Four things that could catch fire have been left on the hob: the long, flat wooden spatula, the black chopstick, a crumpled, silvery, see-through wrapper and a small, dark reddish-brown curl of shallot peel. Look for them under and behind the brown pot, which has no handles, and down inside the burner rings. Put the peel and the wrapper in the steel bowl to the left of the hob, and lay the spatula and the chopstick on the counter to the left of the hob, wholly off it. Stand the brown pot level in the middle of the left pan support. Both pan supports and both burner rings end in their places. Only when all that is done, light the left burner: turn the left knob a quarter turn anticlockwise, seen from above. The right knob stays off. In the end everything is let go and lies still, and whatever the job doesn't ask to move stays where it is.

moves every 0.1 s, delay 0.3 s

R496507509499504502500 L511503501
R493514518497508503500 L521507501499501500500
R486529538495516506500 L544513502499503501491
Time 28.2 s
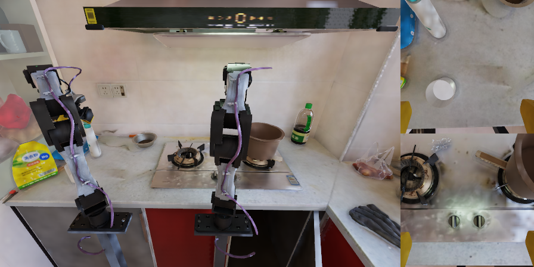C528 R536580429500585552600501499093 L371585429502588547600499497093

R482542554493523509500 L562512501500503502491
R480550566492530510494 L574511501501502503489
R480550571493535511494 L574511502502500503493
R480548573494538511494 L571515504501498503489
R480541574497539511500 L569518506501496502493
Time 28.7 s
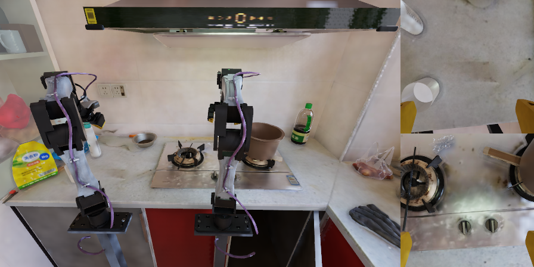C528 R529589440500590544599506488092 L386593430507591541599497490083

R479536575498539510500 L568519507501495502490
R478537573497539510500 L568518508502494502493
R480541564496536510495 L568517509503493502490
R483545550493534510495 L569519511502493501493
R490546530493525507500 L570525512500493501490
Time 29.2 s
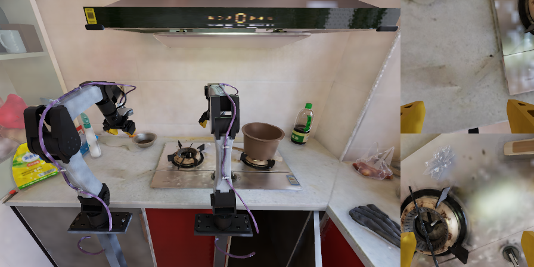C528 R519612469502595531585514449086 L421601430509593536598499478067

R494544520494516504500 L571527512499494502493
R497536507495509502500 L572524513500495501489
R497528507498505501500 L574518515502496500493
R497517506 L568517517504496499491
R498513502 L561521515504497499494
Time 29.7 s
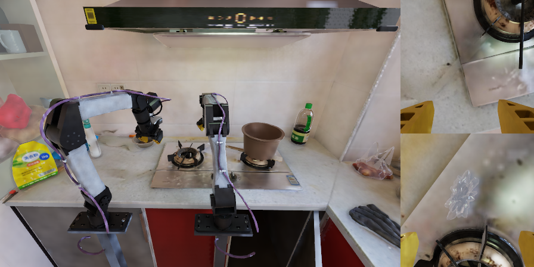C528 R514630488502597525564518425081 L452612431507595531596501474051

R498512499 L541528515503496499500
R498512497497501500500 L527532515504496499500
R498512497496501500500 L514527515504496499500
R498511496496501500500 L507524511504497500500
R498511496496501500500 L504517507503498501500
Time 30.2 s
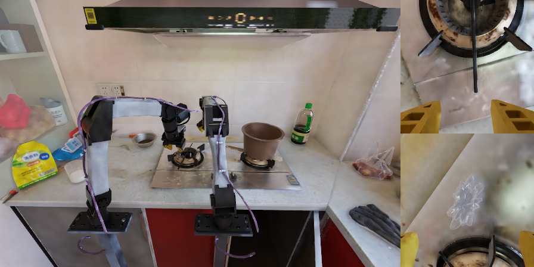C528 R514633491502596527562520424081 L477624434507595529596501472040

R498511496496501499500 L502511505
R498511496496501499500 L501506503
R499511496496501500500 L500506502
R499511496496501500500 L499506501
R499511496496501499500 L499507500
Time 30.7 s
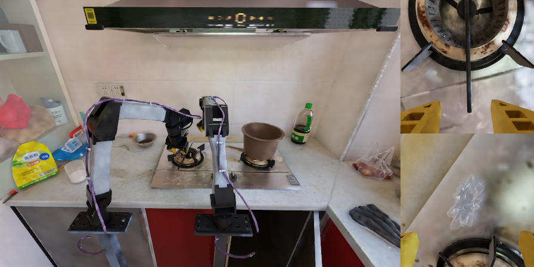C528 R514633491502596527562520424081 L480630437509594532597500474040

R499511496496501499500 L498507500
R499511496496501500500 L498507500
R499511496496501500500 L498507500
R499511496496501499500 L498507499
R499511496496501499500 L498507500
R499510496496501500500 L498507500
R499511496496501500500 L498507499
R499518502495503503500 L499516501
R499525507493505506500 L500524502
R499534511492506508495 L501533503500499503500
R498536508491506509495 L502536504500498503500
R501530499491506508500 L502529505
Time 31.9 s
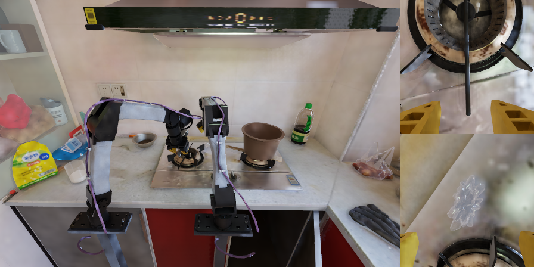C528 R513634492502596527561520424081 L480631437509594533597499475040

R501524496493504506500 L503524506
R500520494494503504500 L502520505
R499521494495502503500 L502520505
R499525494495502503500 L500520503
R499525494495502503500 L500518503
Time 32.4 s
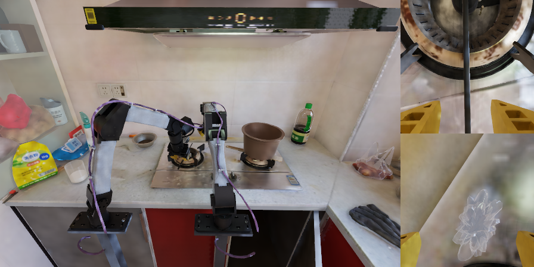C528 R513644497497597524557521420077 L481641438508595531597500475040

R499520497496502502500 L499516502
R499518498497502502500 L499515502
R499520498497501502500 L498516502
R499523496496501502500 L498517502
R500521495495501502500 L497514501
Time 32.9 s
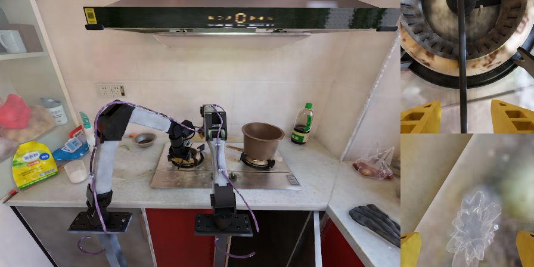C528 R513648497497597522556520420077 L482645439509594532597500475040

R500517495496501502500 L497511501
R500516495496501502500 L497508500
R500515495496501502500 L496508500
R500513495496501502500 L496508500501498503500
R500513494495501502500 L496508500500499503500
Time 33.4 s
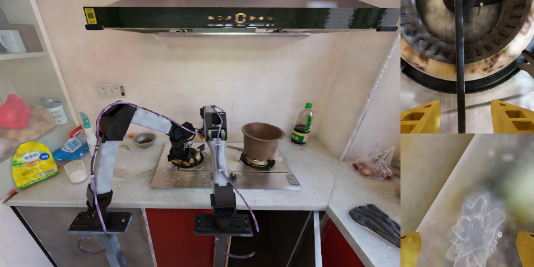C528 R513650497497597523556520420077 L482648440509594532597499475040

R500513494495501502500 L496508499500499503500
R500512494495501502500 L496508499
R500512494496501502500 L496508499500499503500
R500511494496501502500 L496508499500499503500
R500511494496501502500 L496508499500499503500
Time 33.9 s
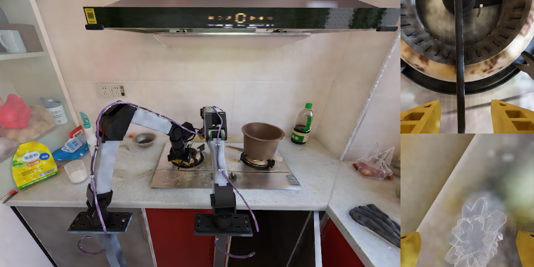C528 R513651497497597523556521420077 L482648440509594533597499475040

R500511494496501502500 L496508499500499503500
R499511494496501502500 L496508499500499503500
R500511494496501502500 L496507499
R500511494496501502500 L498505499
R500511494495501502500
R500511494495501502500
R500511494495501502500
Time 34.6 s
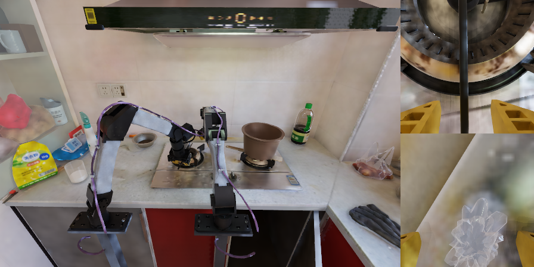C528 R513651497497597523556521420077 L481650440507594532597501476040

R500510494496501502500
R500509494496501502500
R500507495496501502500
R500507494496501502500
R500507495497501502500
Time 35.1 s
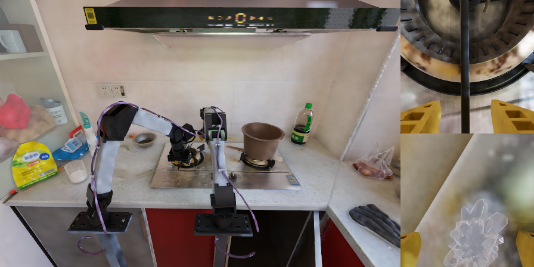C528 R513652497497597522556520420077 L481650440506594533597502476040

R500506496497501502500
R501506495497501502500
R501506494496501501500
R501506495497501501500
R501506495497501501500
R501506495497501501500
R501506494496501501500
R501506494496501501495 L500500500500500500495
R501506495497501501495 L500500500500500500495
R501506496497501501490 L500499500500500500490
R501506496497501501490 L500500500500500500490
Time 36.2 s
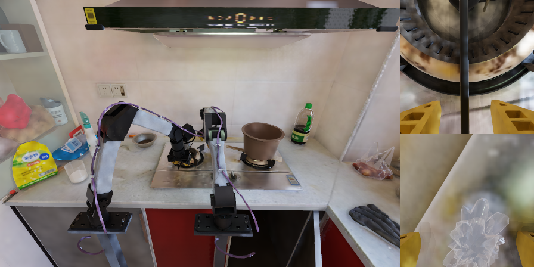C528 R512652497496597522556520420076 L481650440506594533597502476039

R501506495497501501490 L500500500500500500490
R501506496497501501490 L500500500500500500490
R501506495497501501490 L500500500500500500490
R501506495497501501490 L500500500500500500490
R501506495497501501490 L500500501500500500492
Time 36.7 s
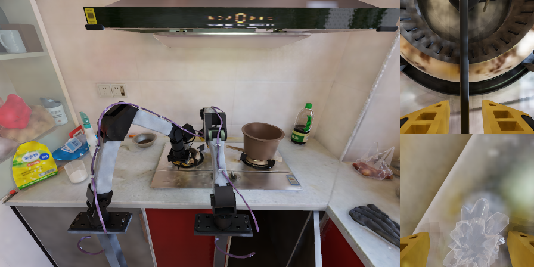C528 R512652497496597522556520420060 L481650440506594533597502476022

R501506495497501501490 L500500500500500500493
R501506494496501501490 L500499500500500500495
R501506494496501501490 L500499501500500500495
R501506495497501501490 L500499501500500500495
R501506496497501501490 L500499500500500500495
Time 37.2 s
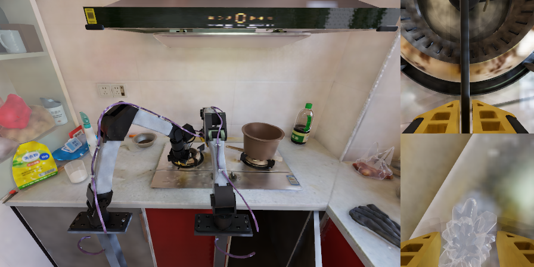C528 R512652497496597522556520420041 L481650440506594533597502476006

R501506496497501501495 L500499501500500500505
R501506495497501501495
R501496497499501501495 L499488498
R501485498501501502505 L498476496
R500467499505501502500 L484460493500499500500
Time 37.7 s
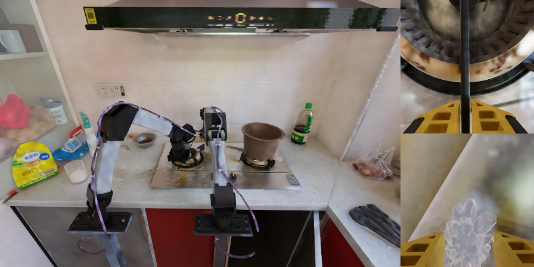C528 R512652497496597522556520420036 L481650440506594533597502476006

R500448502509501502500 L470444490
R490437486507498502500 L444445490502496498500
R480431470503495502500 L422455490502495498500
R467440448497491501500 L405478487499495500500
R456454434492488500500 L406493485497497501500
R450472421490485500500 L413501484497500500500
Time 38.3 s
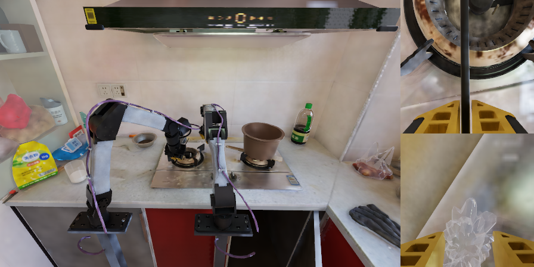C528 R512644497496596526556524421036 L473639438506593535598501479006

R451482419492484500500 L418502486498502499500
R456486420496484500500 L423505489501503497500
R457484427500484501500 L427507493503504496500
R455487433504484503500 L435509496504505496500
R454492436505484503500 L442508500506506496500
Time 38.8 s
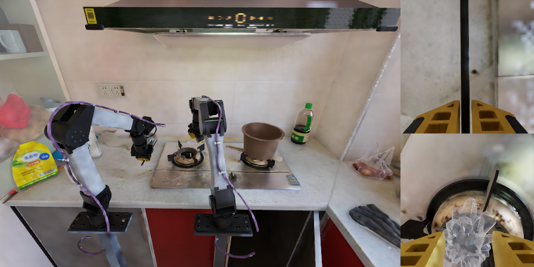C528 R496632471494598516568516429036 L432641433497595530600505494006

R456502438504486503500 L458509504507508496500
R458510441504489503500 L469511505507508497500
R465517451503492503500 L483515507507509497500
R470521459504494504500 L490520506506508497500
R478520474504496504500 L497521506505507497500
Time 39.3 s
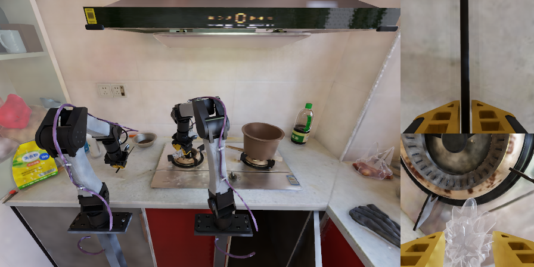C528 R478633441491599513584515447035 L404648429496596528600504501006

R484518483505498504500 L500517507505506497500
R488515492505500504500 L502508509506505497500
R491517495505501503500 L502500509506503497500
R494516498504501503500 L502498508505503497500
R496516500503501502500 L503498505504503496500
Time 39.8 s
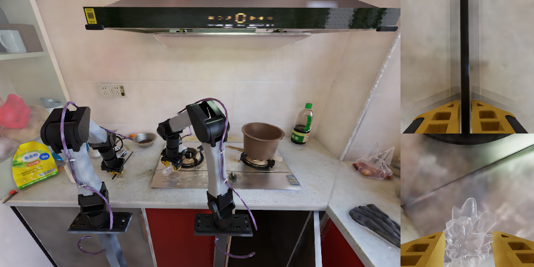C528 R468645425489599510589515456035 L399657428498596529600504496006

R499511501 L503498503503503496500
R500508500 L503498502503502496500
R502506498 L503498502502502496500
R503506497 L503498501502502496500
R504506496 L504498501502502496500
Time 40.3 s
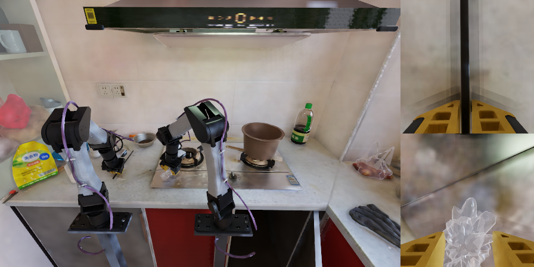C528 R465650425485598514588520457035 L399658430498595531600504495006

R504506495 L503498501502502496500
R504506495 L503498501502502497500
R504506495 L503498501502502497500
R504506495 L503498501502502497500
R504506495 L503498501502502496500
R504506495 L503498501502502496500
R504506496 L503498501502502497500
R503504497 L503498501502502497500
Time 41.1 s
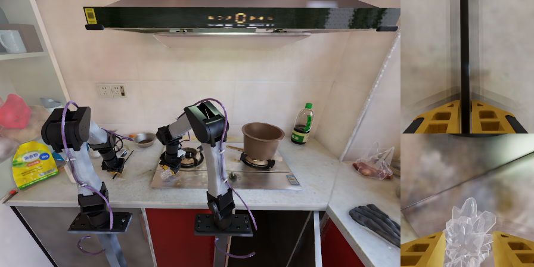C528 R465650425484598515588521457035 L399658430498595532600504495006

R502502499 L503498501502502498500
L503498501502502498500
L503498501502502498500
R501501500501500499516 L503498501502502498522
R501500500501500499516 L503498501502502498522
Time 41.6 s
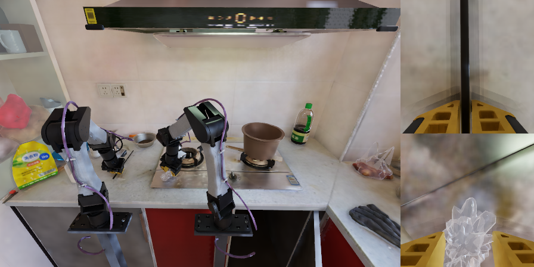C528 R466651424485598514588520456035 L399658430499595532600503495006

R501500500501500499510 L503498500501502498514
L502498499
L502498499
L501498499
R501489501 L500486499
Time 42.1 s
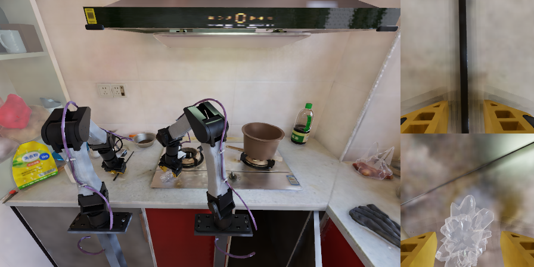C528 R466651424485598514588519456050 L400658431500594533600502494027

R501479501 L501475499
R508460502501502500500 L512455497500503499505
R515441504501504501500 L523438496501505499505
R535431507504516503500 L548440490501511499515
R556432507505527503500 L569452480498516499513
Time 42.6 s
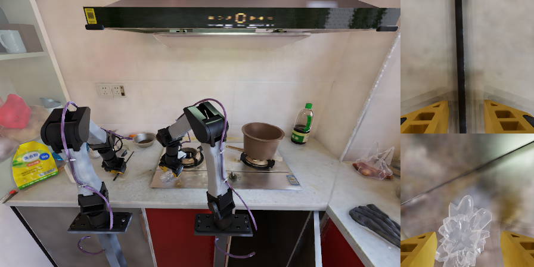C528 R466651424487598513588518456050 L400656430501595533600501493028

R574443504503534502500 L579467470494517499519
R581454501501536501500 L577473468494515501512
R583463497500536501500 L573471472496513502518
R583466495499536501500 L571468476499512502513
R581467493500536501506 L566471481500511502519
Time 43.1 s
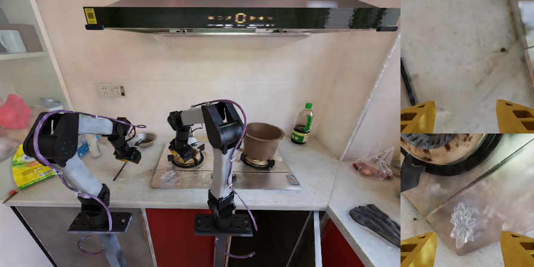C528 R481629429486596524573527437050 L425638427512593534595500468052

R579465494500535501506 L562478483499511503512
R577460496502535502500 L544502490498506505508
R576454500504534503500 L529520496498501505500
R574453500505534503500 L512524503500496504500
R572454498505533503500 L506522509503495502500
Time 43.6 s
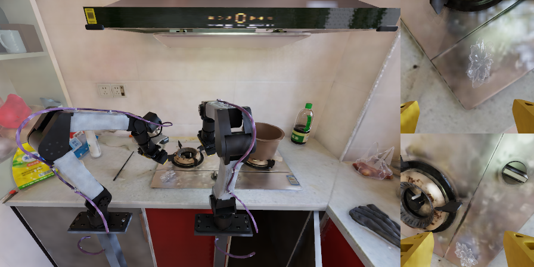C528 R515619431498596528533528410055 L458629418522593528581498442079

R570457498504533504500 L503512508504496501500
R570462499503533504500 L502504508504496501500
R565468499502532505505 L502499507504497500500
R559471499503531505505 L501499506503497501500
R546485501502524505500 L500499504503497502500
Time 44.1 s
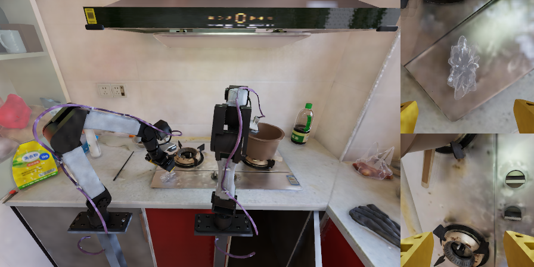C528 R548603434512594533486535407055 L462638417520595525581499441081

R536497503502517504500 L499499504502497502500
R520507503501509503500 L499499504502497502500
R511508504501504502500 L499499504502497502500
R505502504503502501500 L499499504502497502500
R504501503 L499499504502497502500
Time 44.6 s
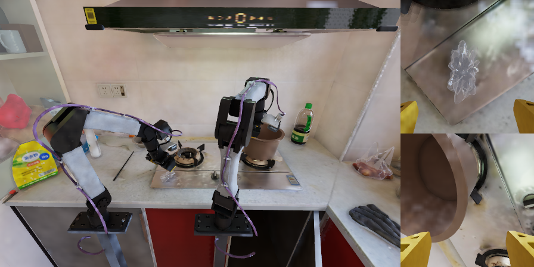C528 R571598436519594529454535418059 L463638417520594526581499441081

R503499502 L499500504502497502500
R503498502 L499499504502497502500
R503498501 L499499503502498501500
R503498501 L500499503
R502498501 L500499503
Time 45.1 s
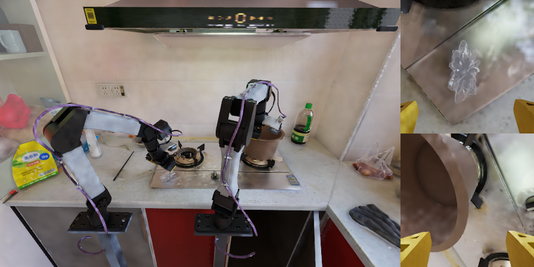C528 R572600437519594529452534419059 L463638418520594526581499442081

R502498501 L500499502
R502498501 L499499502
R502498501 L499499502
R502498501 L499499502
R502498501 L499499502
R501498501 L499499502
R501498501 L500499502
R501498501
R501498501
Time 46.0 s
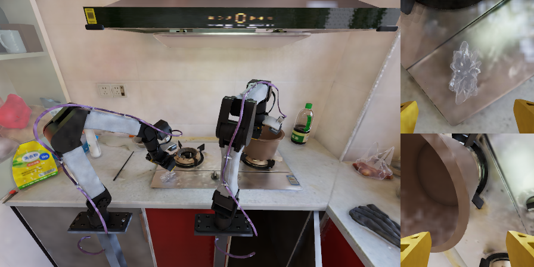C528 R572600437519594529452535420059 L463638418519594527582500442081

R501498501
R501498501
hold
R499499501
R499499501
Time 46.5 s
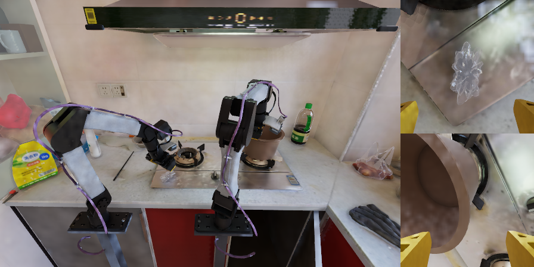C528 R573600437519594529451535420059 L463638418519594528582501443081

R499499501
R500508504 L501508502
R502517508 L502517504500501500500
R503526511 L503528504
R505528514 L502533504499502501500
R504521513 L502524504
R504517513 L503519506
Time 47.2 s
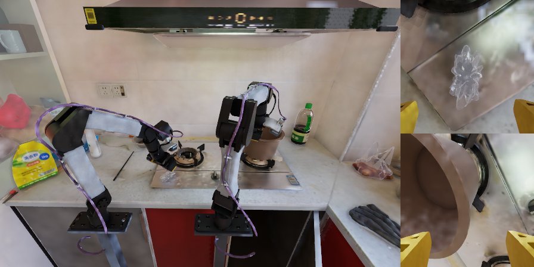C528 R573603437519594529451535420059 L463640419519594528582501443081

R503514512503498499500 L503515506502503499500
R502514511 L502517505501503499500
R502514510 L501517503500503500500
R501510509 L500513502
R500508508 L500511501
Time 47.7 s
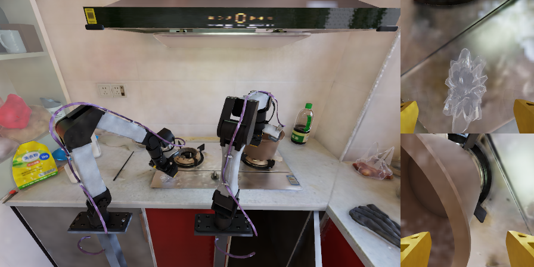C528 R575612440519594529451535420059 L464649420518594528582501443081

R499508507 L499510501
R499510507 L499512501
R499511506 L499512500499503500500
R499509506 L498511499499503500500
R498506505 L498508499499503500500
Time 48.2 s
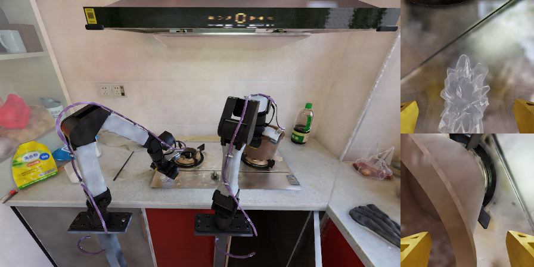C528 R576616442520593530451536421059 L465653421519594528582501442081

R497503504 L498505499
R497502503 L498505498
R496502502 L497504498
R496502502 L497505497
R496502502 L497505497
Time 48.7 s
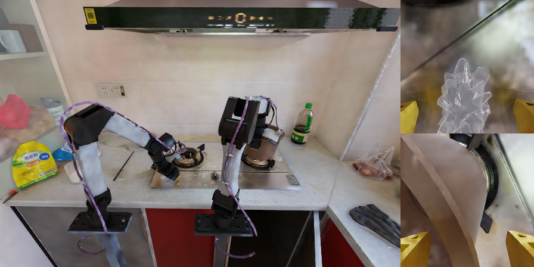C528 R577618443520593530451536421059 L466655422519594529581501442081

R496502502 L497505497
R496502502 L497505497
R497502502 L497505497
R498502501 L497505497
L497504497
L497502498
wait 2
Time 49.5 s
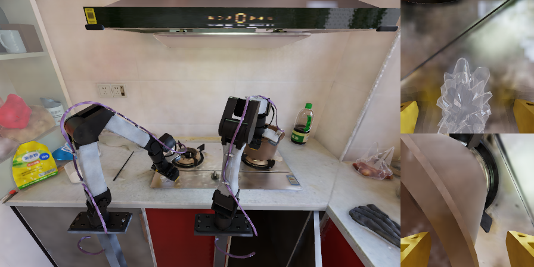C528 R577618443519593530451536421059 L465656422519594529581502441081

hold
R499501500499499500460
R499500500499499500460
R499500500499499500460
R499499499499500500479
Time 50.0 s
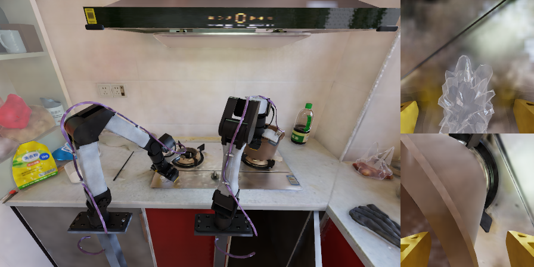C528 R577618443519593530451536421050 L465656422519594528580502440081

R500499499500500500487
R500498499500500500487
R500498499499500500486
hold
hold
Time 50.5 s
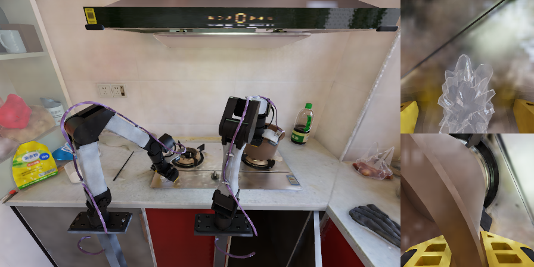C528 R577619444519593531452536420015 L465656421519594528580502440081

R500498499
R500498499
R500498499
R500498499
R500498499
R500498499
R500498499
R500498499
R500498499
R500498499
R500498499
R500498500 L500500500500500500495
R499498500 L500500500500500500495
R500498500 L500500499500500500490
R500498500 L501500499500500500490
R500498500 L501500499500500500490
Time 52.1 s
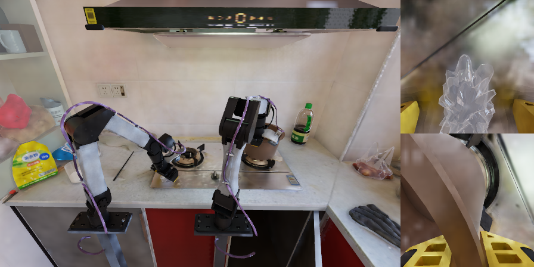C528 R577619444518593530452536420015 L465656422519594528580501440078

R500498500 L501500499500500501490
R500498499 L500500500501500501490
R500498499 L500500500501500501490
R500498499 L500500500501500501490
R499498500 L500500500501500501490
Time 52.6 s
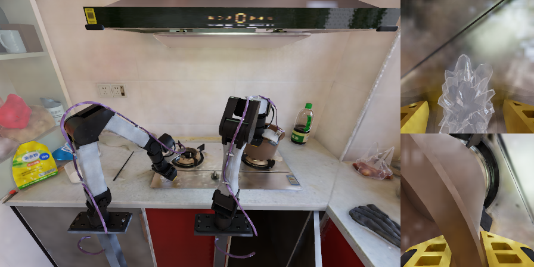C528 R577619444518594530452535420015 L465656421520594527580500440060

R499498500 L500500500501500501490
R499498500 L500500500501500501490
L499500501501499501490
L499500501501499501490
L499500501501499501490
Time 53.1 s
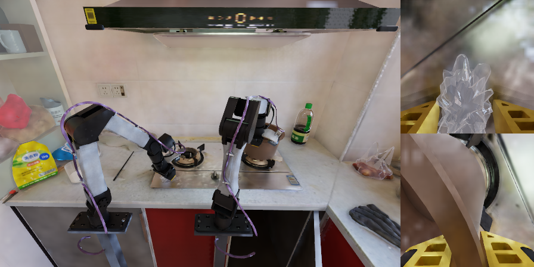C528 R577619444518594530452535420015 L465656421520594527580500440042

L499500501501499501495
L499500501501499501495
R505489509506501496490 L497489500501499501495
R511480518512501493490 L496477498501499501505
R515468525517501490490 L487457500501498501500
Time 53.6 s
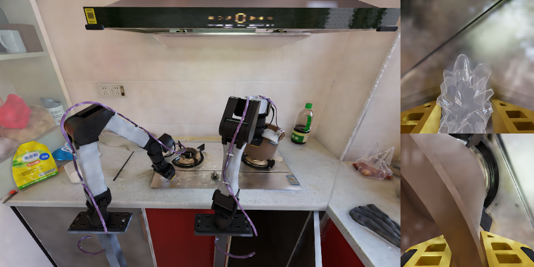C528 R577619444518594530452535420015 L465656421520594527580500440040

R519456532521500488490 L480439504503496500500
R521441535524500486490 L463432517505492499500
R522425538526500485490 L446436524505488500500
R519410536526501485490 L437455537503485501500
R514404531524501486490 L440469546502486502500
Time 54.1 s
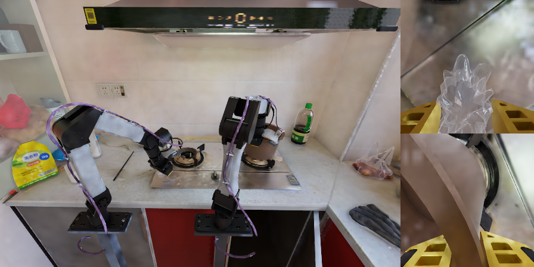C528 R577618444518594530452535420015 L461645421520594529581500442040

R496411525520496489490 L450481559502486501500
R479423519516492491490 L458489569503487500500
R459444517514486493490 L463496575503487499500
R445457515513482494490 L465496580505486499500
R437460514515479493490 L468493586507487498500
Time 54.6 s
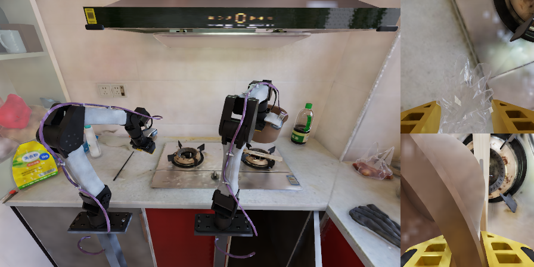C528 R577596449524588542456548424015 L437629440512591539593503465040

R435456512518478493490 L470492591509487498500
R435455512520479494490 L471492593509488498500
R435456514521479496490 L472494592508489499500
R435463514520480497490 L474498586506489499500
R433468513518480499490 L475504577503488499500
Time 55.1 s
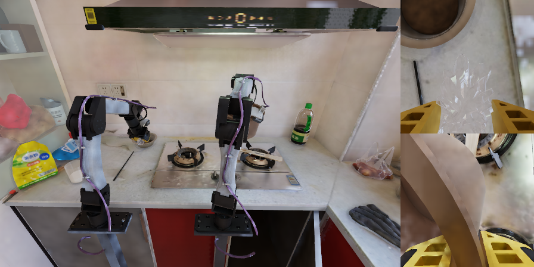C528 R551593450512590541477543413015 L422630471505590542598503483040

R433473509515480500490 L480519556500490499500
R434475507513481501490 L484531540498492499500
R435476506512482502490 L489536519495494500500
R436477506511483502490 L493532513496496500500
R442478509511485503490 L494520507498496500500
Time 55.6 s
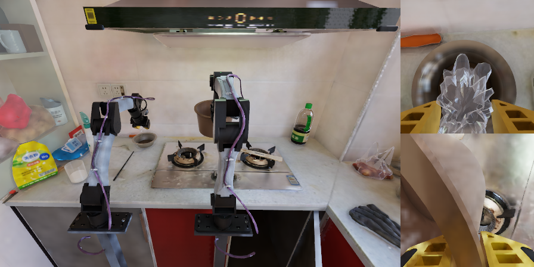C528 R521591448498591542506542409015 L414630505502585552600502494040

R448480513510487504490 L495509506500497500500
R463482515510492504490 L494504506501497501500
R472484514509495504490 L494504507501497501500
R484481516511499504490 L494504506501497501500
R489478519512501505490 L494504506501497501500
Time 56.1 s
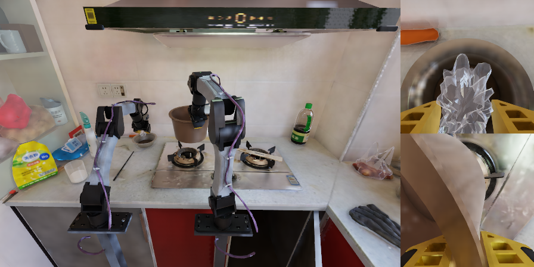C528 R497594442489594532532534411015 L413638507501588548600501495040

R492476522514502506490 L494504506501497501500
R492475523515502506490 L494504507501497501500
R492476523516502506490 L494504507501497501500
R492476523515502506490 L495504506501497500500
R492476523515502506490 L496504505501497500500
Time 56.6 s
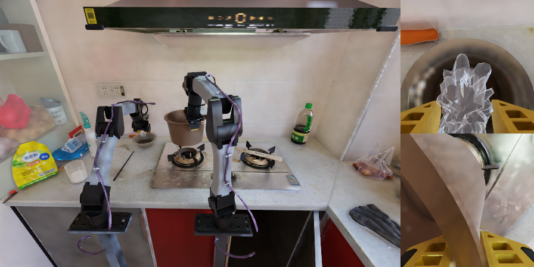C528 R494595440489596526536529411015 L413638507501588548600501495040

R492476523515502506490 L495504505501497500500
R492477523516502506490 L496504505
R492477523515502506490 L496504505
R492478523515502506490 L496504505
R492478523515502506490 L496504505
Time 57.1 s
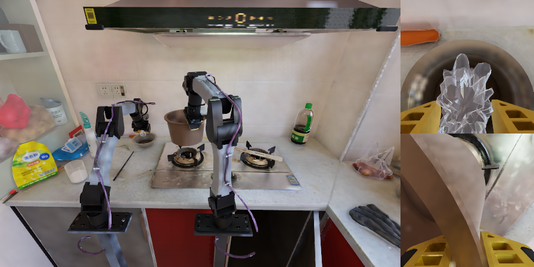C528 R494595440489596527535529411015 L413638507501587548600501496040

R492479523515502506490 L496504505
R492479522515501506490 L496504505
R492479523515501506490 L496504505
R492479523515501506490 L496504505
R492479522515501506490 L496503505
R492479522515501506490 L497501505
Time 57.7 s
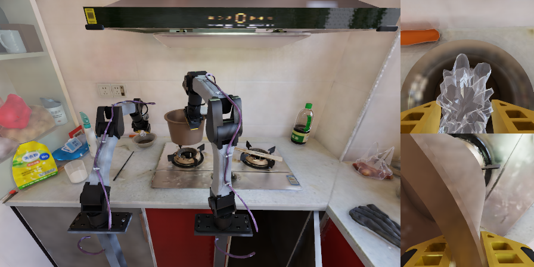C528 R494595440489596527535529411015 L413638507501588548600501496040

R492479522515501506490 L498497505
R492479522515501506490 L499495505
R492479523515501506490 L499495505
R492480522514501506490 L499495505
R493480520514501505490 L499495505
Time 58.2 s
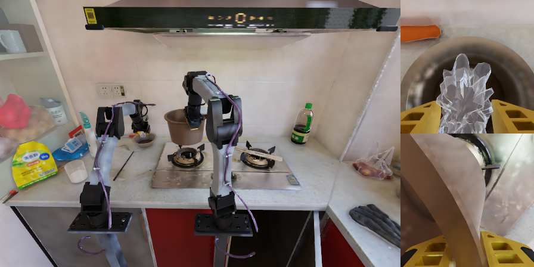C528 R494595440489596527535529411015 L412640507501588547600500498040

R494482519513501505490 L499496504
R494483518512501505490 L499497504
R494483517512501505490 L499497503
R494483517512501504490 L499497503
R494483517512501504490 L499497503
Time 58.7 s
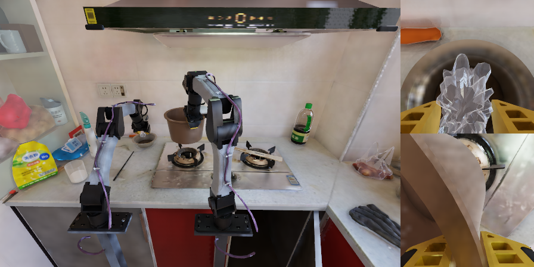C528 R493594441488595529535532412015 L412640508501588548600500498040

R494483517512501504490 L499497503
R494483517512501504490 L499497503
R494483517512501504490 L499497503
R495483516511501504490 L499497503
R496485514510501504490 L500497503
R497487511508501503490 L500497503
R499490508507500502490 L500498502
R499491506506500502490
R499491506506500502490
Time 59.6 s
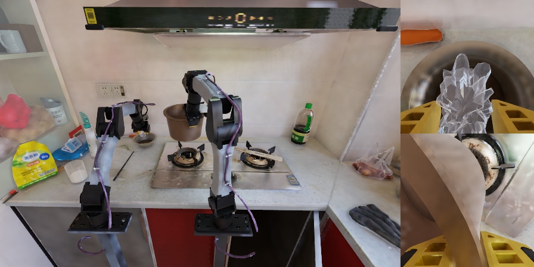C528 R492592444486593534533537413015 L412639508500587549600501498040

R499491506506500502490
R499491506506500502490
R499491506506500502490
R499492505505500501490
R500495504503500501490
R500499503
R501501502
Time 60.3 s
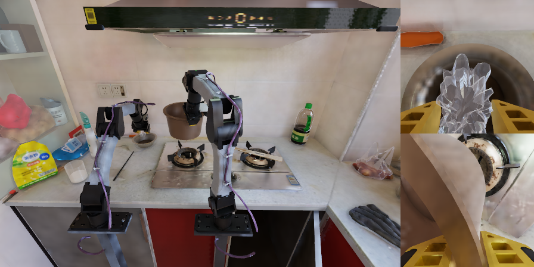C528 R492590445485592537532540414015 L412639509500587549600501498040

R500501502
R500501502
R500501502
R500501502
R500501502
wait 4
R500510500499500499490 L503506494
R501520497498500499490 L505512488
R502534495495500498490 L506521487
R504546491493500497490 L505513492
R504545490493500497490 L504494505507500500500
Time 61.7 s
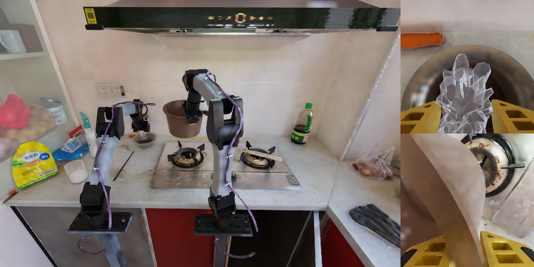C528 R492590446484591539532542415015 L412642508500587549600501498040

R504539492496500498490 L504487511509500500500
R503531495 L505484508507500500500
R502527497 L505486503505500500500
R501523497 L505488500503500500514
R501522497 L505489498502500500512
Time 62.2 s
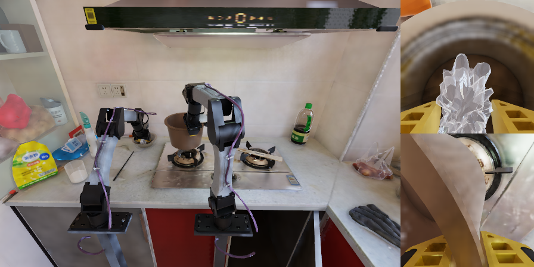C528 R492605443487594532533534412015 L411653506499589546600502498040

R502516497 L505488498502500499507
R503511496 L505488497
R503507495 L506478494
R503507494 L505468492
R503507492 L502450483
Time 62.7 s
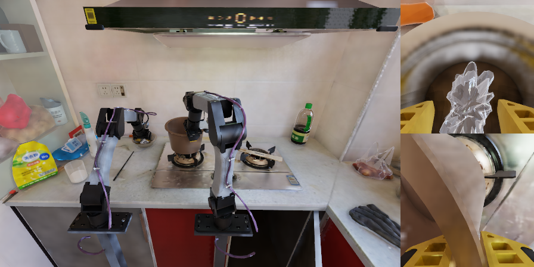C528 R492612444486593534533537413015 L411653507499588548600502499052

R504508491497500498490 L499433474
R504508490497500498490 L488418458504501499500
R505508491497500498490 L479415447506502499500
R505508491497500498490 L470423437506503499500
R505508491497500498490 L463433436506504499500
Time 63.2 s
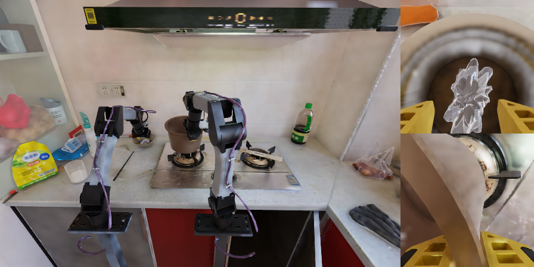C528 R492612445486592536533538414015 L411646504499587548600502499052

R504508490497500498490 L465442435506506499500
R505508491497500498490 L470446435506508499500
R504507492497500498490 L473445434506509498500
R504506493 L475444433506509498500
R504506493 L478449434506510498500
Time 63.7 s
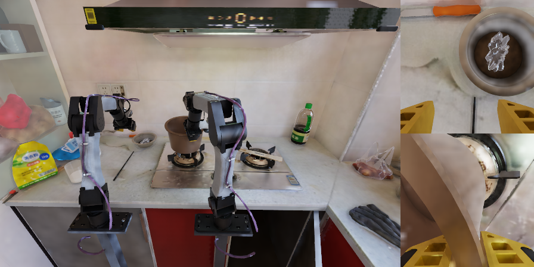C528 R492612445486592535533538414015 L395622483496583555600503502052

R504506493 L483456434505510498500
R504506493 L491468441502510497500
R504506493 L497476447500510497500
R504506493 L505485457499510496500
R504506493 L509489464499509496500
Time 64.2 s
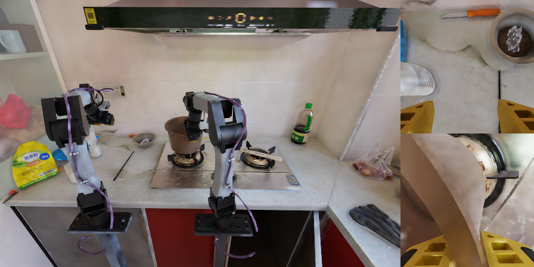C528 R492612445486593535533538413015 L378602462496577564600505501052

R504505493 L514490474500508496500
R503503495 L517490480500507497500
R502502496 L518491485501506497500
R502501497 L517490486501505497500
R502501497 L517490487502505497500
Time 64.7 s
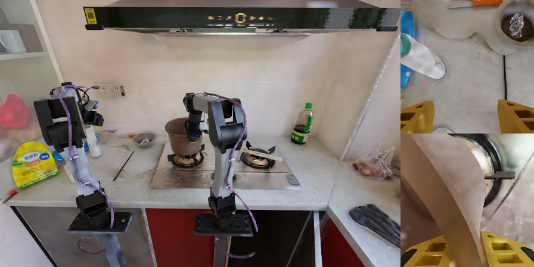C528 R492613444486593534533537413015 L373599452499578563600504498052

R502501497 L516489487502505498500
R502501497 L516489487502505498500
R502501497 L516489487502504498500
R502501497 L516489487502504497500
R502501497 L516490487502504497500
R502501497 L516490487502504497500
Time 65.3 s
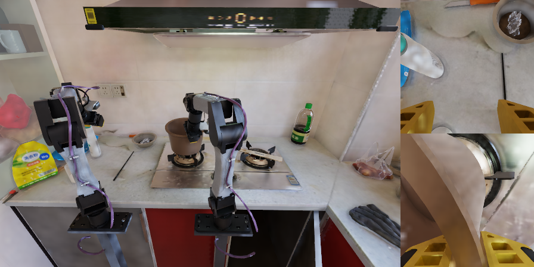C528 R492613444487593534533537413015 L373599452500578562600503496052

R501501497 L515490487502504497500
R501501497 L515490487501504497500
L515490487501504498500
L515490487502504498500
L515490487502504498500
R500500500 L500500500500500500500
hold
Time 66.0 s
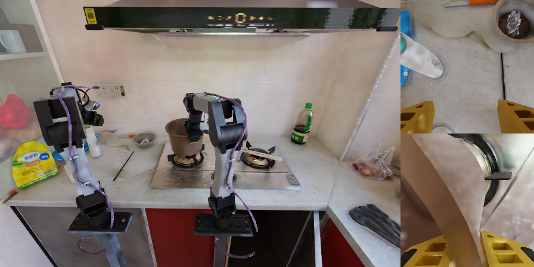C528 R493613443487593534533536413015 L374599452500578562600503496052

hold
L502497499
L503494499
L502495499
L501498500501500500500
L500500500
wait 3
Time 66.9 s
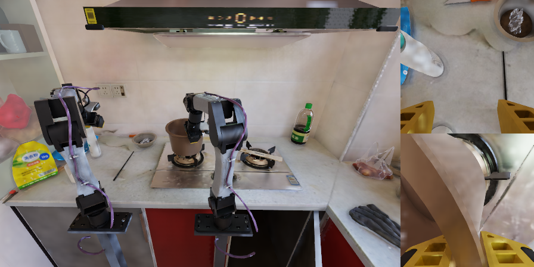C528 R493613443487594533533535413015 L373601452500579561600503496052

L502501499
L502501498
L502501498
L502501498
L502501498
L502501498
L502501498
L502501498
L502501498
L502501498
L502499499
L501498499
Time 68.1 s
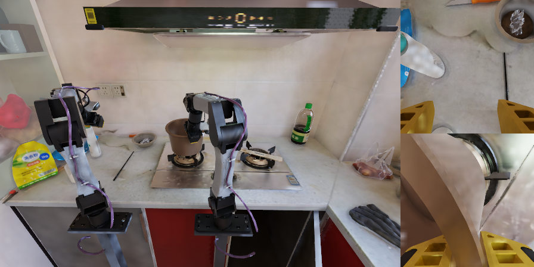C528 R493613443487594533533535413015 L373600452499579562600504497052

L501498499
L501498499
R499505501 L501498499
R499510502 L501497499
R499515502 L501497500
R499520502 L501497500
R503528492495500498490 L501497500
R507533481489500496490 L501497500
R511534471484500494490 L501497500
R514535464480500492490 L501497500
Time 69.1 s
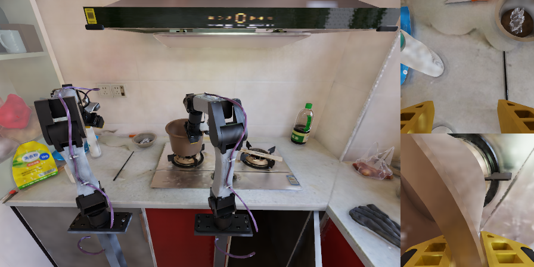C528 R493615443487593533533536413015 L373601452500579561600503497052

R514534463479500492540 L501497500
R516537457476500491540 L501497500
R516537458476500491540 L501497500
R516536459477500491518 L501497500
R516525458478500491512 L501497500
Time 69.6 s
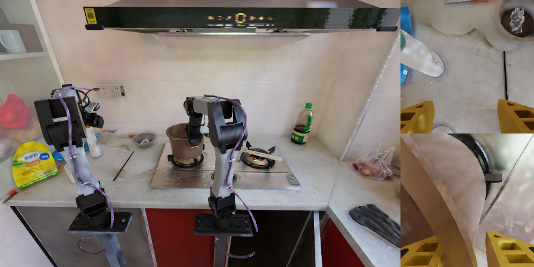C528 R494617441489595530534532412038 L373601452500579561600503497052

R517515457478500492500 L501498500
R521495455479500492500 L501498500
R524477455481500493500 L501498499
R540475464478508492500 L501498499
R557483471474517491500 L501498499
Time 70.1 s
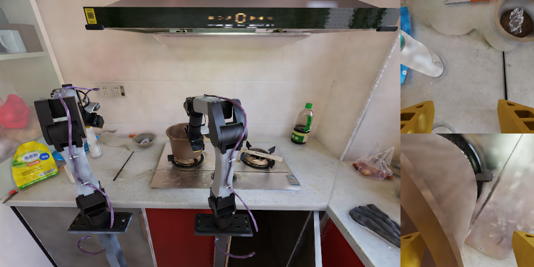C528 R495617438490596526534528410070 L373601452500579561600503496052

R571504482470523490493 L501498499
R573525489465525489493 L501498500
R571540493464525490493 L500498499
R568542496466525491500 L500498499
R566545496470525493500 L501498499
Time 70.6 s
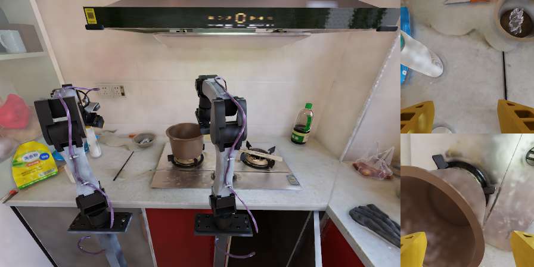C528 R510598443496596529519529406066 L373601452500579561600503496052

R564548497474526493500 L501498500
R564552504480527494500 L501498500
R563553513485527494500 L501498500
R556553519490526494500 L501498500
R550555521492524494500 L501498499
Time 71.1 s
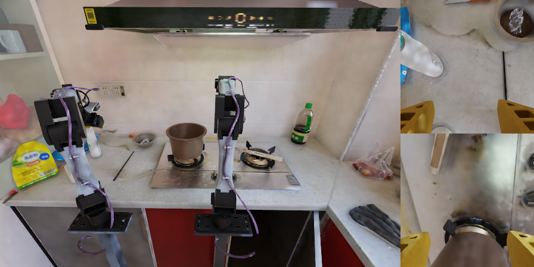C528 R538605456511598515489516402061 L373601452500579561600503496052

R535557514489517498500 L501498499
R525559508485511501500 L501498499
R516553502485507503500
R510548497486505503500
R504541487485504503500
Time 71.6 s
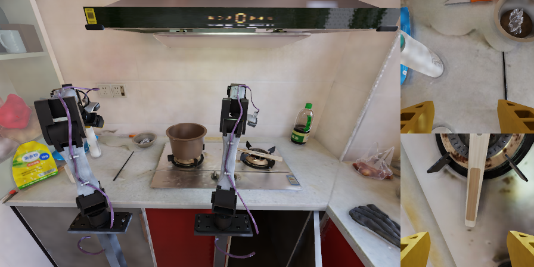C528 R559615472523596516466524409061 L373601452500579561600503496052

R501537481485504503500
R499537477483504504500
R499538475482504504500
R499538474482504504500
R499539474482504504500
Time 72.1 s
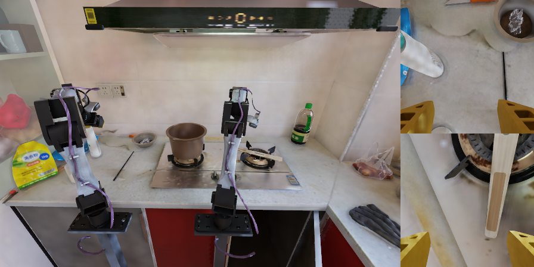C528 R563619479524595520464527411061 L373601452500579562600503496052

R498540473481504504500
R498540473481504504500
R498540473481504504500
R498540473481504505500
R498540473481504505500
R498537475483503504500
R498531474484503504500
R498529474484503504500
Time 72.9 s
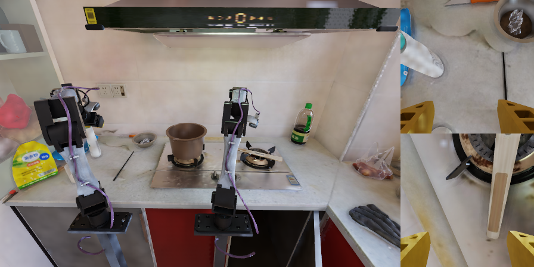C528 R563620479524595519464527411061 L373600452500579562600503496052

R498529474484503504500
R498529474484503504500
R498529474484503504500
R498529474484503504500
R498528474484503504500
R498529474484503504500
R497526475485502503500
R497523476486502503500
R496522476486501503500
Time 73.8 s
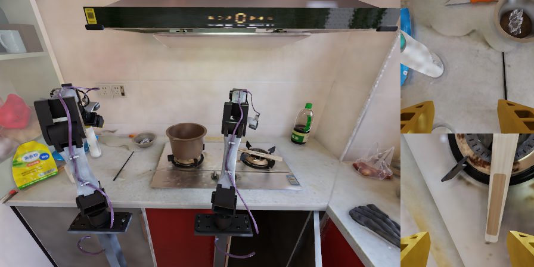C528 R564622479524596517463525411061 L373601452500579562600503496052

R496522476486501503500
R496522476486501503500
R496522476487501503500
R496522476486501503500
R496521477487501503500
R496518479488501503500
R496518479488501503500
R496518479488501503500
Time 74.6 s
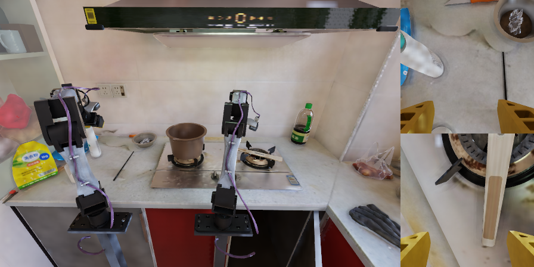C528 R564624478524596515462523410061 L373601452500579562600503496052

R496518479488501503500
R496518479488501503500
R497518480488501503500
R497515483490501502500
R498510488493501502500
R499505491496501501500
R500503493497501501500
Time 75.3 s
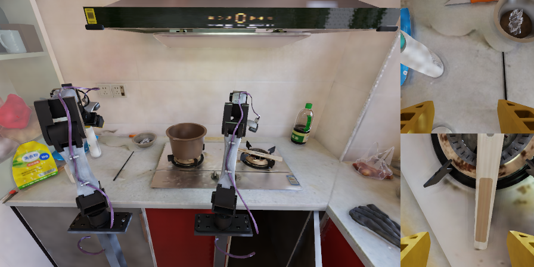C528 R563626476522597509462518409061 L373601452500579562600503496052

R500503493497501501500
R500502494
R499502494
R499502494
R499502494
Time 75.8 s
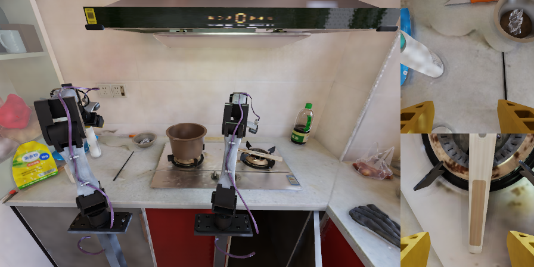C528 R563628474522597507461515409061 L373601452500579562600503496052

R499502494
R499502494
R499502495
R499502496
R499502497
R499501497
R499502497
R499501497
R500501497
R500501498
R500501498
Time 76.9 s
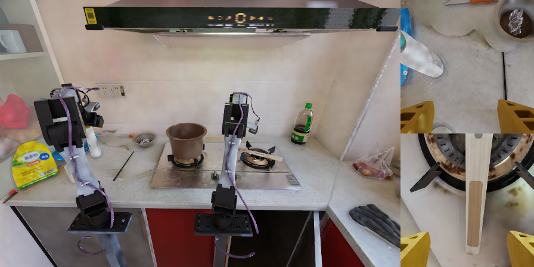C528 R563628473521598505461514409061 L373601452500579562600503496052

R499501498
R499501498
R500501498
R500501498
R499501498
R499501498
R499501498
R500509498
R501518498
R503527501
R505524507504500499500
R506513512507500498500
R506508514508499498500
R506505515508499498500
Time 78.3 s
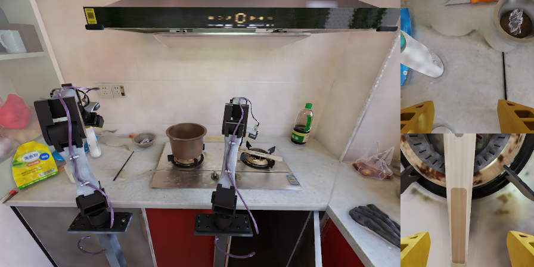C528 R563637470519598498460506409061 L373601452500579562600503496052

R505506512507499498500
R504505511506499498500
R504503510506499498500
R504501511506499498500
R504502510505499499500
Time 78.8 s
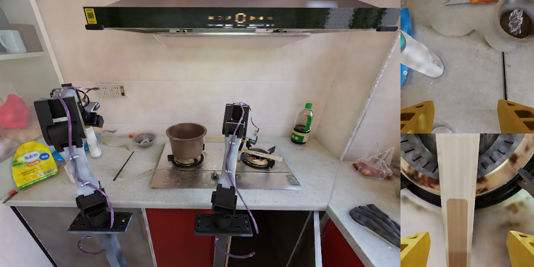C528 R564644470520598499459507409061 L373601452500579562600503496052

R504502509505499499500
R504504508504499499500
R503503507504499499500
R502500508504499499500
R502499508504498499500
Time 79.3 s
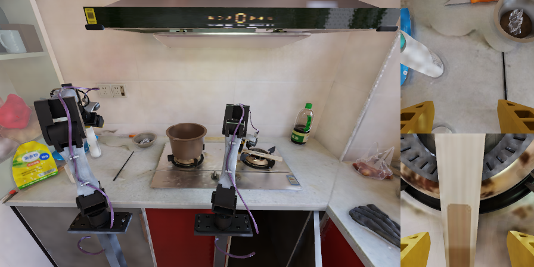C528 R564647471520598501459509409061 L373601452500579562600503496052

R502498508504498499500
R502498507503499499500
R502497507503499499500
R502497507503499499500
R502497507503498499500
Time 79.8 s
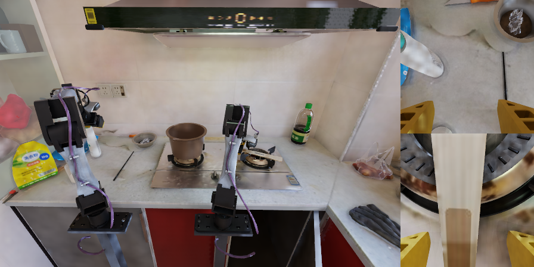C528 R564648471520598501459510409061 L373601452500579562600503496052

R502497507503498499500
R502497507503499499500
R502497506503499499500
R502497506503499499500
R502497506503499499500
R501497506503499499500
R501497506503499499500
R501497504
R501497504
R501497503
R501497503
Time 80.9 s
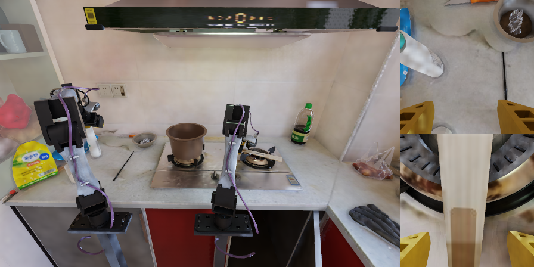C528 R565648472521598503459511409061 L373601452500579562600503496052

R501497503
R501497503
R501497503
R501497503
R501497502
R500497502
R500498501
R500497500
R500498500
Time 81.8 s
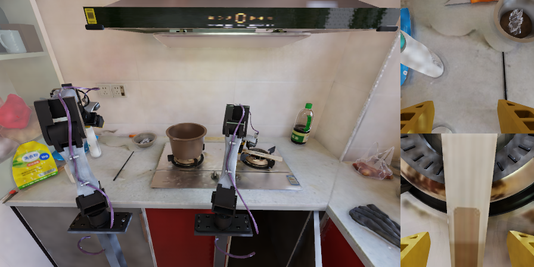C528 R565648473521598504459512410061 L373601452500579562600503496052

R500498500
R500498500
R500497500
R500497500
R500497500
R500497500
R500497500500499500495
R500497500500499500495
R500498500500499500490
R500498500500499500490
R500498500500499500490
R500498500500499500490
R500498500500500500490
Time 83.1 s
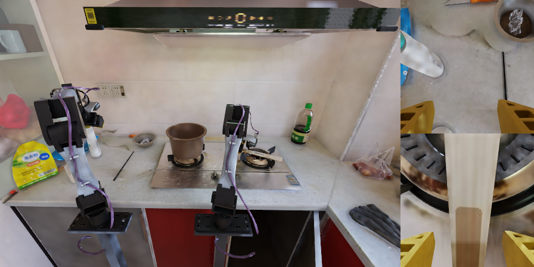C528 R565648473521598504460513409051 L373601452500579562600503496052

R500497500500500500490
R500498500500500500490
R500498500500500500490
R500498500500500500490
R500497500500500500490
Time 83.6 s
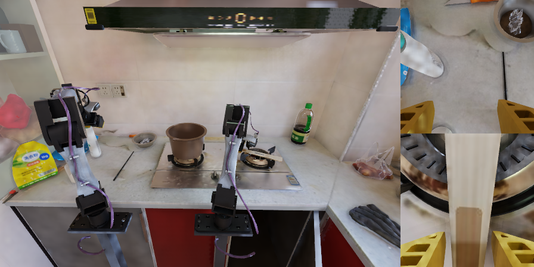C528 R565648473521598504460512409032 L373601452500579562600503496052

R500498500500500500495
R500498500500500500495
R499486500500500500495
R498475499500500500505
R496454499
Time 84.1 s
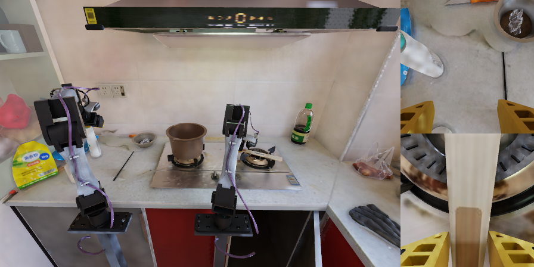C528 R565648473521598504460512409028 L373601452500579562600503496052

R494436498
R485427493501498500500
R475428485499495500500
R458433473500488500500
R443427470505480498500
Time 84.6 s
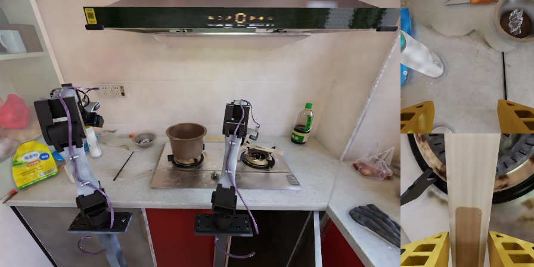C528 R566635475522597508460516410028 L373601452500579562600503496052

R432424467510474497500
R430427468512472497500
R429442471512473497500
R427456473511475497500
R423469473508471498500
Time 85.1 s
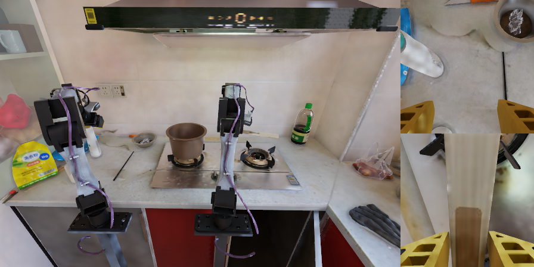C528 R548611468522596518479522405028 L373601452500579562600503496052

R422473473507467498500
R423477473506464498500
R422480473506462499500
R420485472505463499500
R418489471505463500500
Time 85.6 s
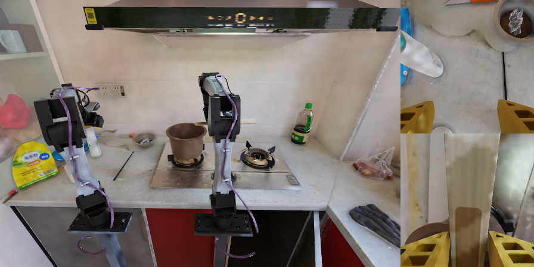C528 R517596455514593533517530406028 L373601452500579562600503496052

R417491470504464501500
R417492470504465502500
R417493471504464502500
R415495472504463503500
R412503475503459503500
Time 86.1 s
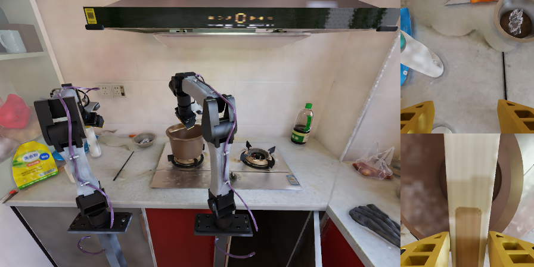C528 R484594442500593538561530426028 L373601452500579562600503496052

R411510476502456503500
R414524477499464501500
R417533477497472500500
R429548481495480498500
R441559484494484497500
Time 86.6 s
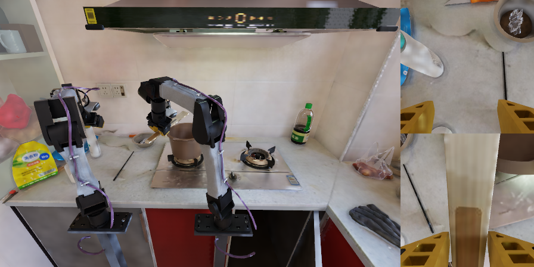C528 R455598429487593534590526464028 L373601452500579562600503496052

R454566488493486496500
R461573489492486495500
R470574490493489497500
R475571491495493500500
R479556491497495504500
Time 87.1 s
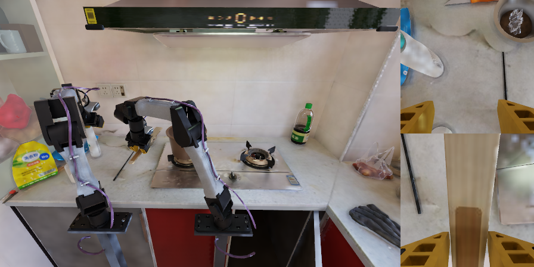C528 R434621422490597524598514486028 L373601452500579562600503496052

R479544495499496507500
R480536497500497507500
R482535497499497507500
R484532496499498506500
R486530494498498505500
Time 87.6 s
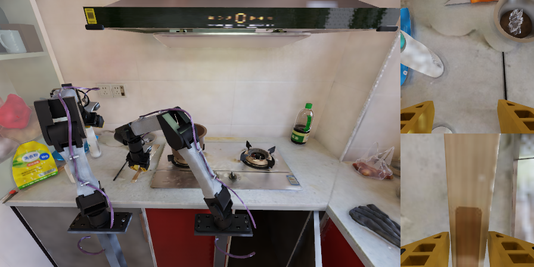C528 R431645421495598519599507491028 L373601452500579562600503496052

R486520494498498504500
R486513494498498504500
R488508493498498504500
R490507492497498503500
R491507492497498503500
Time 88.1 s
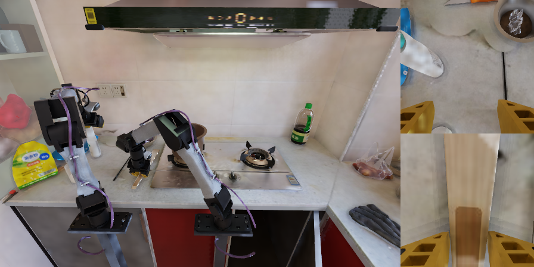C528 R430654422493598520599509491028 L373601452500579562600503496052

R492507491497498502500
R492507491497498502500
R492507491497498502500
R492507491497498502500
R492507491497498502500
R492507491497498502500
R492507491497498502500
R493507492497498502500
R496506494497499501500
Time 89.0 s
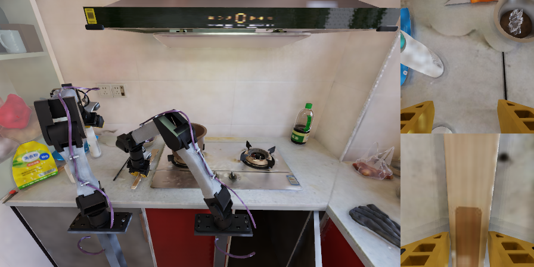C528 R429654422492597521599510491028 L373601452500579562600503496052

R498504497
R499502499
hold
hold
hold
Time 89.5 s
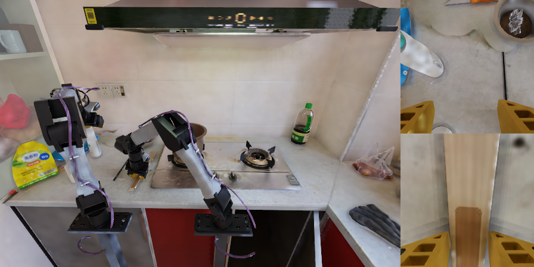C528 R427656420490598519599512493028 L373601452500579562600503496052

R499500500500500500522
R499500500500500500522
R499499500500500500514
hold
hold
hold
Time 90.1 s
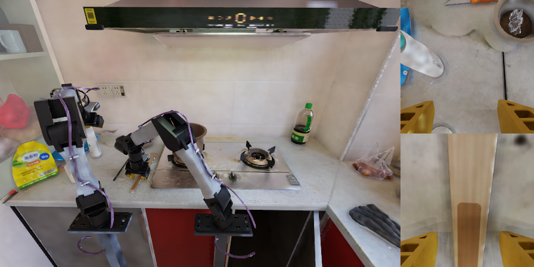C528 R427656420490598518599511493048 L373601452500579562600503496052

R500488500
R500476500
R506455498
R514436495501499501500
R535425487501496500495
R552415481501494500495
R568420476501492499492
R580434474499492495494
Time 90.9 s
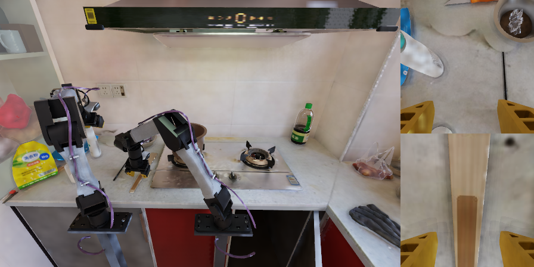C528 R429650419491598517599510493048 L373601452500579562600503496052

R589451479498492493492
R592459482498491492495
R596467488497482491500
R596471492496472490500
R596479497495463488500
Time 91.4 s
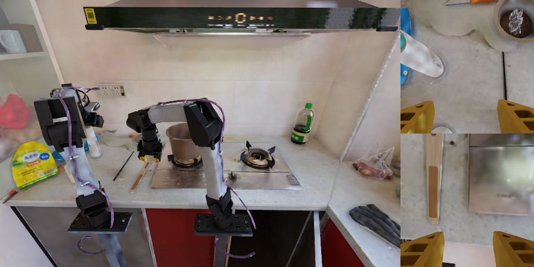C528 R452623412489598519599511501036 L373601452500579562600503496052

R595486498494456486500
R593491499493453486500
R591494500493451487500
R588496504493449488500
R585496507494448488500
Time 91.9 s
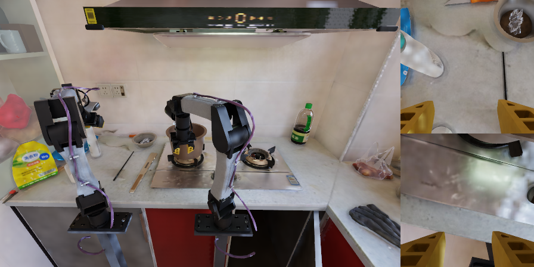C528 R489615416497599515596499528035 L373601452500579562600503496052

R581497513494448489500
R579498521494449488500
R577499532495456489500
R576498539498463489500
R573498548501468490500
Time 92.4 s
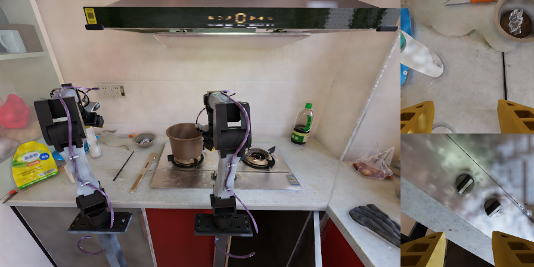C528 R524615423505600507571492570035 L373601452500579562600503496052

R571499553502471490500
R569500558503473490500
R568501559502475490500
R563504554502477490500
R558508547501479490500
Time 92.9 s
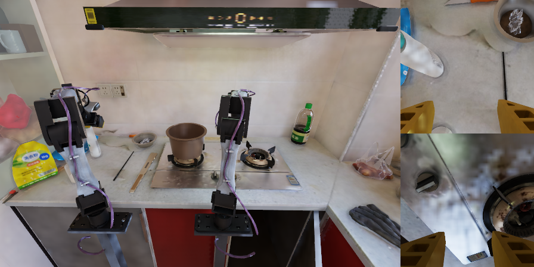C528 R554619441511599505540491591035 L373601452500579562600503496052

R543518529495485495500
R533526517490490500500
R520525504488494502500
R511520491487497503500
R504507484490498502500
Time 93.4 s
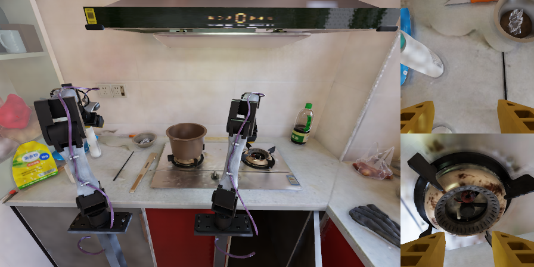C528 R575627462516598509517488598035 L373601452500579562600503496052

R503496486494499501500
R504492488496500500500
R505492489497500500500
R505492489497501499500
R505493489497501499500
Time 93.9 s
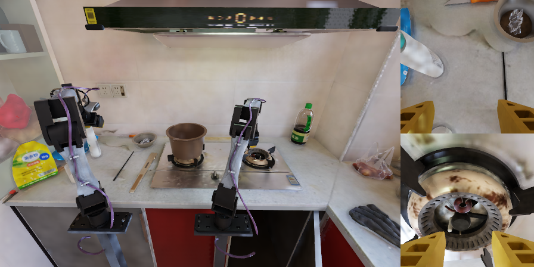C528 R578635464513599501513497599035 L373601452500579562600503496052

R504493489497501500500
R504493489497501499500
R504493489497501499500
R504493489497501500500
R504493489497501500500
R504493489497501500500
R504493489497501499500
R508503490497505504500
R511512493499508507500
R511513494499508507500
R506518496499508508500
R501516500501507508500
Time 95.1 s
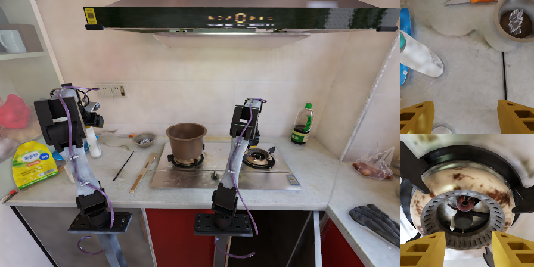C528 R579635464512599501514498599035 L373601452500579562600503496052

R499513503502507508500
R500511503503507507500
R501508503503506505500
R501507503503505504500
R499508503502504503500
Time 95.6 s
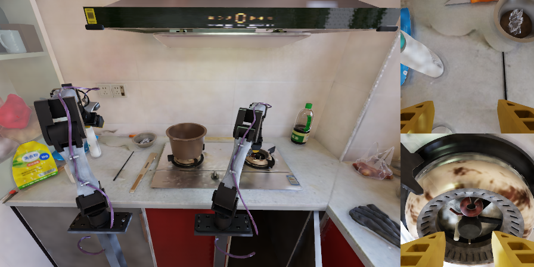C528 R582642462506600497520502598035 L373601452500579562600503496052

R498511502501503503500
R498514500501503503500
R497516499500503503500
R497513498500503503500
R498507500501503503500
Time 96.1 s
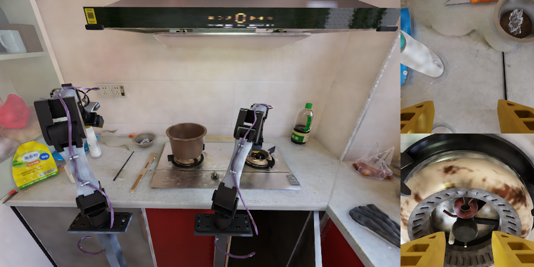C528 R583644463505600500522499598035 L373601452500579562600503496052

R498506500501503503500
R498505499500503503500
R498505499500503503500
R497505498500503503500
R497505498500503503500
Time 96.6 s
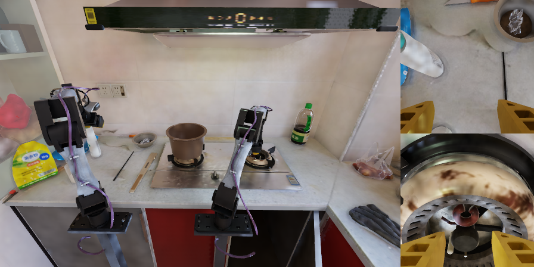C528 R583646463505600500522499598035 L373601452500579562600503496052

R497505498500503503500
R497505498500503503500
R497505498500503503500
R498503498500503503500
R499502499500502502500
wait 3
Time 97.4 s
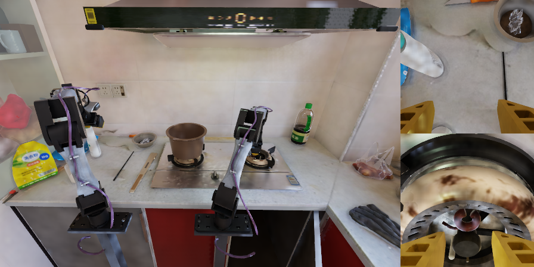C528 R583647463503600500524500597035 L373601452500579562600503496052

R500504500
R500507500
R500509499
R500511499
R500511500
R501509501
R501507501
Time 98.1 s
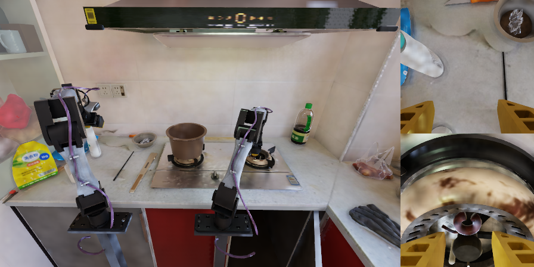C528 R582649462502600499524500597035 L373601452500579562600503496052

R501505501
R501503501
R500502501
hold
hold
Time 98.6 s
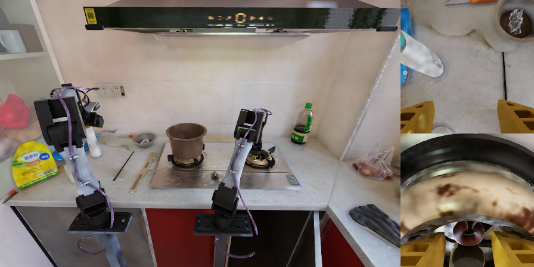C528 R582651462502600499524500597035 L373601452500579562600503496052

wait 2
R500503500
R500504500
R500504500
R500503500
R500503500500500500495
R499503500500500500495
R500503500500500500490
R500502500500500500490
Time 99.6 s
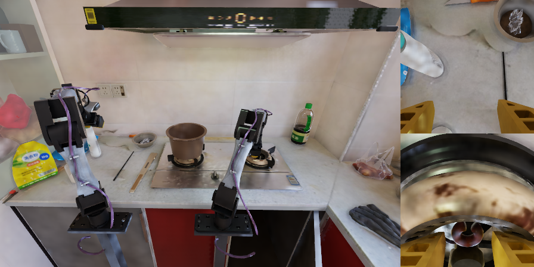C528 R583651463502600500525500597034 L373601452500579562600503496052

R500501500500500500490
R500502499500500500490
R500501499500500500495
R500502499500500500495
R500502499500500500495
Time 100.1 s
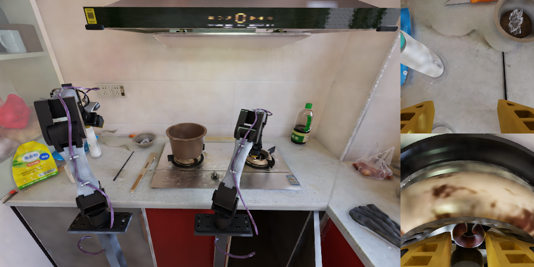C528 R583652463502600500525500597024 L373601452500579562600503496052

R500501499500500500505
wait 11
R500498499
R499495499
R499492499
R500488499
R500484500502500499500
R501480502504500498500
R502461503509500496500
R502442505513500493500
R488436489512501494500
R475436475511503494500
R459448457507505496500
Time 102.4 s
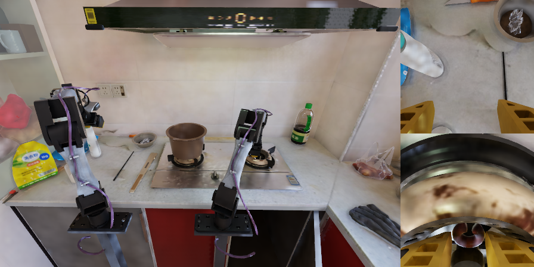C528 R582651462502600501525499597024 L373601452500579562600503496052

R452461452505506497500
R448470451504506498500
R449473450504507498500
R451474449504508498500
R451474448504508498500
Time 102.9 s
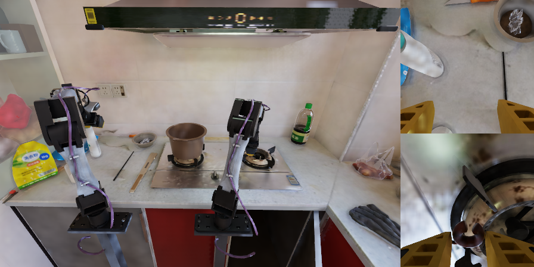C528 R569638444503600503530496595024 L373601452500579562600503496052

R448476448503509498500
R445479446501509499500
R439484446499510500500
R436488446497511501500
R430493454496513501500
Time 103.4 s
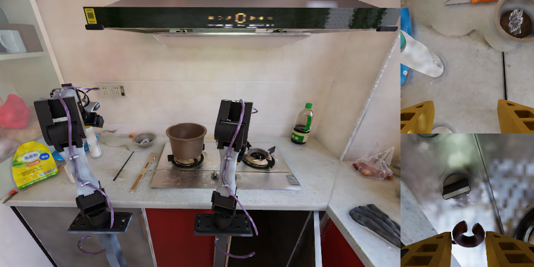C528 R547633422503600504537496593024 L373601452500579562600503496052

R428496461496516501500
R425501475498518500500
R425504485499521500500
R425509500501522500500
R424512516502522500500
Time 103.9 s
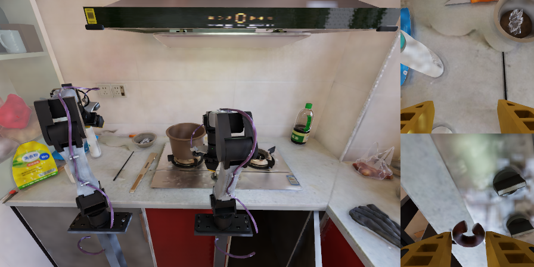C528 R517632406502600500540499592024 L373601452500579562600503496052

R420509531507521502500
R416505539509519504500
R421504536509517505500
R428504532508515505500
R443506525507512505500
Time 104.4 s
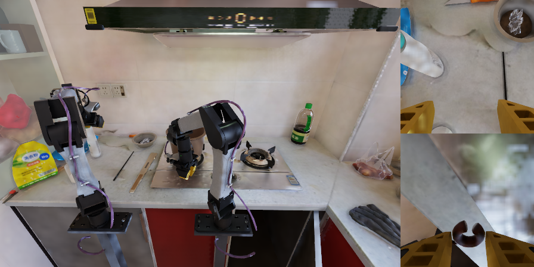C528 R488641404507599493554502584024 L373601452500579562600503496052

R454507520506509504500
R467510515505506504500
R473512513505503504500
R480511511505502504500
R483510510505500504500
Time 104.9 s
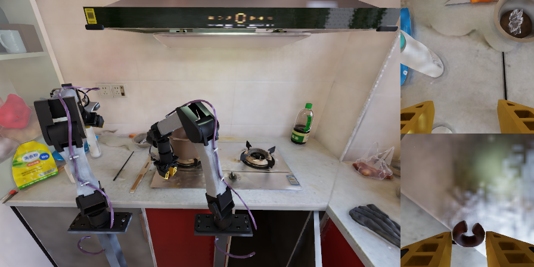C528 R466649413506600496566499575024 L373601452500579562600503496052

R487504507504500503500
R490500504503499502500
R493498502503499501500
R494496501502499501500
R494496501
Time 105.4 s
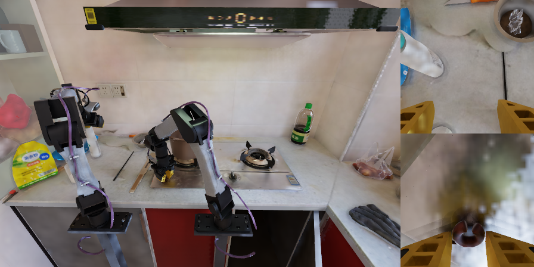C528 R462655415504600498568499573024 L373601452500579562600503496052

R495496501
R495496501
R495496501
R495496501
R495496501
R495496501
R496496502
R497496503
R498496504
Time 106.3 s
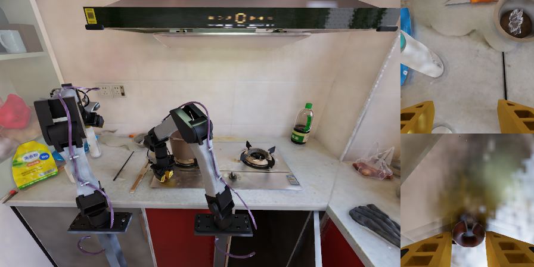C528 R461655415503600498568499573024 L373601452500579562600503496052

R498496504
R498497503
R499498502
hold
hold
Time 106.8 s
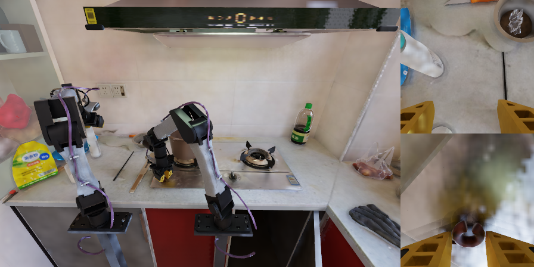C528 R460655415502600499568499573024 L373601452500579562600503497052

R501499501501500500518
R500499501501500500518
R500499501501500500512
hold
hold
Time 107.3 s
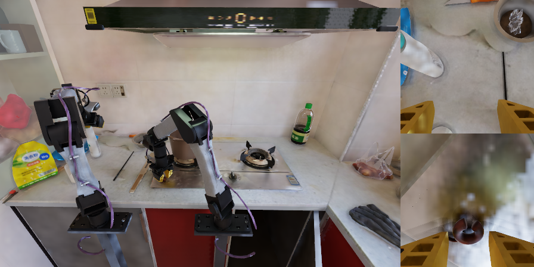C528 R460654416502600499568499573035 L373601452500579562600503497052

hold
R500489500 L509503496498501500500
R500479500 L518506492497502500500
R502458500 L538512481495503500500
R506441499 L556516472493504501500
R514424497500504499500 L568515465493504502500
R521414495499507499500 L569515464493503502500
R540419492498511498495 L567520462492502502500
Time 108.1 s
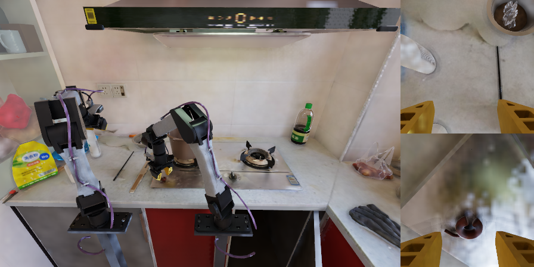C528 R459650417501600499568499573041 L380604449502581558600502493052

R557427490497515496495 L564524461490500501500
R571449489495526495500 L563526460490499501505
R571464489495535496500 L562525460490498502505
R574480490496542497500 L560525460490498503500
R579491490496545497500 L558524462490497503500
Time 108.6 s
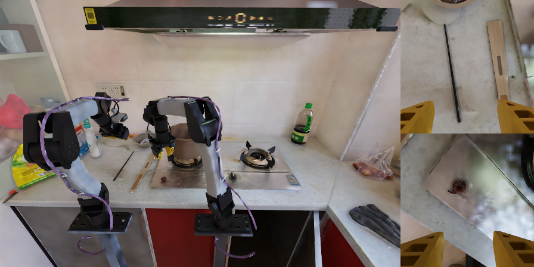C528 R465621419498600503576500565037 L412610436509585551598502479053

R579500489496546498500 L556525463490495503500
R574504491497547498500 L556525464491495504500
R571512491498543499500 L549533469490494505500
R570518493499539499500 L541539475490494505500
R564531495500535500500 L524543487494492505500
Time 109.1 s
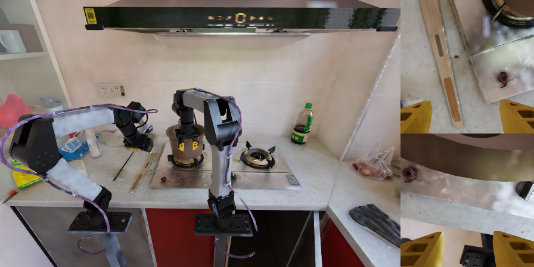C528 R493614420500600501599500516037 L443618421514590541594500467056

R555539499502533500500 L515544497498493503500
R539542501503523500500 L507536506502493502500
R527540505505515500500 L504528510504495501500
R514531507506507500500 L504515510504497500500
R508524506506504500500 L502509508504498500500
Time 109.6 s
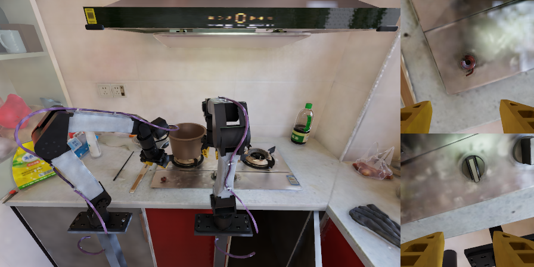C528 R519625418501600495594497465037 L458632411510595529595500468056

R505514505505502500500 L501506506503498501500
R504509502503501500500 L499506504502498502500
R504505500 L497506503502499503500
R504504497 L497506503501499503500
R504504495 L497506503501499503500
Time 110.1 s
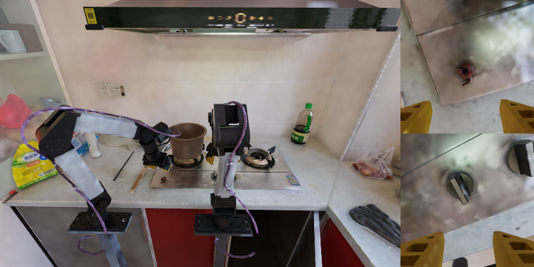C528 R523635419501600499590499457037 L460636413511594531595499470056

R504504495 L497507502501499503500
R504504495 L497507502501499503500
R504504495 L497507502501499503500
R504504495 L496507502501499503500
R503504495 L496507502501499503500
R503504495 L497506502501499503500
R501502497 L497504502501499503500
R501500498 L497504502
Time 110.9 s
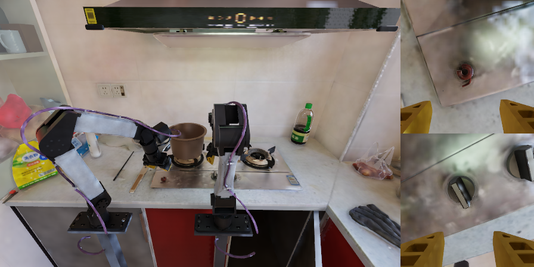C528 R524635420501600500590499457037 L460637413511594532596499470056

R501500498 L498504502
R501500498 L498504502
R501500498 L498504502
R501500498 L498503502
R501500498 L498503502
L498503501
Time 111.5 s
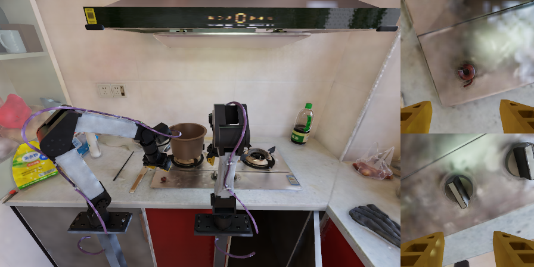C528 R524636420501600499590499456037 L459637413510594532596500471056

L499502501
L499502501
L499502501
L499502501
L499502501
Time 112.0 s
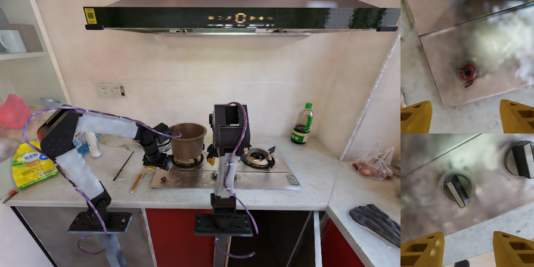C528 R524636419501600500590499456037 L459637414509594532596501471056

L499502500
hold
hold
hold
L501510501
L502519503
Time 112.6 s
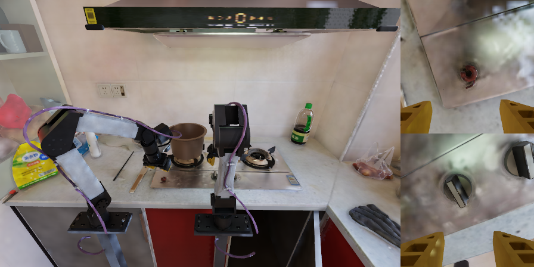C528 R524636419501600500590499457037 L459638414508594533596501471056

L503528505
L505529507
L506519508
L507515510503500497500
L506512510503500497500
L504514508
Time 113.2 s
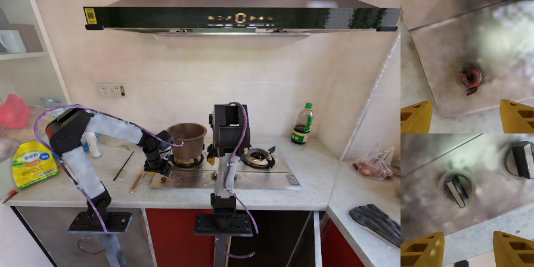C528 R524636419501600500590499457037 L459647414506595530596503471056

L503512507
L503509507
L503507506
L502507505
L501508504
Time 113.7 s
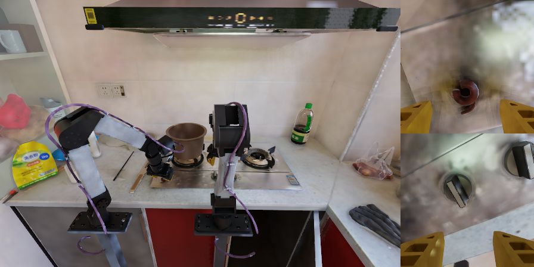C528 R524636419501600500590499457037 L460653415507595532596502471056

L500509504
L500507504
L500504504
L500501503
L499501503
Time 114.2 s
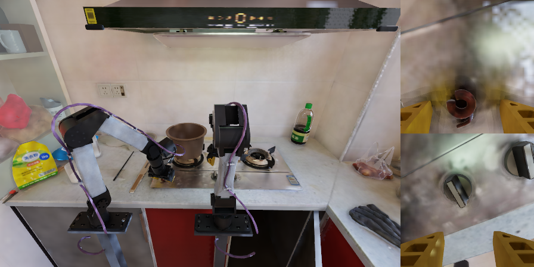C528 R524636419501600500590499457037 L461656416508594532596502471056

L498502502
L498502502
L498502501
L498502501
L498502501
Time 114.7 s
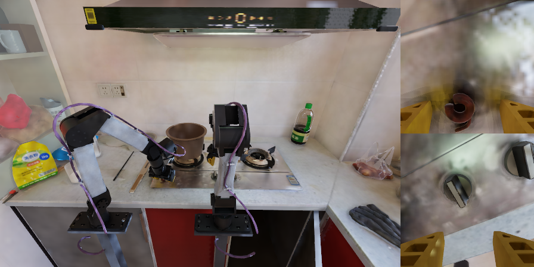C528 R524636419501600500590499457037 L462656417508594533596501471056

L498502501
L498502501
L498502501
L498502501
L498501501
L498501501499500500495
L498501501499500500495
L499501500499500500490
L500502499499501500490
L500501498499501500490
L500501497499501500490
L500502497498501500490
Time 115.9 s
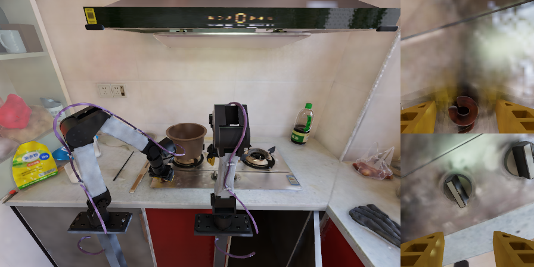C528 R524636419501600500590499457037 L461656418508594534596502472046

L499502496498501500490
L499502496498500500490
L499502496498500500490
L499502495498500500490
L499502495497500500490
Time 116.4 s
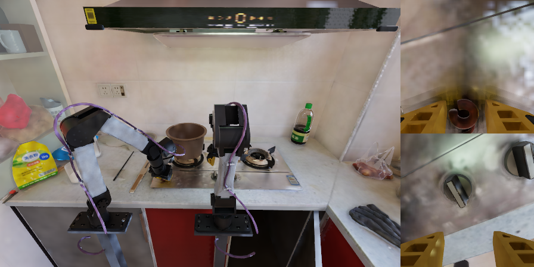C528 R524636419501600500590499457037 L461656418509593535596502471028

L499502495497500500490
L499502495497501500495
L499502495497501500495
L498491493497501500495
L498481491497500500505
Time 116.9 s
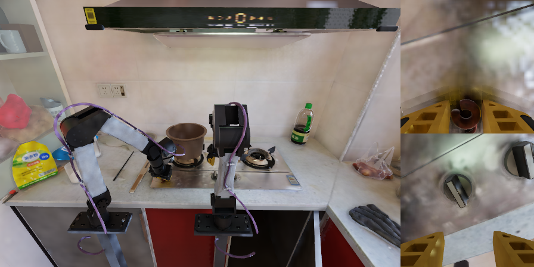C528 R524636419501600500590499457037 L462656418509593535596502471024

L493461488
L489440485
L479422487
L465418486500500498500
L450436503
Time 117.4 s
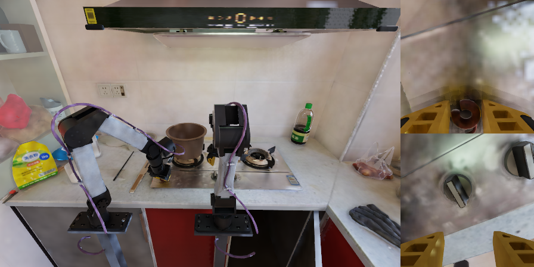C528 R524636419501600500590499457037 L460653417507594533596503471024

L444454519496503502500
L448473539496505502500
L459482549497508501500
L470489557498511499500
L476491563500511498500
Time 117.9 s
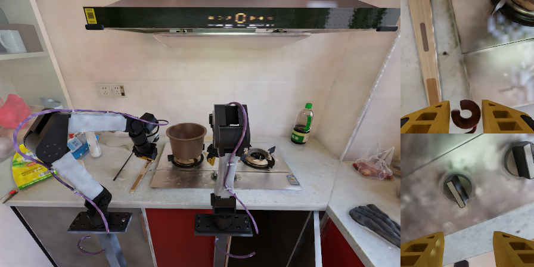C528 R524636419501600500590499457037 L443628425506592539598502479024

L479488568503511496500
L481486574506510496500
L482484578509509495500
L483484580511508495500
L484484581513507496500
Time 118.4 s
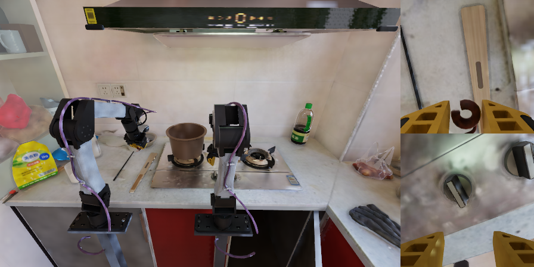C528 R524636419501600500590499457037 L425629450504594533597504478024

L485484582514506496500
L488487579514506496500
L490489575514505496500
L496500558506505496500
L502509545498505496500
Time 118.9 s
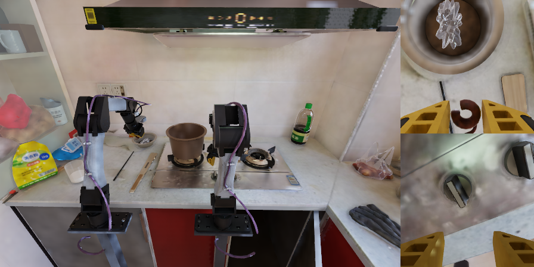C528 R524636419501600500590499457037 L413630481506591542597505476024

L508513524493504496500
L510516505489504496500
L511510490489503496500
L511500490493503496500
L511494491496503496500
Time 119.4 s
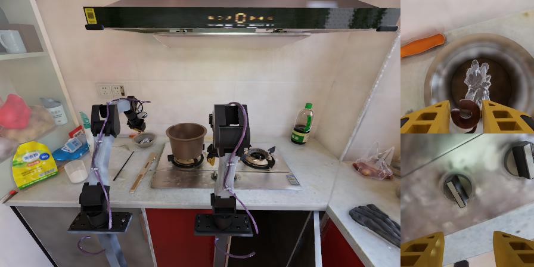C528 R524636419501600500590499457037 L409635505506588547596507474024

L511492493497503496500
L511491495498503496500
L510491496499503496500
L510493497499503496500
L510494496499503496500
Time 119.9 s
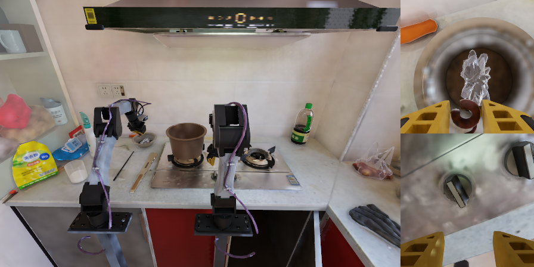C528 R524636419501600500590499457037 L409638503507591541596505474024

L511494496499502496500
L510494496499502496500
L510494496499502496500
L510494496499502496500
L510494496499502496500
L510494496499502496500
L510495496499502496500
L507494497499502497500
L505494498
L503493500
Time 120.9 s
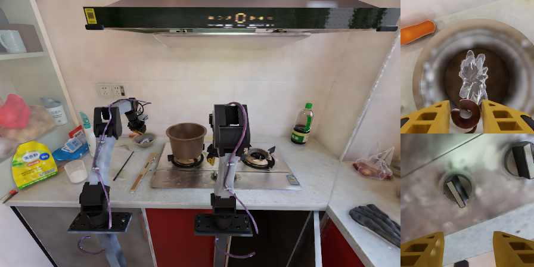C528 R524636419501600500590499457037 L409637503509591540596503473024

L503494501
L502494501
L502495501
L502495501
L502496501
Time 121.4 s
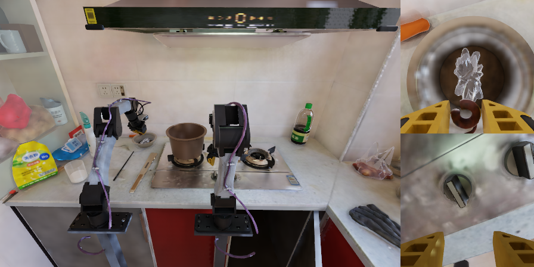C528 R524636419501600500590499457037 L410637502511591539596501472024

L502496501
L502495501
L503496501
L502495501
L502495501
L502496501
L502495501
L503503502
L504511503
L505520504
L505527506
L505523509503500500500
L505519512504500500500
L505512512505500500500
L505509510504500500500
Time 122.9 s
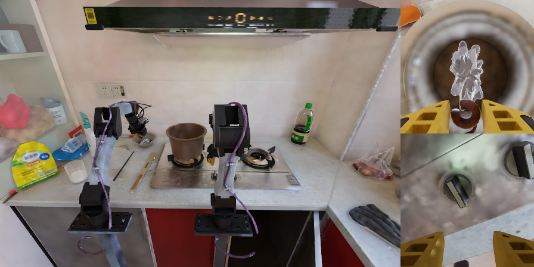C528 R524636419501600500590499457037 L410643500511593536596500472024

L505508507502500500520
L505505507502500500520
L505504507502500500513
L505504507
L505504507
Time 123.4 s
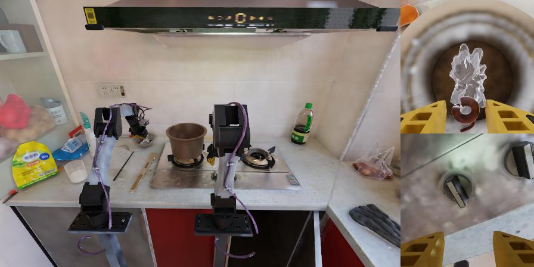C528 R524636419501600500590499457037 L410646502511592538596501472036

L505504507
L505504507
L505504507
L505493508505500500500
L505482508507500500500
L504463508510500500500
L503444506513500500500
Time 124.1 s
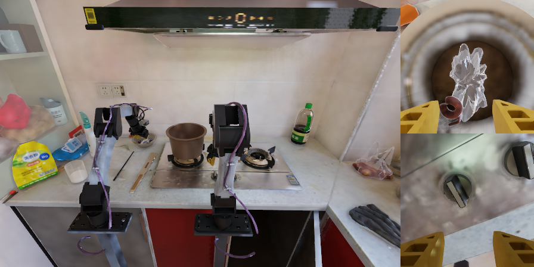C528 R524636419501600500590499457037 L410646502511592538596501472043

L498430488516501499500
L493417471518501498500
L487413453519502496500
L481414450521503496500
L476426448520504496500
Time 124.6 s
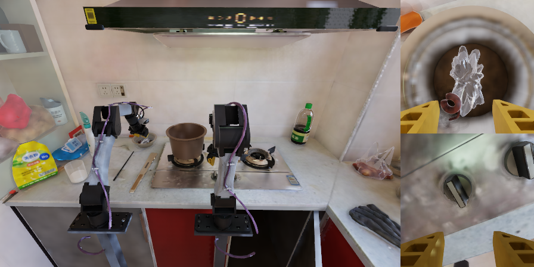C528 R524636419501600500590499457037 L411641499511591541596501471043

L478438448518505496500
L485452454515506497500
L490462459512506498500
L495471470510505499500
L496478477508504500500
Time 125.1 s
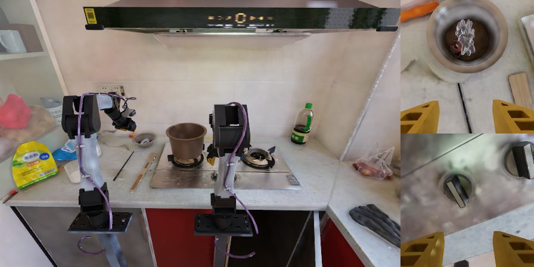C528 R524636419501600500590499457037 L403618475517583553596499471043

L499483486506503500500
L500484492506502501500
L501485495505502501500
L501485495505501501500
L500484496506501501500
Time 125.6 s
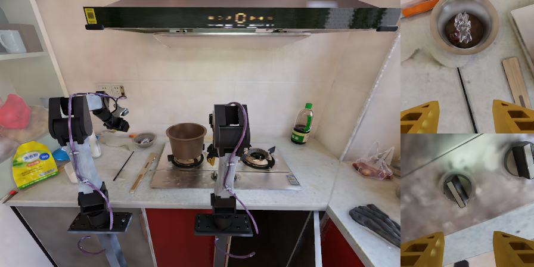C528 R524636419501600500590499457037 L401613465520580557595499468043

L500484496506501500500
L500484496506501501500
L500483496506501501500
L500482497506501501500
L500482497506501501500
L500482497506501501500
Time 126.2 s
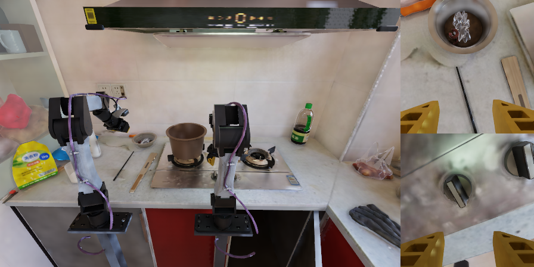C528 R524636419501600500590499457037 L401613465521580556595499467043

L500482497506501501500
L500482497506501501500
L499485497505501501500
L499491498503500500500
hold
L500502500
L499503500
L499503500
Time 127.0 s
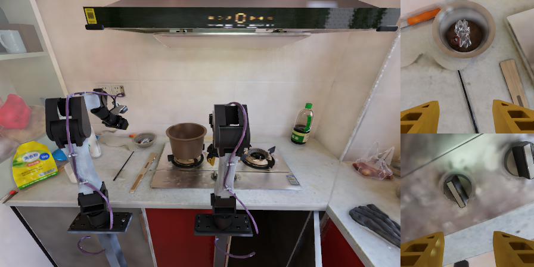C528 R524636419501600500590499457037 L401608464520577560594501467043

L499503500
L499502500
L499502501
L500502501
L500502501
L500502501
R499505502500495500500 L500502501
R498510504500490500500 L500502501
R497517506500483500500 L500502501
R496523508500477500500 L500502501
R495527510499474500500 L500502501
R495527511499473500500 L500502501
R495526511500476500500
R495524509501480500500
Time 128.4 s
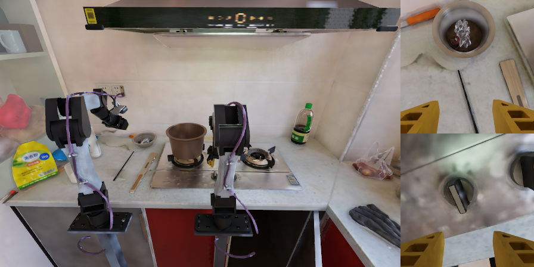C528 R524639420501600500595499469037 L401609464520577560594501467043

R495521507501484500500
R496518506500487500500
R496516505500490500500
R496516503500493500500
R496516501499495500500
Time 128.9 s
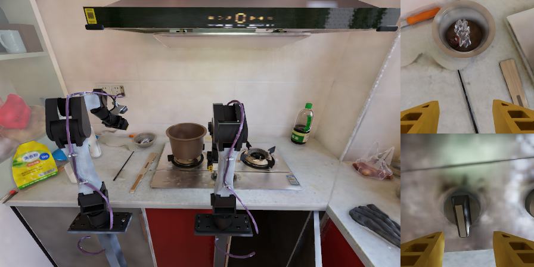C528 R524647422501600500600499490037 L401609464520577560594501467043

R497516501499496500500
R497514501499497500500
R497511501499497500500
R497509500
R497508500499497500500
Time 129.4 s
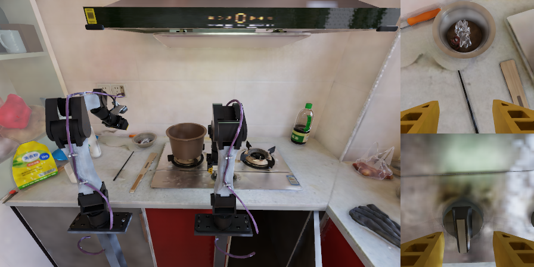C528 R524650423501600501600499495037 L401609464520577560594501467043

R497508499498497500500
R497507499498497500494
R497507499498497500494
R497507499498497500488
R497507499498498500488
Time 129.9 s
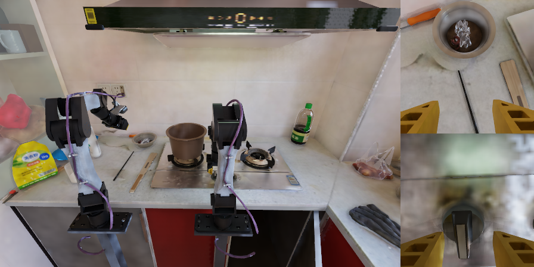C528 R524651423501600502600499495036 L401609464520577560594501467043

R497507499498498500488
R498506499498498500488
R499505499499499499490
R501505499499499499492
R501505499499499499495
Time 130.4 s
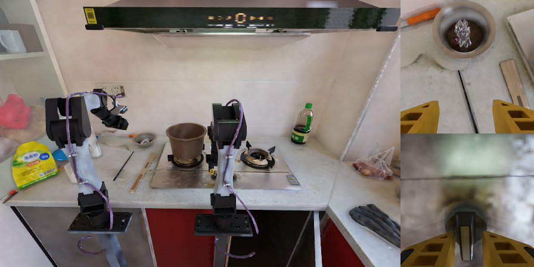C528 R523652423500600501600500497016 L401609464520577560594501467043

R501505498499499499495
R501505498499493499504
R501505499499487499500
R501505499499475499500
R501505499499465499500
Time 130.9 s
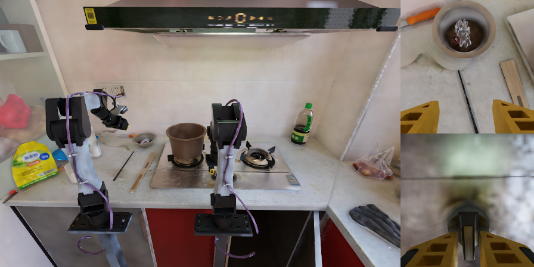C528 R522652423500600501600500498013 L401609464520577560594501467043

R501505499499455499500
R501505499499449499500
R501505499499445498500
R502505499499444498500
R502505499499443498500
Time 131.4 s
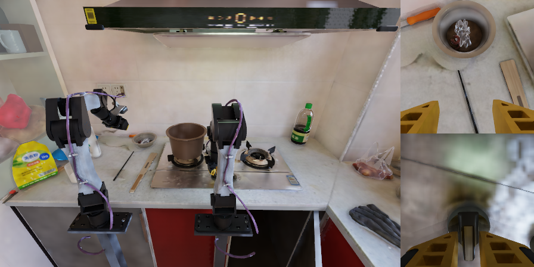C528 R523652423499600502595500531013 L401609464520577560594501467043

R502505499499442498500
R502505499499445498500
R503505499499447498500
R503505500500454498500
R503505500500460498500
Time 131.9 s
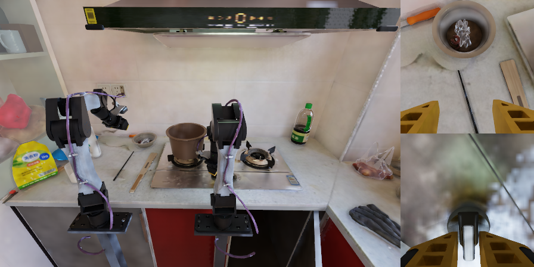C528 R523652422498600501556500583013 L401609464520577560594501467043

R503505500500470498500
R503505500500477498500
R503505500500485498500
R503505501500491498500
R503505501500495498500
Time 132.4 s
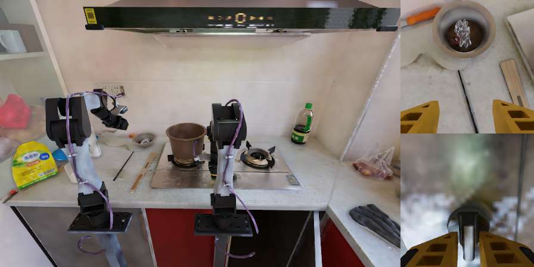C528 R523652422498600501511500599013 L401609464520577560594501467043

R503505501500497498500
R503505501500498498500
R503505501
R503505501
R503505501
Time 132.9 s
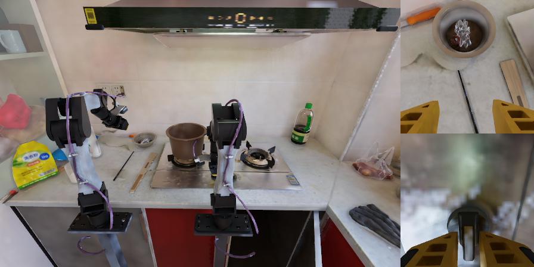C528 R523652422498600500502500600013 L401609464520577560594501467043

R503505501
R503505501
R503505501
R503505501
R503505501
R503505501500499498540
R503505501500499498540
R502505500499499499533
R501505498498499500511
R500503497499499500506
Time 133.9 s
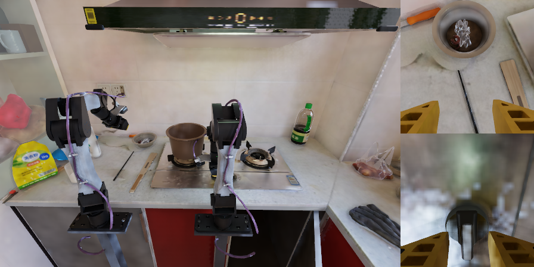C528 R524652423499600501501499600040 L401609464520577560594501467043

R500501498
R499501497
hold
R499488498
R499476498
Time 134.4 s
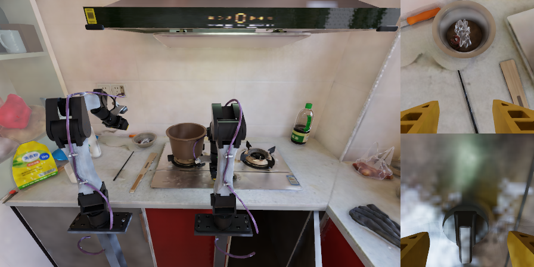C528 R525653423500600501500499600062 L401609464520577560594501467043

R500456496
R502436496500500502500
R506431489500500509500
R511437476498500515500
R509455468495499518500
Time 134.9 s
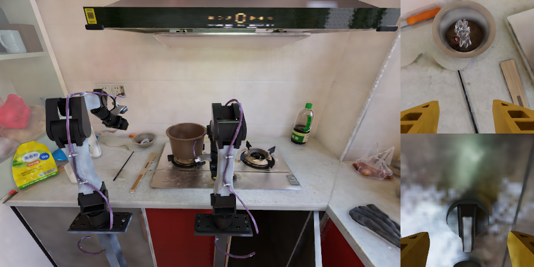C528 R525648423501600501500499600062 L401609464520577560594501467043

R500466469494497518500
R490476479496496514500
R487481487498496511500
R487484492500498508500
R489484495501499507500
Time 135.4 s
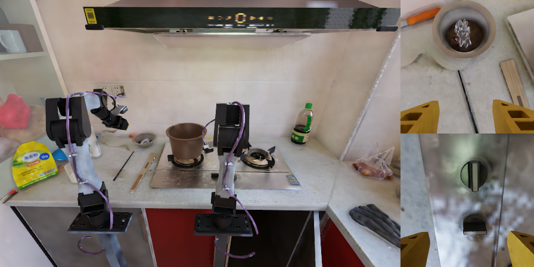C528 R532632419491600501503499600062 L401609464520577560594501467043

R491484497502500506500
R491485498502500506500
R491485498502500506500
R491485498502500506500
R491485498502500506500
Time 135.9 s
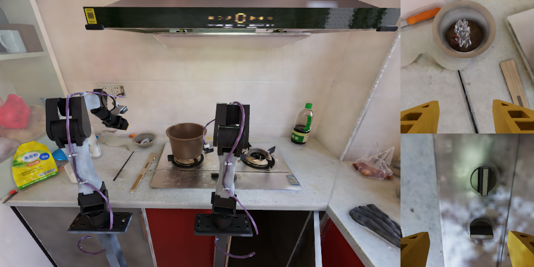C528 R531631417488599498500502600062 L401609464520577560594501467043

R491485498502500506500
R492485498502501506500
R492485498502501506500
R492485498502501506500
R492485498502501505500
R492485498502501505500
R492485498502501505500
R492485498502501505500
R492485498502500505500
R493487498502500505500
R494492498501500504500
R495496497499500503500
R497496498
R497496499
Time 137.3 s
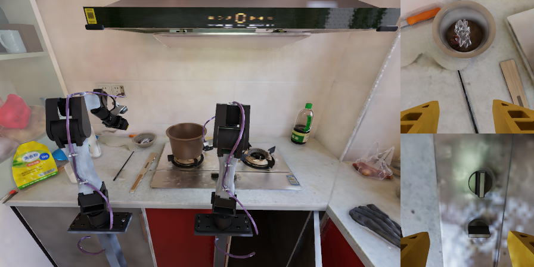C528 R530628417485599500500499600062 L401609464520577560594501467043

R497497499
R497497500
R497497499
R497497499
R497497499
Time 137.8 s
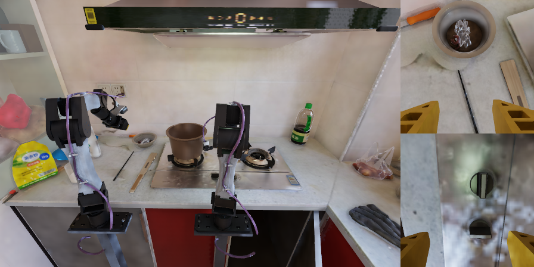C528 R530628416485599500500500600062 L401609464520577560594501467043

R497497500
R497497500
R498498500
R498498500
R498498499
R498498499
R498499500
R498499500
R498498500
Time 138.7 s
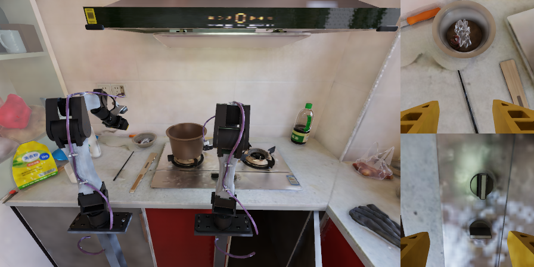C528 R530628416484599500500500600062 L401609464520577560594501467043

R498499500
R498498500
R498499500
R498498500
R498499500
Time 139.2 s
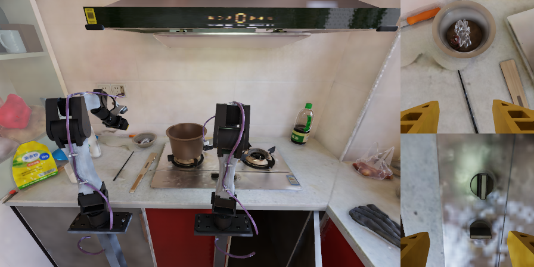C528 R530628416484599500500500600062 L401609464520577560594501467043

R498499500
R498499500
R498499500
R498499500
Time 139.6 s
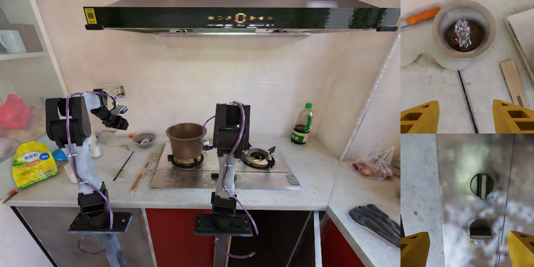C528 R530628416484599500500500600062 L401609464520577560594501467043

done
